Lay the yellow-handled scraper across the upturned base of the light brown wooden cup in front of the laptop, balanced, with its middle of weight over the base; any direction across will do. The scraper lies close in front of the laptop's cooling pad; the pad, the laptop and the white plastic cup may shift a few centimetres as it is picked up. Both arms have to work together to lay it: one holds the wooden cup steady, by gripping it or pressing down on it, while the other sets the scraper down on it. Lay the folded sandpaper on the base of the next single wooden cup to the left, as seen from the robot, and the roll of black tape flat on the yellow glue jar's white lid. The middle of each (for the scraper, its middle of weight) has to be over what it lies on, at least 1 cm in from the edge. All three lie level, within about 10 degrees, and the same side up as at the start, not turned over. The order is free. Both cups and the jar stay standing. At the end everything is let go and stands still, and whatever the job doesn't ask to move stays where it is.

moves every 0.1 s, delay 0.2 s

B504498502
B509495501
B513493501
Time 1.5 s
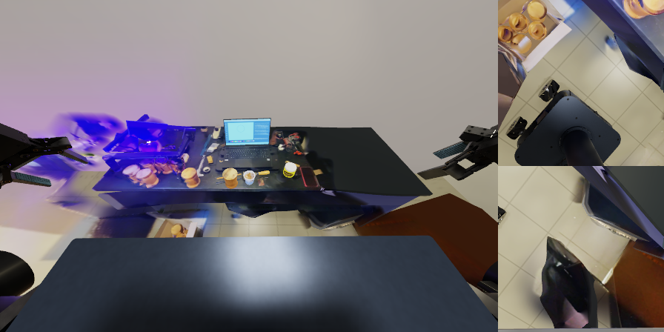C550 R629578314499595530577482561086 L378578311500596529573480566086 E500550

B516491501
B516490500
B516490500
B516490500
B516490500
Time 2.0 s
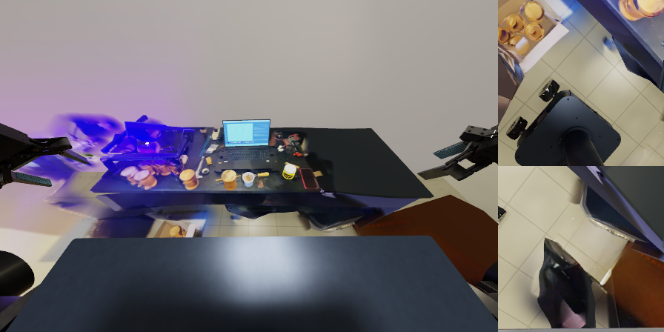C551 R626578313499595530577482561086 L375578310500596529573480566085 E500550

B517490500
B517490500
B517490500
B517490500
B516490500
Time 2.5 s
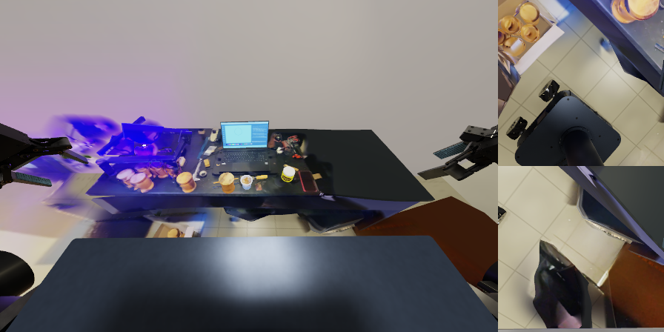C550 R625579315499595530577482562086 L374579311500596529572480566085 E500550

B516490500
B516490500
B516490500
B517490500
B517490500
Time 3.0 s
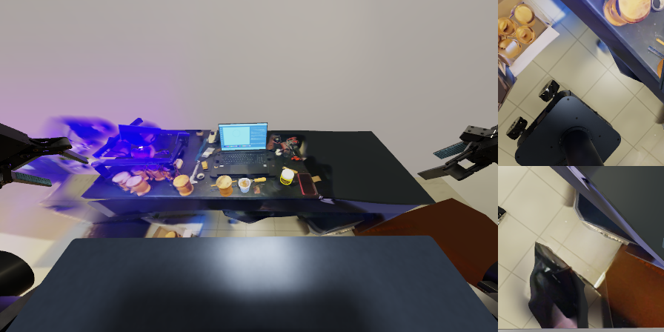C550 R626580311499595530577482561086 L375580310500596529573480565085 E500550

B517490500
B517490500
B516490500
B516490500
B516490500
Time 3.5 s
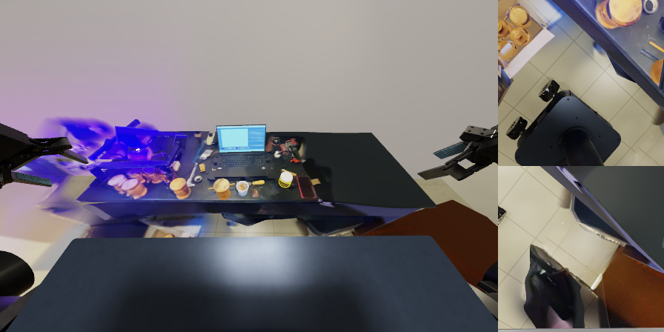C551 R621579313499595530577482561086 L370579310500596529573480566085 E500550

B516490500
B517489500
B517489500
B517490500
B517490500
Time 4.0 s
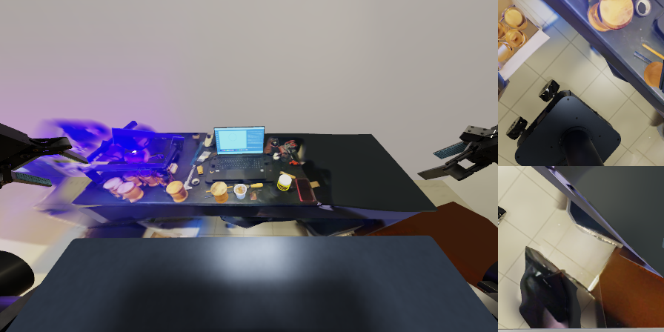C550 R625577314499595530577482561086 L374578312500596529573480565085 E500550

B516490500
B516490500
B516490500
B516490500
B517490500
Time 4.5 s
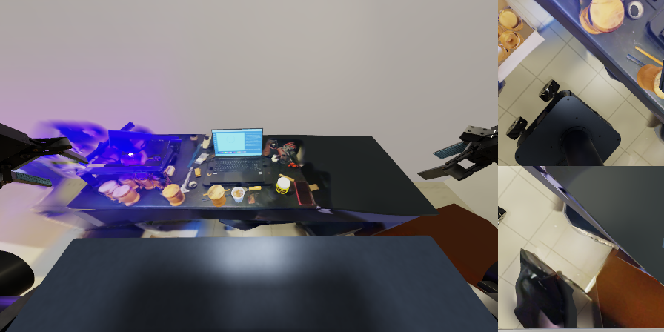C550 R622579311499595530577482561086 L371579307500596529572480566085 E500550

B517490500
B517490500
B517490500
B516490500
B516490500
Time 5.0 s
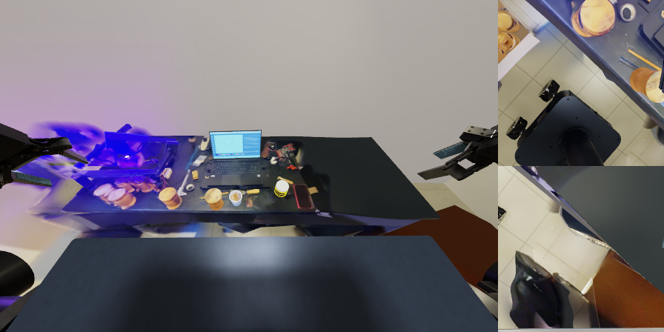C550 R625577313499595530577482561086 L374578310500596529573480566085 E500550

B516490500
B516490500
B517490500
B517490500
B517490500
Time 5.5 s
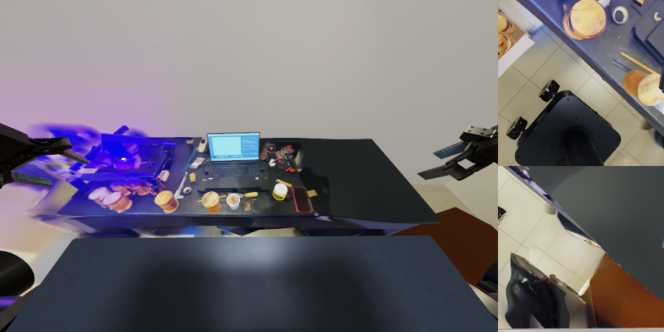C550 R626584314499595530577482561086 L375584310500596529573480566085 E500550

B516490500
B516490500
B516490500
B517490500
B517490500
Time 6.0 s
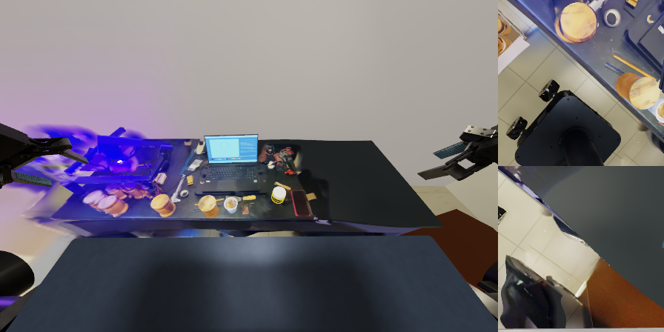C550 R623580312499595530577482561086 L372580310500596529573480566085 E500550

B517490500
B516489500
B516489500
B516490500
B517490500
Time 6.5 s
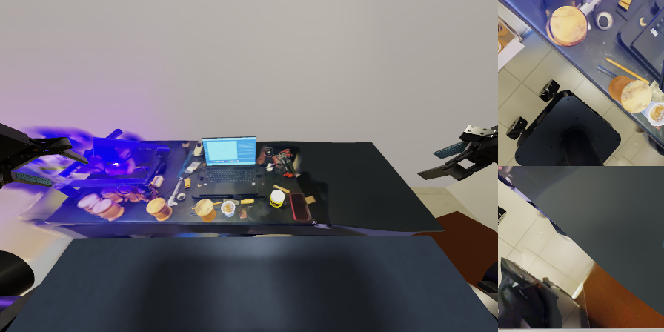C549 R625579315499595530577482561086 L374579311500596529572480566085 E500550

B517490500
B517490500
B517490500
B516490500
B516490500
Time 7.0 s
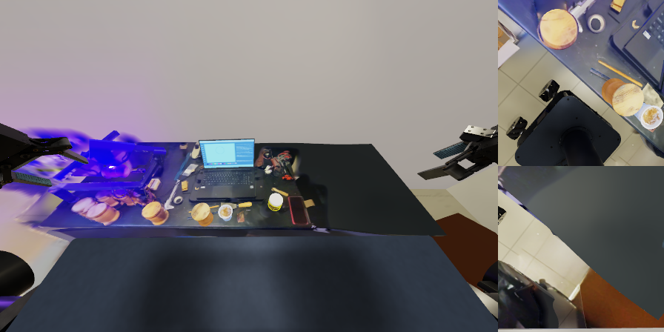C550 R625579312499595530577482561086 L374579309500596529573480566085 E500550

B512492500
B508495500
hold
hold
hold
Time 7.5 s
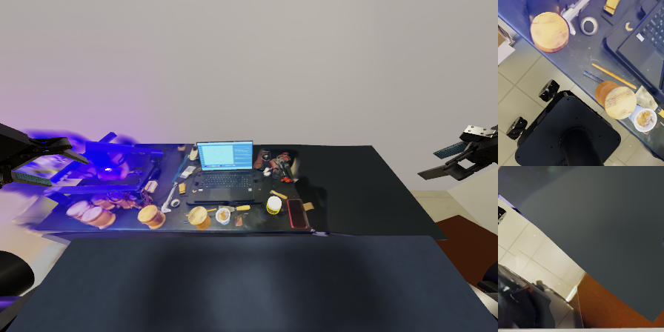C550 R625579312499595530577482561086 L374579310500596529573480566085 E500550

hold
L501501502
L503505508499498498500
L506511515498496495500
L508517522497495494500
L510523528496493493500
L512531533495491491500
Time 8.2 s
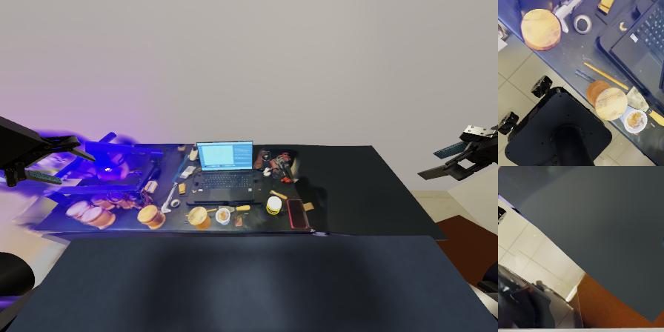C550 R625579312499595530577482561086 L375582314503596528569478569085 E500550

L514538535494489490500
L514546536493487490500
L514555536492485489500
L513563533492483490500
L512571530491482490500
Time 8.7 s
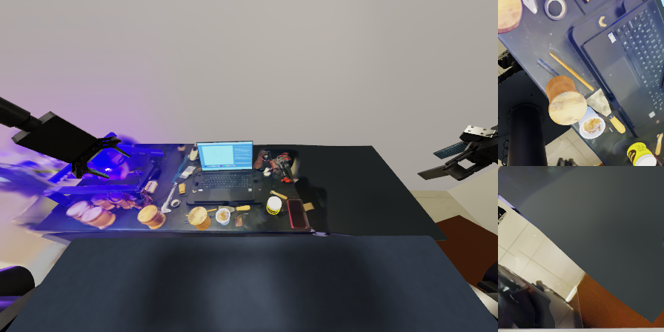C550 R625579312499595530577482561086 L382602333516597520548475584085 E500550

L511577525491482491500
L508579518491481493500
L506583511491481494500
L503580504492482495500
L501578497492483496500
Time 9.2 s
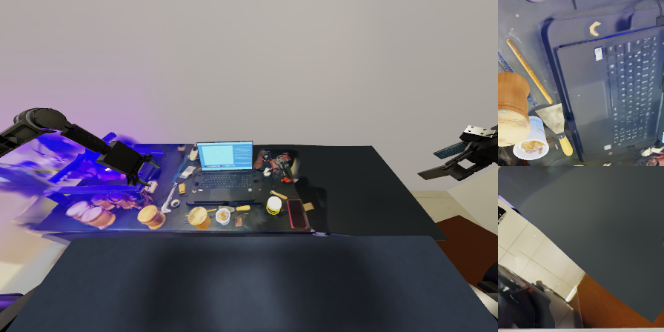C550 R625579312499595530577482561086 L388642347527595512511484598085 E500550

L500570493493485497500
L499563489494487498500
L498551488495489499500
L499536491496492499500
L499521494498496500500
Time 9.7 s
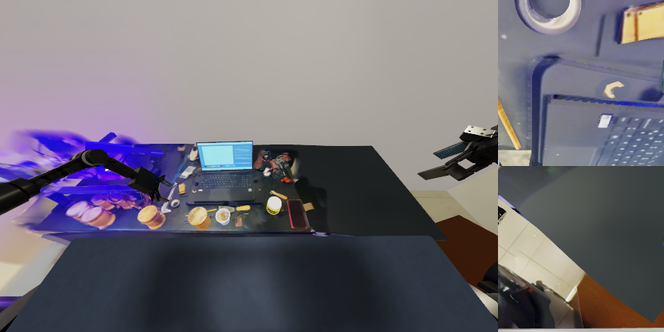C550 R625579312499595530577482561086 L388679345530595509481497598085 E500550

L500508498
hold
hold
hold
hold
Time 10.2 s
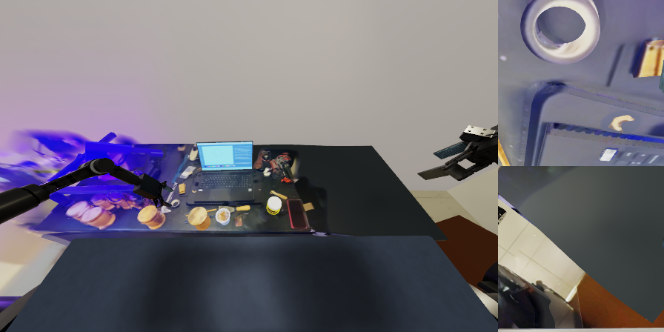C550 R625579312499595530577482561086 L387686343530595508475500597085 E500550

L501504498499502502482
L501508496499504505482
L501510495499505506487
L501510495498505506500
L502511496499504504505
L502511498
L500510499
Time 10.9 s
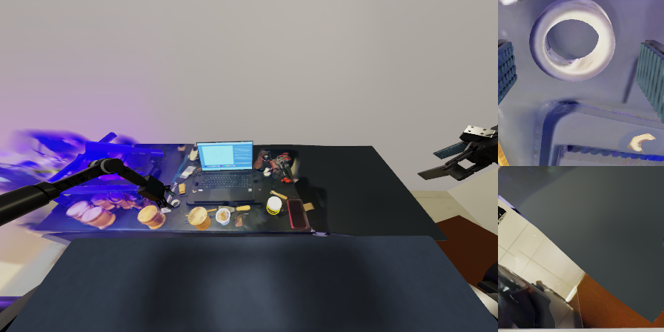C550 R625579312499595530577482561086 L388691340522598504482500598066 E500550

L500510499
L500508499
L500506500
L500503501500500500482
L500501500500500500482
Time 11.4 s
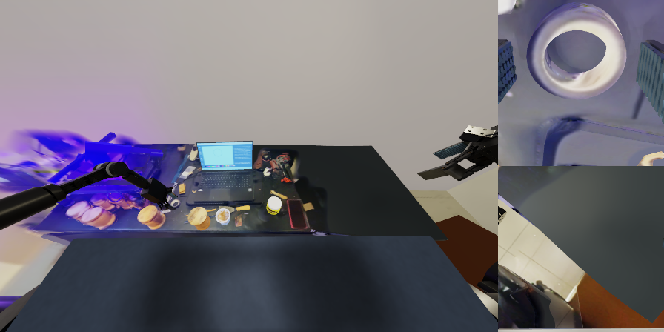C550 R625579312499595530577482561086 L388696340521598504483500599066 E500550

L500501500500500500487
hold
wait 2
L500495500500501501506
L500490499
L499489499
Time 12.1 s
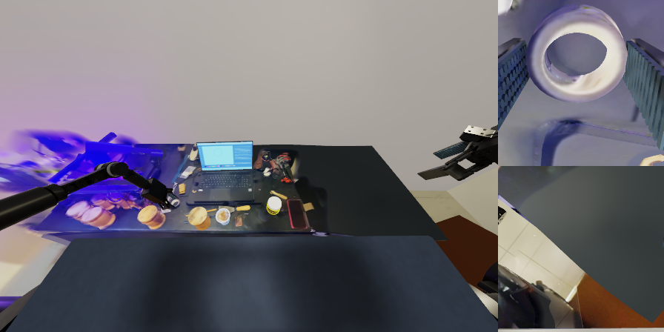C550 R625579312499595530577482561086 L388696340521598504483500599053 E500550

L499488500
L499488500
L500488501
L500489500
L500488500
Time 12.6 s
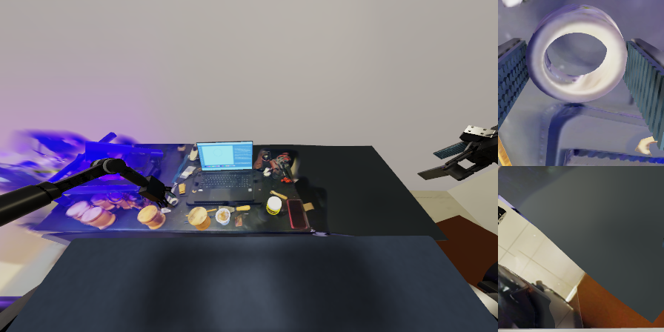C550 R625579312499595530577482561086 L388690340520598503484500599053 E500550

L499488500
L499488501
L500488500
L500489500
L500489500
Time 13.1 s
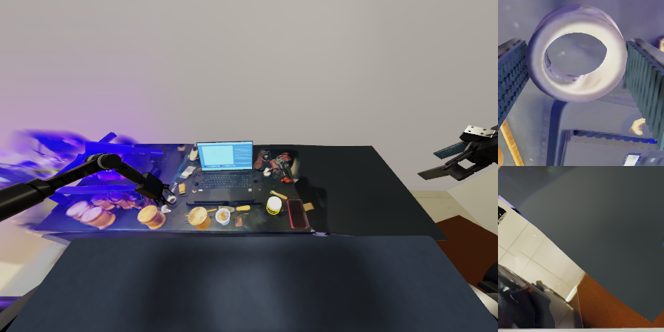C550 R625579312499595530577482561086 L388684340520598503484500599053 E500550

L500488500
L500488500
L500488500
L499493501
hold
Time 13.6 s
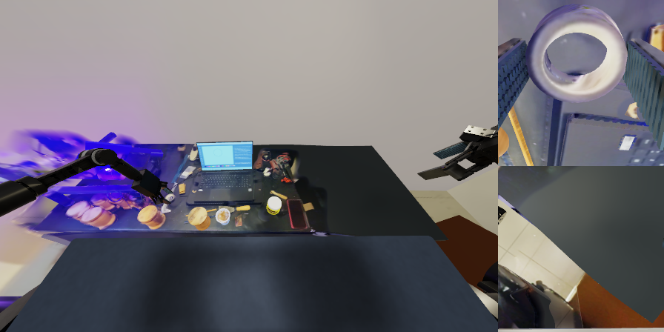C550 R625579312499595530577482561086 L388678340520598503484500599053 E500550

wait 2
L502500501
L508501504499499500500
L516503509
L525505514500499500500
L533506518500498500500
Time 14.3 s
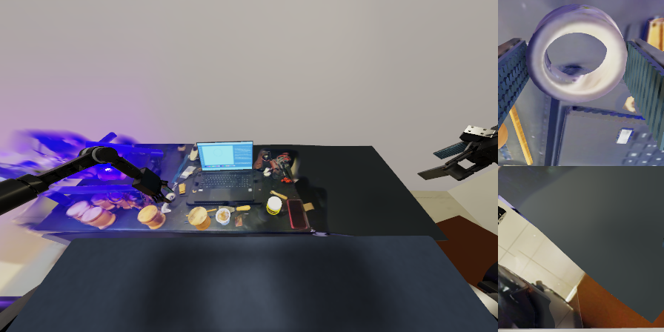C550 R625579312499595530577482561086 L390677341520598503483501599053 E500550

L543506520500498500500
L551505521500498500500
L558505521500498500500
L567505520500498500500
L574504517500497499500
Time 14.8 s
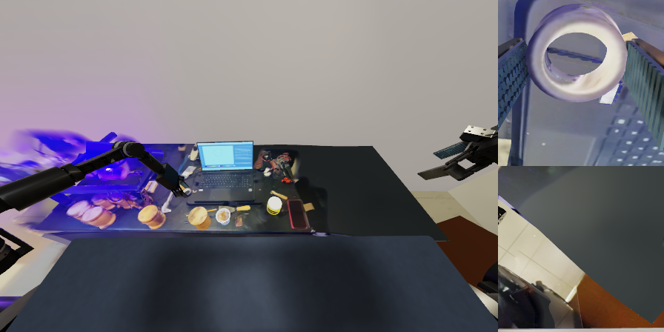C550 R625579312499595530577482561086 L411680351520598503478501597053 E500550

L580501514501497499500
L583499509501497499500
L588498503501497499500
L592496496501498499500
L592493491502498498500
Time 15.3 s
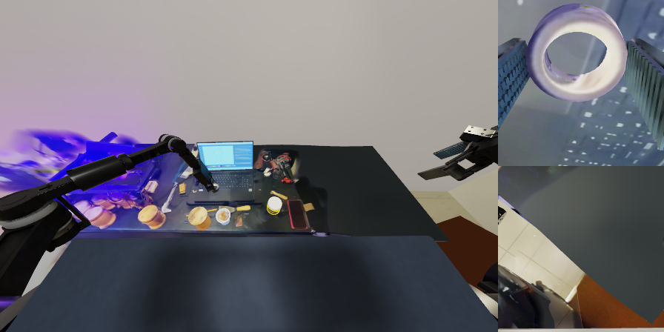C550 R625579312499595530577482561086 L452681359521598506470501595053 E500550

L590491485502498498500
L586490480501498498500
L582489476501498497500
L576488473502498497500
L568488471501498497500
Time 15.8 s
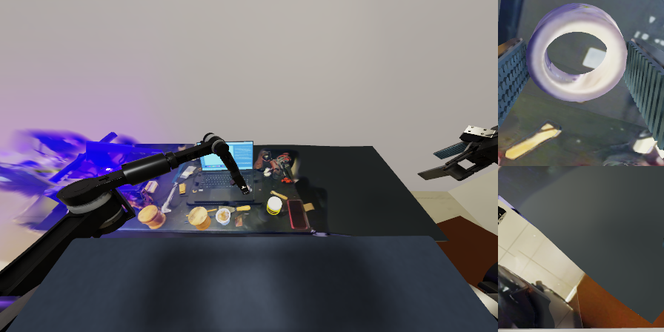C550 R625579312499595530577482561086 L498677352523597509464500593053 E500550

L558488472501498497500
L548490474501498498500
L538492478
L527494483500500499500
L516496490
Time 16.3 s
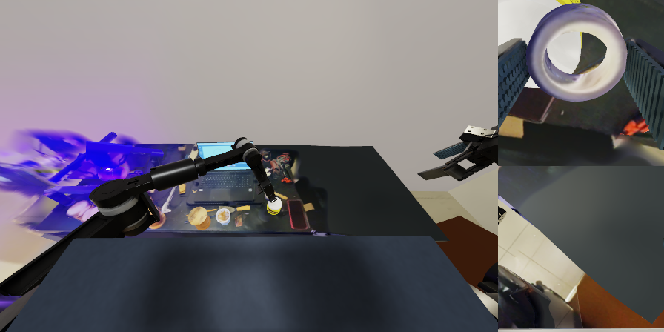C550 R625579312499595530577482561086 L529671338527595512459500591053 E500550

L506498496
hold
hold
hold
hold
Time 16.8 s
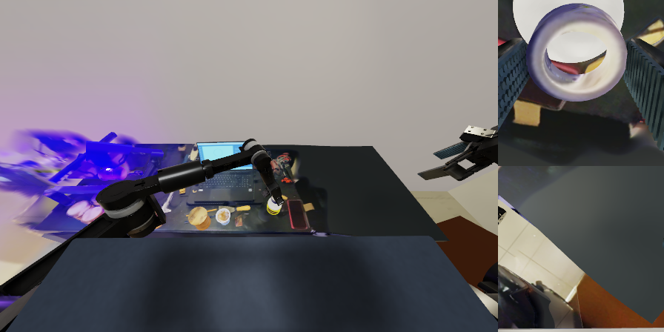C550 R625579312499595530577482561086 L535670335528595512459501591053 E500550

L499505498
L498509496
L498510496
L497510497
L498509497
L499508499
L500506500
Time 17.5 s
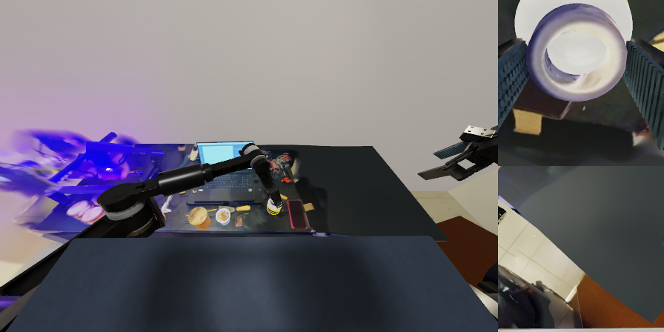C550 R625579312499595530577482561086 L534674333528595512459500591053 E500550

L500506500
L500503500500500500514
L501500500500500500514
L500500500500500500511
hold
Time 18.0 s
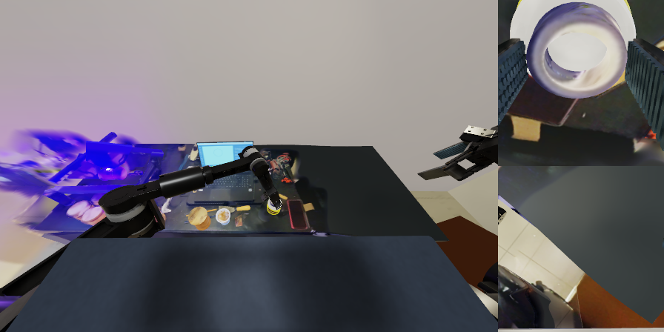C550 R625579312499595530577482561086 L534677333528595512459500591059 E500550

hold
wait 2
L500495499
L500491500
L500490501
L500489500
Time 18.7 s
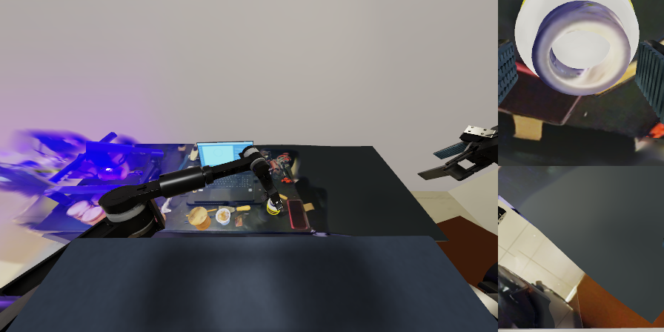C550 R625579312499595530577482561086 L534675333528595512459500591065 E500550

L500488500500500500485
L500489500500500500485
L500489500500500500489
L500489500
L499494501
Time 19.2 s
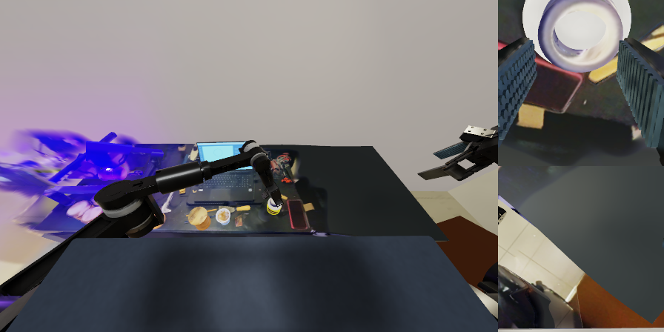C550 R625579312499595530577482561086 L534670333528595512459500591046 E500550

L499498501
hold
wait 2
L499501499
L497502499501503501500
L494503497502507502500
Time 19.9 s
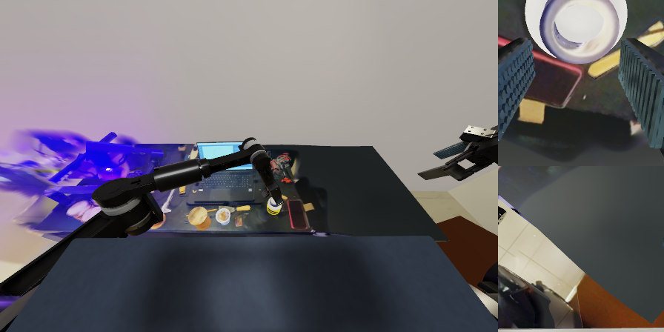C550 R625579312499595530577482561086 L534667333528595512459500591048 E500550

L491504495503510504500
L488506494503512505500
L486507493503515506500
L484508493503518507500
L482508492503520508500
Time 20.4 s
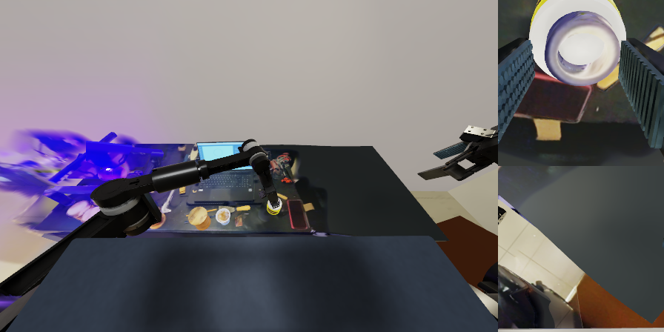C550 R625579312499595530577482561086 L529669331524596512476494597048 E500550

L479509491504522508500
L478509490504524509500
L477508491503524510500
L476508491503525510500
L474508491502527510500
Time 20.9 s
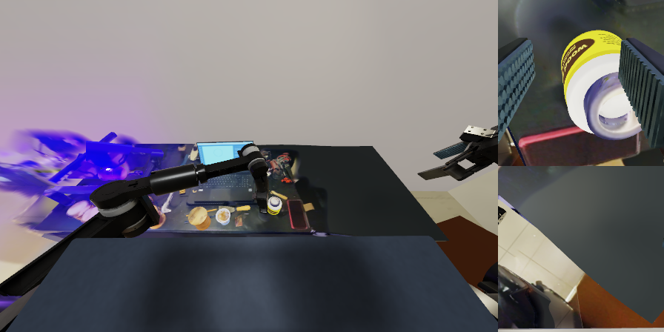C550 R625579312499595530577482561086 L519674326513599511520487597048 E500550

L474506491501527510500
L474506491501527510500
L475505492501527510500
L474504493500527510500
L475503493500525509500
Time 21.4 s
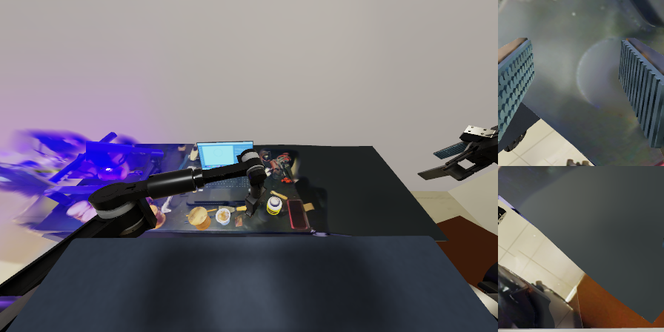C550 R625579312499595530577482561086 L505677322500599511568492573048 E500550

L476503494499524509500
L477502494499524509500
L480501495499521508500
L481501495498520508500
L483501496498518507500
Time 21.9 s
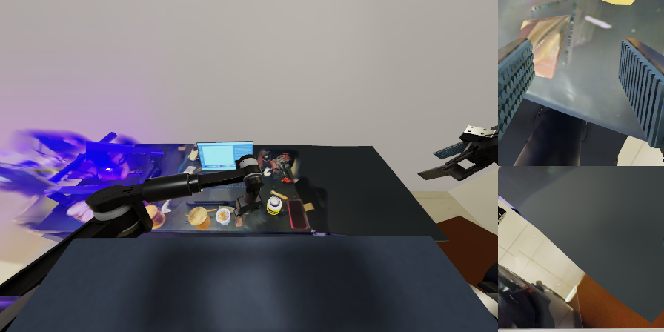C550 R625579312499595530577482561086 L492679318488598513594507532048 E500550

L485500497498516506500
L487499497498513505500
L490500498499510504500
L493500499500507503500
L496500499500504502500
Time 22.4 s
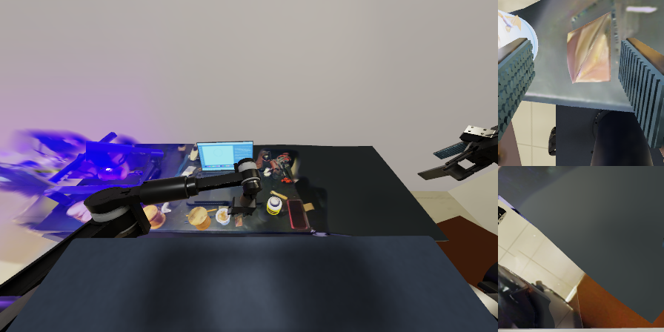C550 R625579312499595530577482561086 L484679316481597515598519502048 E500550

hold
hold
hold
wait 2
L501501498499502500486
L502503497499505501486
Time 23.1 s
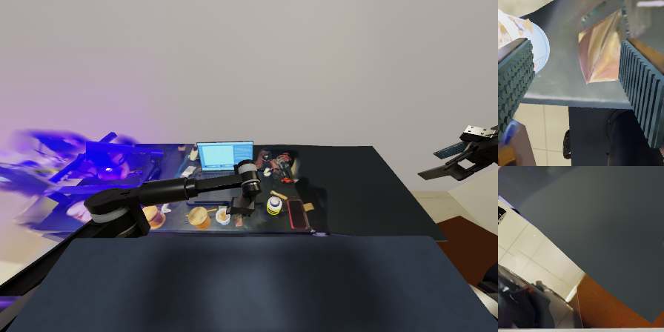C550 R625579312499595530577482561086 L483679316479597516598522497048 E500550

L501506495499503501490
L499509494
L498510494
L499510494
L499510494
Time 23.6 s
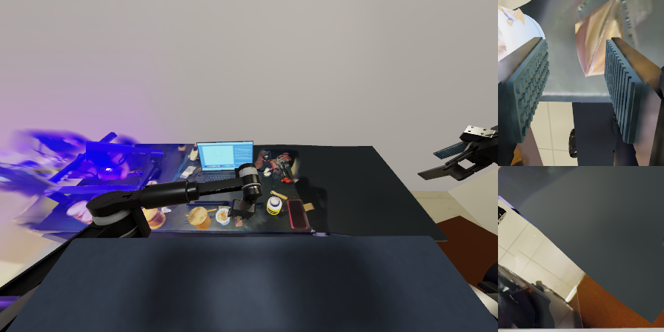C550 R625579312499595530577482561086 L483681314479597515597523492032 E500550

L498510493
L498511494
L499511494
L500511496
L500512499
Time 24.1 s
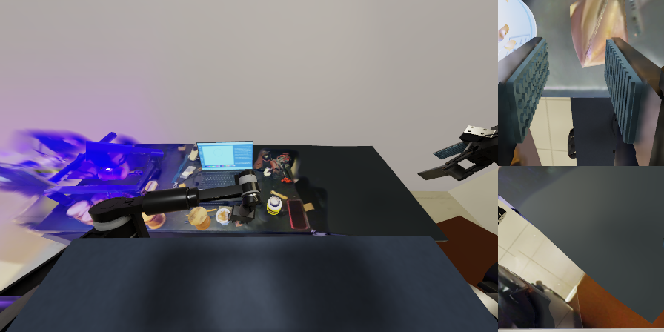C550 R625579312499595530577482561086 L482687311479597515597523492032 E500550

L500511500
L499510500
L500508499
L500507500
L500504500500500500474
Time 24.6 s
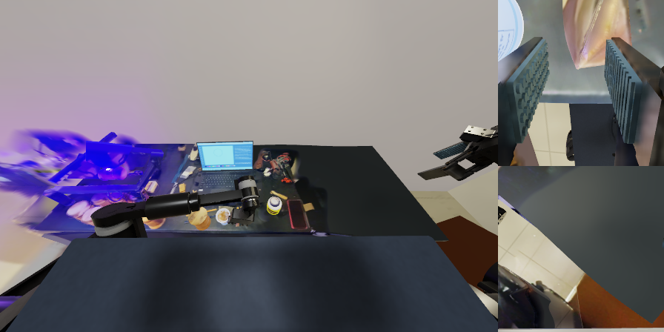C550 R625579312499595530577482561086 L482692310479597515597523492032 E500550

L500501500500500500474
L500500500500500500483
hold
hold
hold
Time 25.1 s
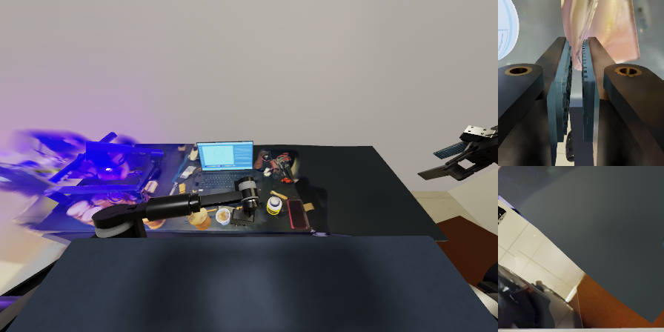C550 R625579312499595530577482561086 L482694310479597515597523492005 E500550

L500495500500500500506
L500489500
L500487500
L500487500
L500487501
L500487501
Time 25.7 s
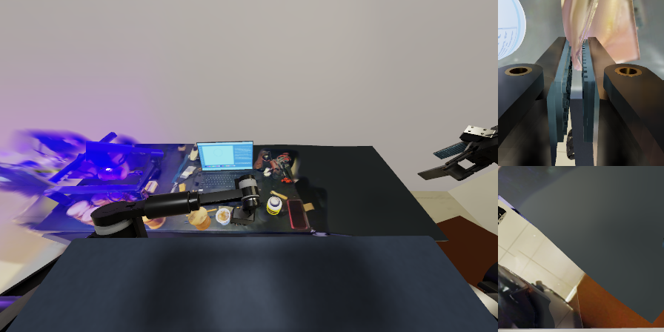C550 R625579312499595530577482561086 L482690310479597515597523492005 E500550

L499487500
L499487500
L500487500
L500487500
L500487500
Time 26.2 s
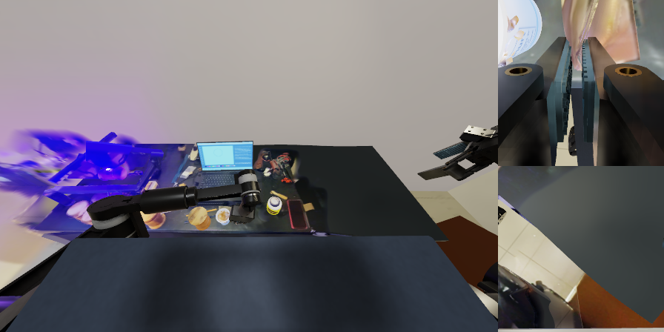C550 R625579312499595530577482561086 L482683310479597515597523492005 E500550

L500487501
L500487501
L499487500
L499487500
L500488500
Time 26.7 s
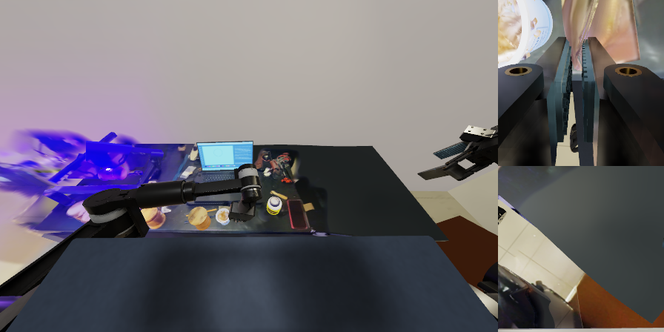C550 R625579312499595530577482561086 L482676310479597515597523492005 E500550

L500487500
L500487500
L500487501
L500487501
L499487500
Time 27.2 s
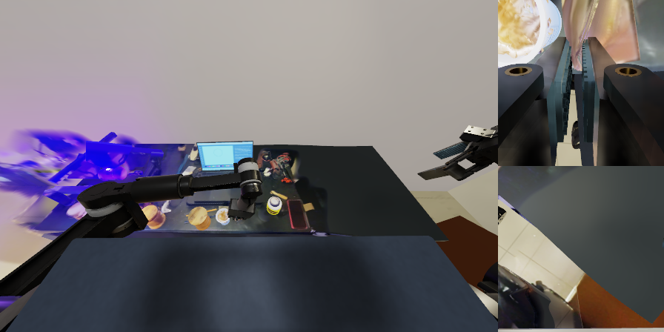C550 R625579312499595530577482561086 L482669310479597515597523492005 E500550

L499487500
L500487500
L500487500
L500487500
L500487501
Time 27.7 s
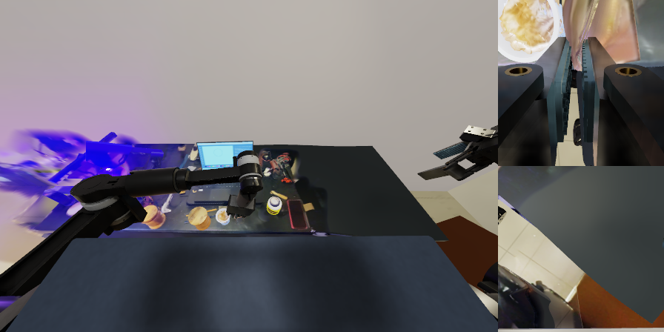C550 R625579312499595530577482561086 L482662310478597515597523492005 E500550

L500493500
L499498500
hold
hold
hold
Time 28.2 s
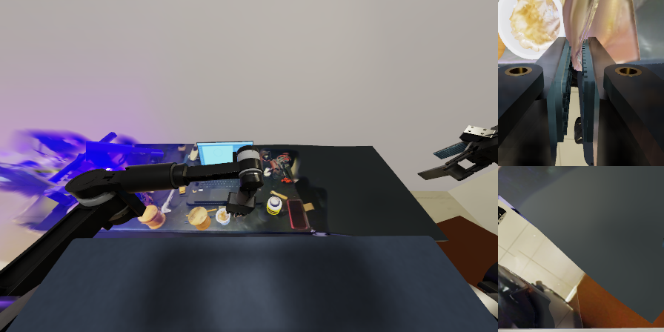C550 R625579312499595530577482561086 L482658310479597515597523492005 E500550

L496500502500499500500
L485502509499494500500
L471504516498489501500
L455505522498484502500
L443505525497479502500
L431505525496475502500
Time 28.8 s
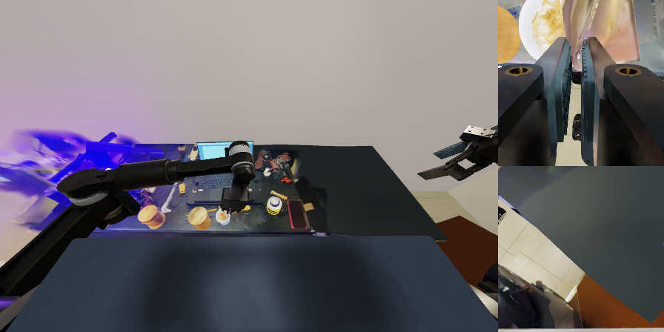C550 R625579312499595530577482561086 L473659314476597511597524503005 E500550

L424504522496472502500
L417503517496470502500
L415502510496469502500
L415500504497468502500
L416499497497468501500
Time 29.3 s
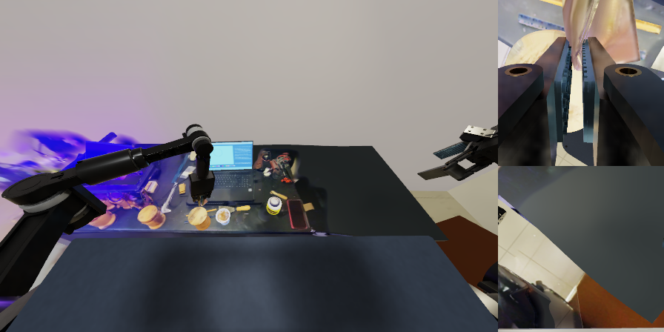C550 R625579312499595530577482561086 L434662325472596490583529547005 E500550

L423497491497470501500
L428496487497471501500
L437496484497474500500
L447496483498477500500
L459496484499481500500
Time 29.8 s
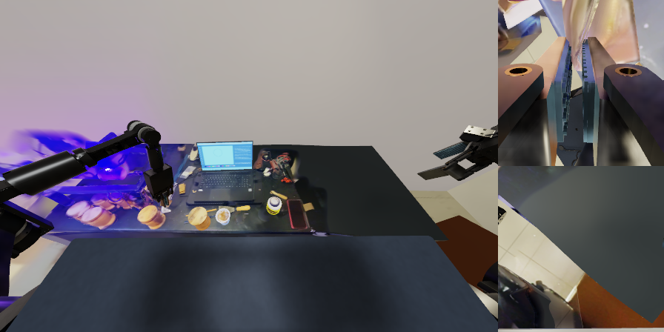C550 R625579312499595530577482561086 L393661321481594471545534583005 E500550

L471496487499487500500
L483497492499492500500
L494499497500497500500
hold
hold
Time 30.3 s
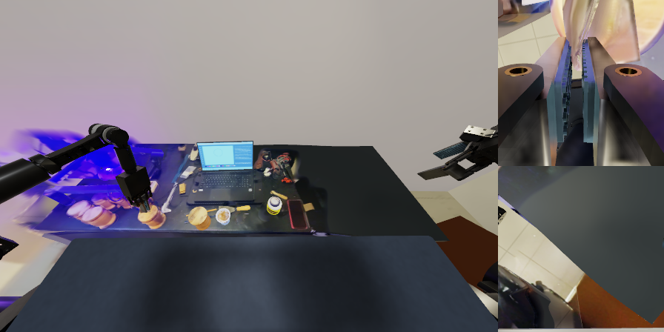C550 R625579312499595530577482561086 L377659315489593466522536591005 E500550

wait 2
L500505499
L501510497
L502511497
L501512497
L501512498
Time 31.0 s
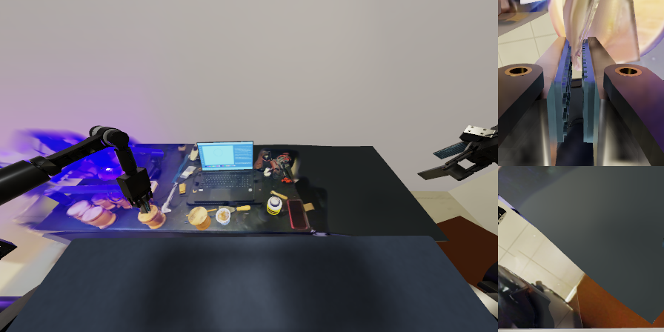C550 R625579312499595530577482561086 L377661314490593466522536591005 E500550

L501512498
L500510499
L500509500
L500508500
L500506500
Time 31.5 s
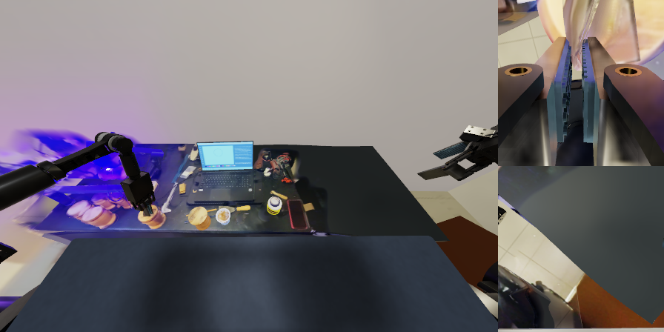C550 R625579312499595530577482561086 L377667313490593466522536591005 E500550

L500503500500500500523
L500501500500500500523
L500500500500500500517
hold
hold
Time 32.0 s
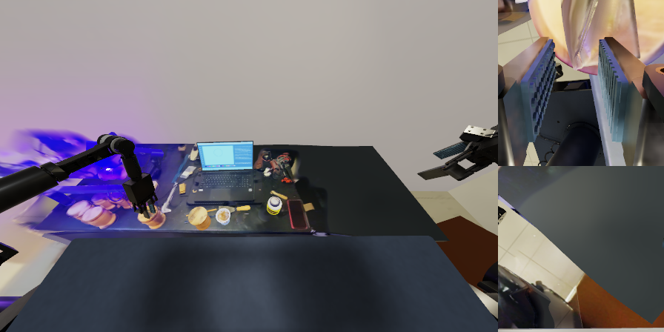C550 R625579312499595530577482561086 L377669313490593466522536591026 E500550

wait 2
L500495500
L500490500
L500488500
L500488500
L500489500500500500523
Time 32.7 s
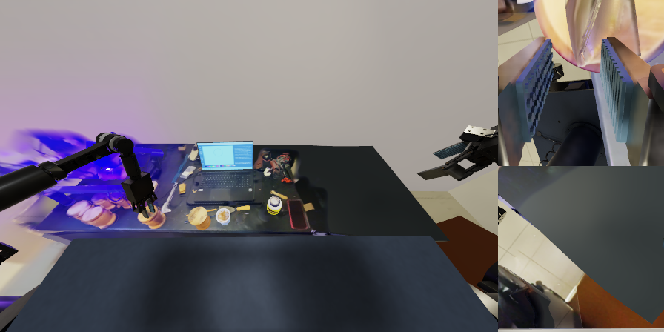C550 R625579312499595530577482561086 L377667313489593466522536591027 E500550

L500488500500500500523
L500488500500500500517
L500489500
L500494501
L500498500
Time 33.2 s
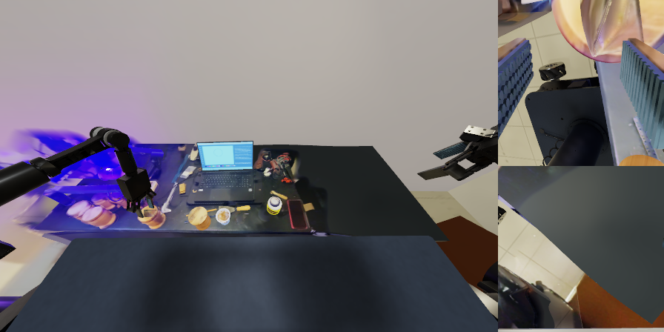C550 R625579312499595530577482561086 L377660313489593466522536591049 E500550

hold
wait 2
L505503500501500498500
L521507500504499493500
L541510499508499486500
L556509497510498481500
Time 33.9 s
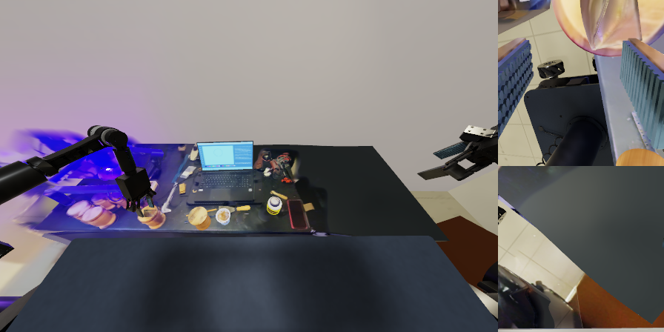C550 R625579312499595530577482561086 L380660314492594468523533591049 E500550

L566503496511495479500
L569494494510493479500
L563488496509493481500
L550486498507494484500
L530489498503496490500
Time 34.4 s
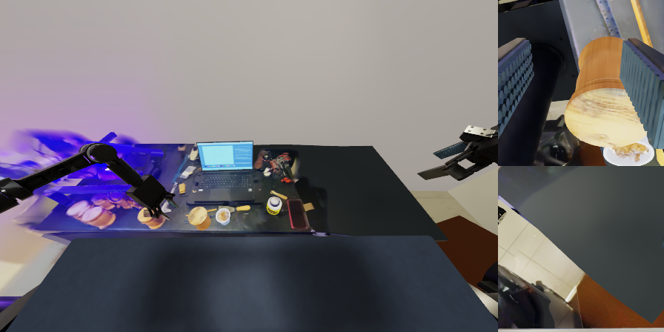C550 R625579312499595530577482561086 L412661312528595486523507597049 E500550

L510496500501498497500
hold
hold
hold
hold
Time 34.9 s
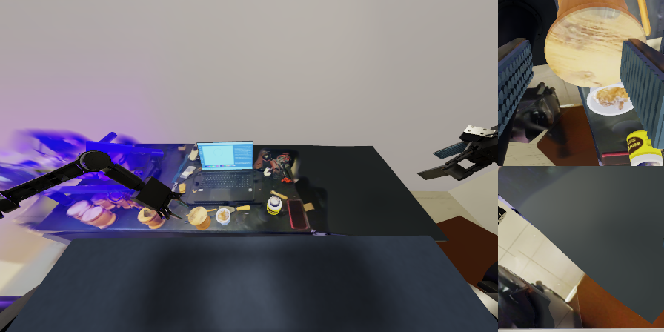C550 R625579312499595530577482561086 L423657311540591492519500598049 E500550

R499501502
R497502509500498499500
R493504519499495498500
R488507529498493498500
R483512536498491498500
R476519543498489498500
R468526549498487498500
R459536552497485498500
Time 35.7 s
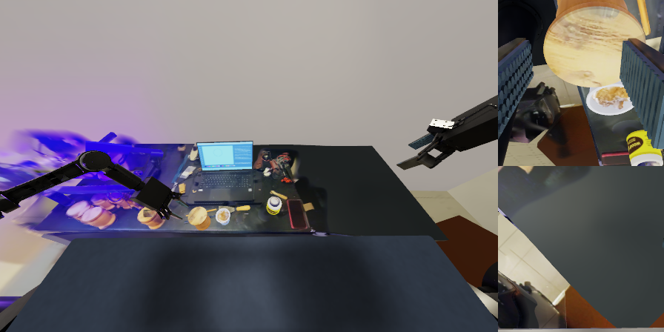C550 R618583326498596528568481570086 L423657311540591492519500598049 E500550

R449546551496483499500
R440558548496482501500
R430569543496482502500
R420577534496481504500
R413582521496481506500
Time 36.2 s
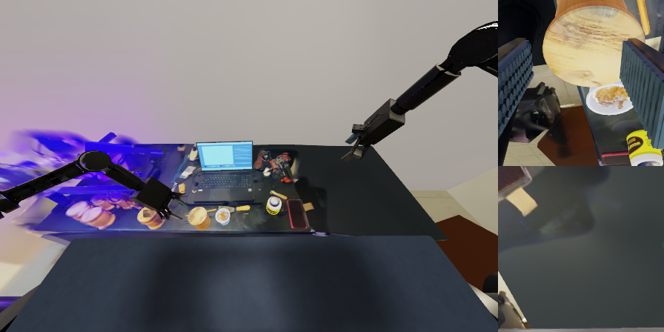C550 R592606353491597522544484588086 L423657311540591492518500598049 E500550

R406588508496482507500
R400586494496483508500
R400582482496484510500
R400576471496486511500
R405567463497488511500
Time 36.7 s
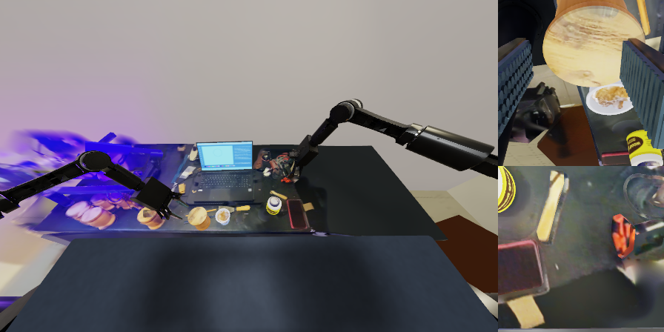C550 R544650360474596510514494599086 L423657311540591492518500598049 E500550

R411558456497489511500
R419545455497491510500
R431536457497493509500
R444526463498495507500
R459516472499497505500
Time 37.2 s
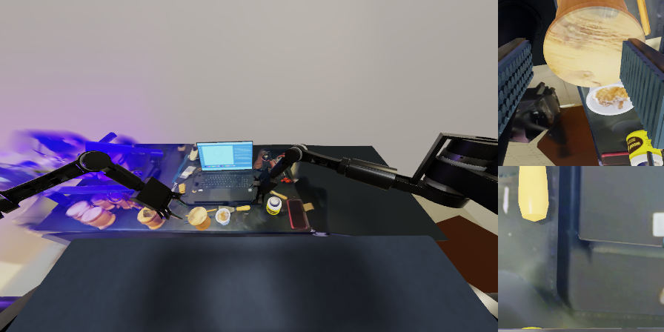C550 R498680340455589498495500600086 L423657311540591492518500598049 E500550

R478509483499498503500
R492504493
R498501499
hold
hold
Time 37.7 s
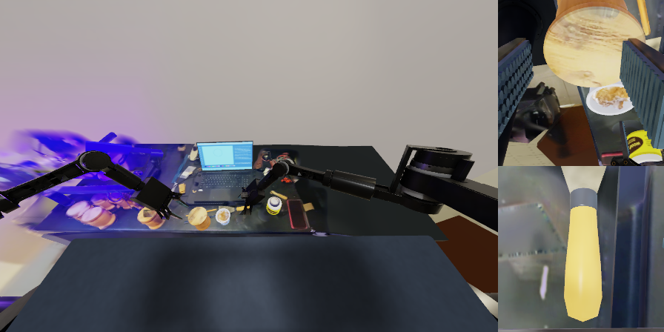C550 R484687331450586494490501600086 L423657311540591492518500598049 E500550

hold
R499502500500500500460
R498505500500500500460
R497506501500501499460
R497505500500501499476
R497505500
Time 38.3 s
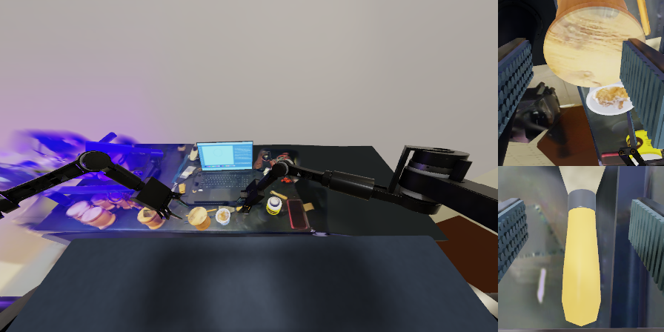C550 R484688331450586495491501600046 L423657311540591492518500598049 E500550

R498506501
R498508500
R498510500
R499509500
R500508499
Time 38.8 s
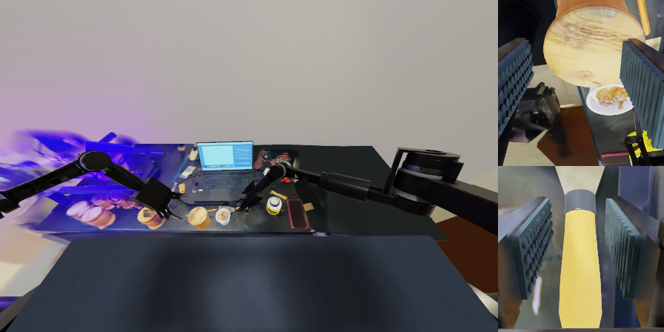C550 R482692331450586495491501600030 L423657311540591492518500598049 E500550

R500504499500500499486
R500501500500500499486
R499500500500500500490
R500500500500500500495
R500500500500500500495
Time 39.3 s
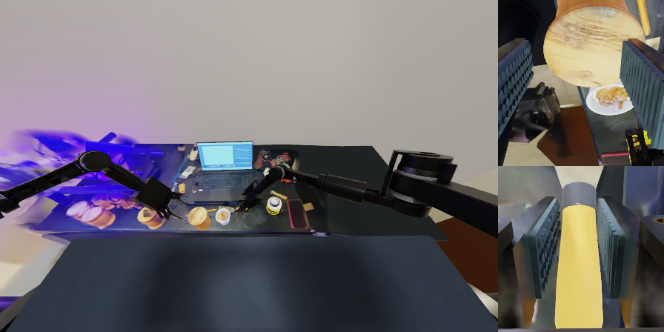C550 R482694331450587495491501600021 L423657311540591492518500598049 E500550

R500500500500500500495
R499495500500500500505
R498489501
R499488503
R498488504
R498488505
R498489505
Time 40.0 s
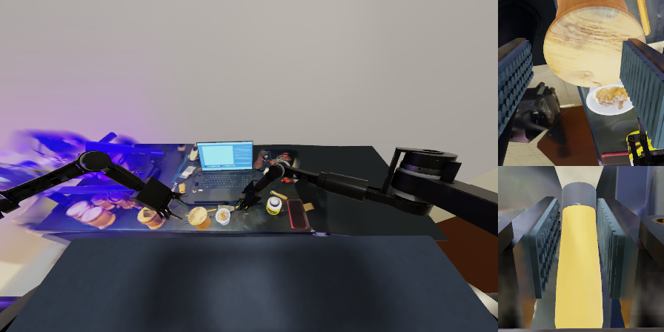C550 R482691332451587495491501600021 L423657311540591492518500598049 E500550

R498489506
R497488506
R497488505
R498489504
R498489504
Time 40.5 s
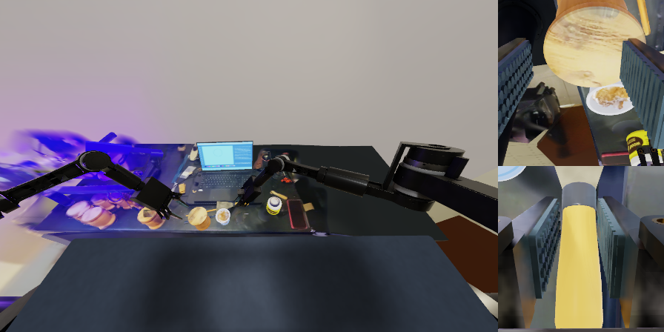C550 R480685334451587495491501600021 L423657311540591492518500598049 E500550

R498488504
R498487503
R498487502
R499487502
R499487501
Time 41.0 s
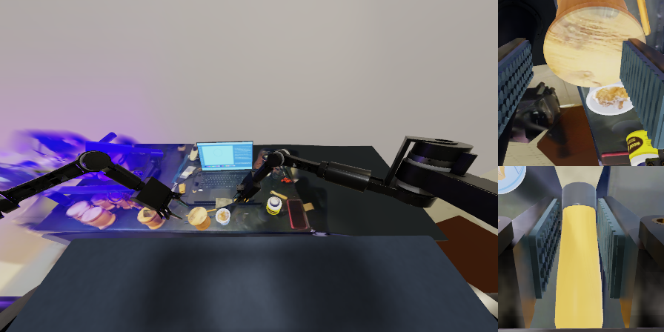C550 R480679337451587495491501600021 L423657311540591492518500598049 E500550

R499487500
R499487500
R499488500
R499488500
R499487500
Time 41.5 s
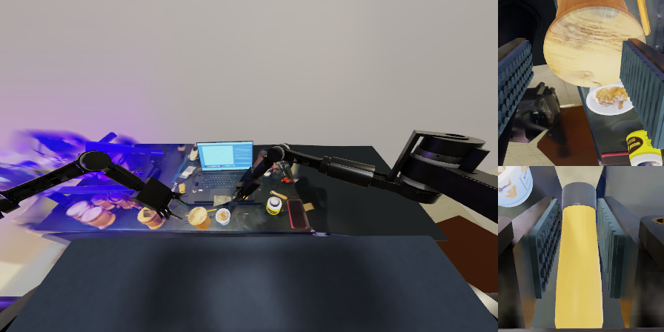C550 R479672337451587495491501600021 L423657311540591492518500598049 E500550

R499487500
R499487501
R499487500
R499493500
R499498500
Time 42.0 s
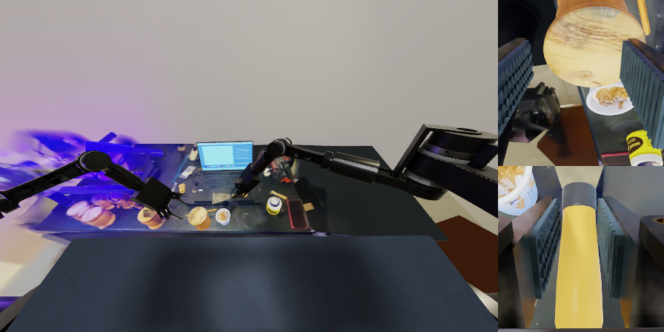C550 R478665337451587495491501600021 L423657311540591492518500598049 E500550

hold
hold
R497500499
R486501495500503499500
R471502489500506498500
R460501483500508498500
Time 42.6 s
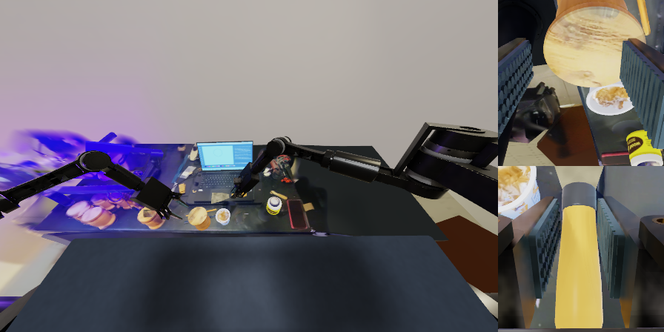C550 R477664336451587495493501600021 L423657311540591492518500598049 E500550

R452498478500509499500
R448496475501509500500
R449493473502509501500
R455491475501507502500
R463491479501505502500
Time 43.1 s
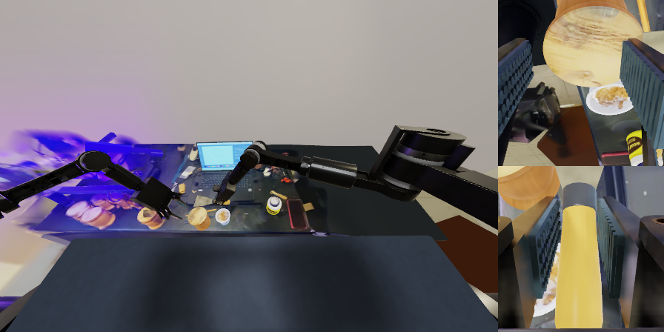C550 R454663326453588504511501599021 L423657311540591492518500598049 E500550

R477494487501504502500
R492498494
hold
hold
hold
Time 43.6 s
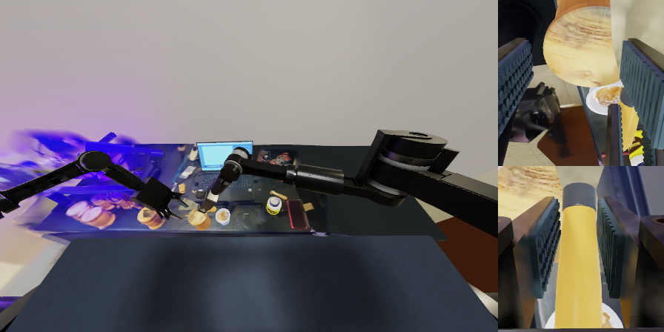C550 R441660319451587509518500598021 L423657311540591492518500598049 E500550

hold
R500503500 L503504498500500497460
R500507500 L505508496499500493460
R499507500 L506509496498500492471
R499506499 L506509497498499493491
R499504498 L506509497498499492508
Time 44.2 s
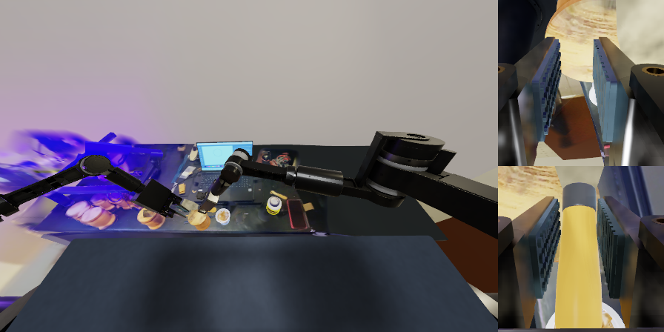C550 R441662319451587509519500598021 L425659310546588491519500598009 E500550

R498504497 L506509496499500492505
R497503496 L506509496499500493500
R497502496 L506509497498499493500
R497501496 L506509497498499492500
R497501495 L507509496498500492500
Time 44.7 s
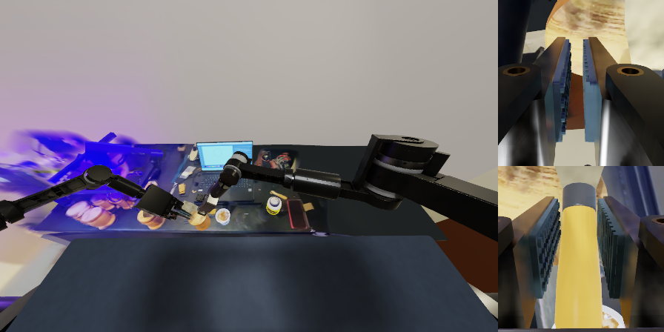C550 R440664318451587509518500598021 L428664308558581489519500598006 E500550

R497502496 L504507497499500495500
R497502496 L502506499499500497500
R498502497 L500506500
R499503498 L499505500
R499504499 L499503500
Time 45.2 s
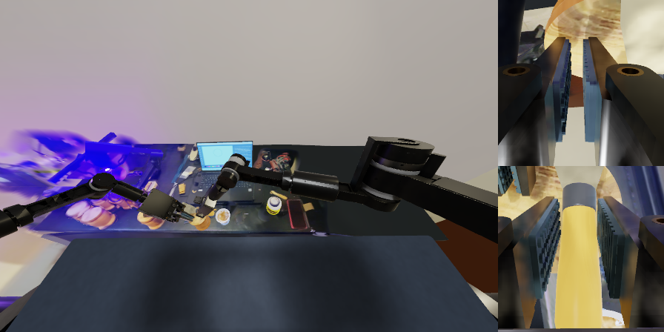C550 R439665316451587509518500598021 L430668307566574488519500598006 E500550

R499504499 L499502500
R500504500 L499502500
R500504500 L499502500
R500502500
R500501500
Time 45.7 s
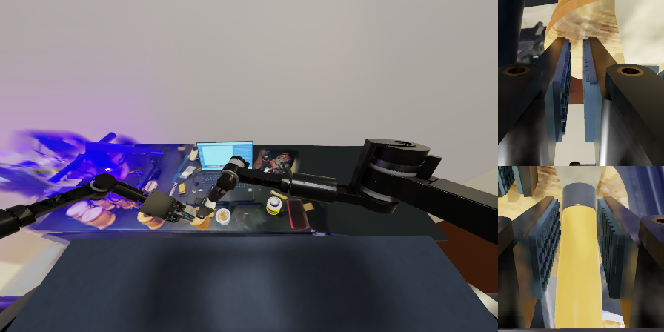C550 R438667315451587509519500598021 L431669307567573487518500598006 E500550

R500501500500500499514
R500501500500500499510
R500500500500499500508
hold
hold
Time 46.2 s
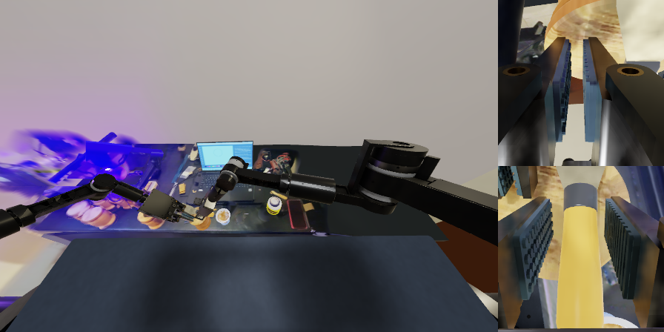C550 R438667315451587509518500598029 L431669307567573487518500598006 E500550

hold
R500496499
R501492499
R501490501 L500499500
R501490501 L501498500
R501492500 L502498499
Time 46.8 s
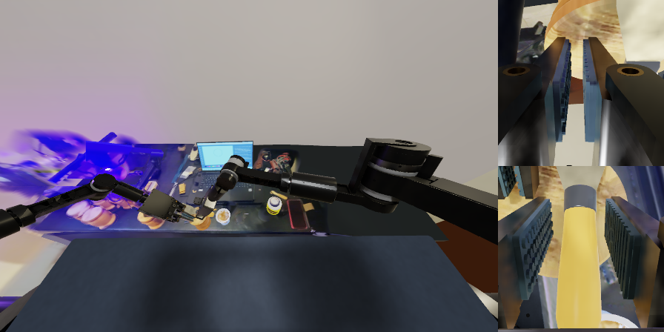C550 R438665315451587509518500598030 L431669307567573487518500598006 E500550

R501491500 L501496500
R501488500 L500493500
R502487500500500500540 L499491500
R502487500500500500540 L498490501
R501487500500500500540 L497489501
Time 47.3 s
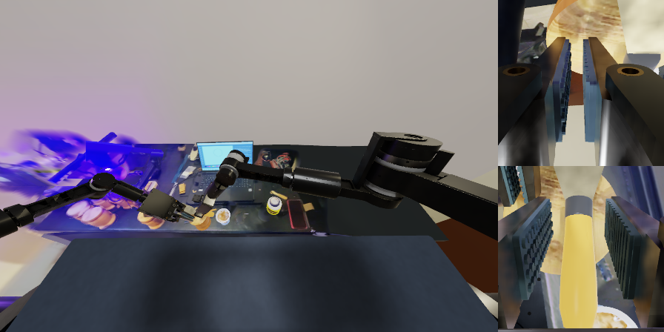C550 R439660315451587509518500598035 L431667307566574487518500598006 E500550

R501487500500500500525 L496488501
R501493501500500500514 L498494501
R500498501500500500506 L499498500
hold
hold
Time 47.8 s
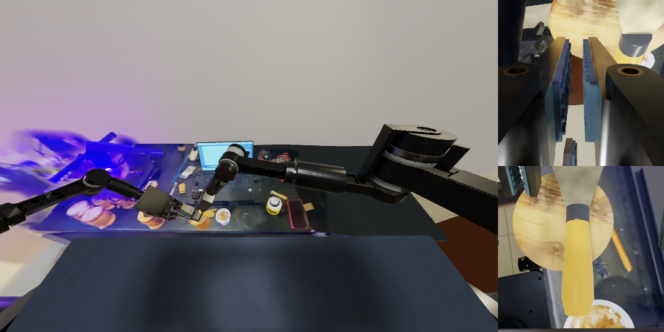C550 R439654316451587509518500598083 L429663307566574487519500598006 E500550

R499495500 L498496501500500500540
R498490500 L495492501500500500540
R496488501 L494490501500500500540
R496489501 L494490501500500500540
R497489501 L494489501500500500535
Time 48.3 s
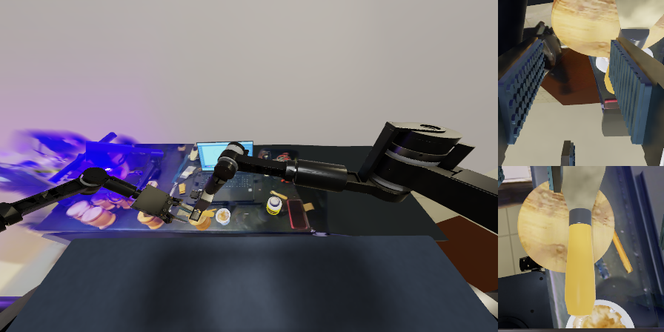C550 R439652315451587509518500598083 L428660307566574487519500598043 E500550

R497488501 L495490501500500500523
R496488501 L494490502500500500509
R496489500 L494490502
R497489500 L494489501
R497488501 L494490501
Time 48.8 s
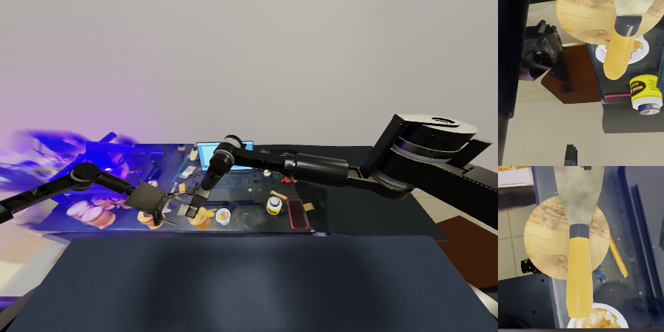C550 R437646316451587509518500598083 L425655308566574487519500598083 E500550

R496488501 L494490501
R496489500 L495490501
R497489500 L494490501
R496489501 L494490501
R496489501 L494490502
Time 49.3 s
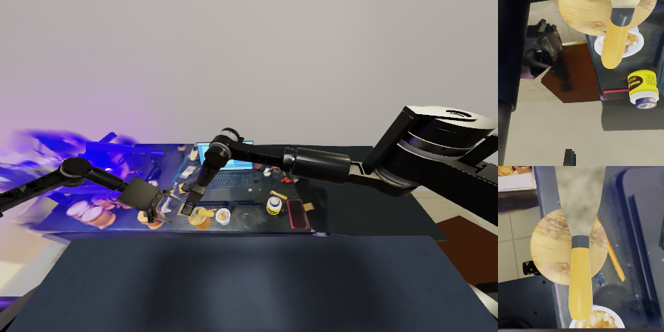C550 R435640316451587509518500598083 L422649308566574487519500598083 E500550

R496489501 L494490502
R497494501 L497495501
R498498500
hold
hold
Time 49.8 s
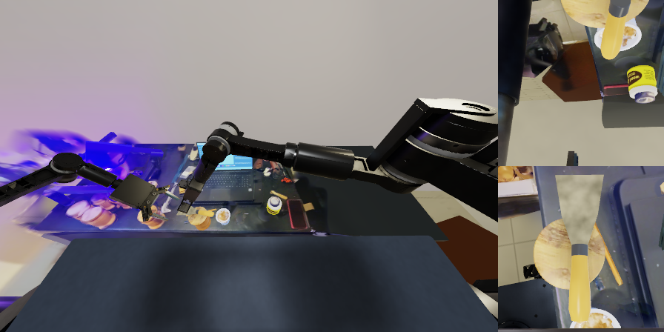C550 R434635316450586509518500598083 L420645309566574487519500598083 E500550

hold
hold
hold
hold
hold
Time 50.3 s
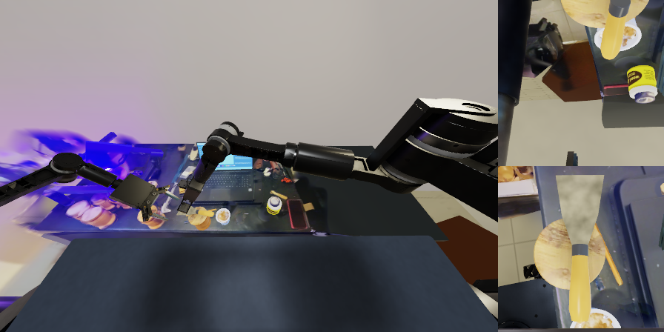C550 R434635316450586509518500598083 L420645309566574487519500598083 E500550

hold
hold
hold
hold
hold
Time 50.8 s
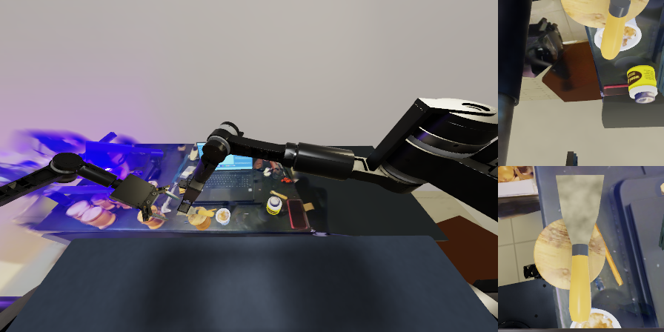C550 R434635316450586509518500598083 L420645309566574487519500598083 E500550

done
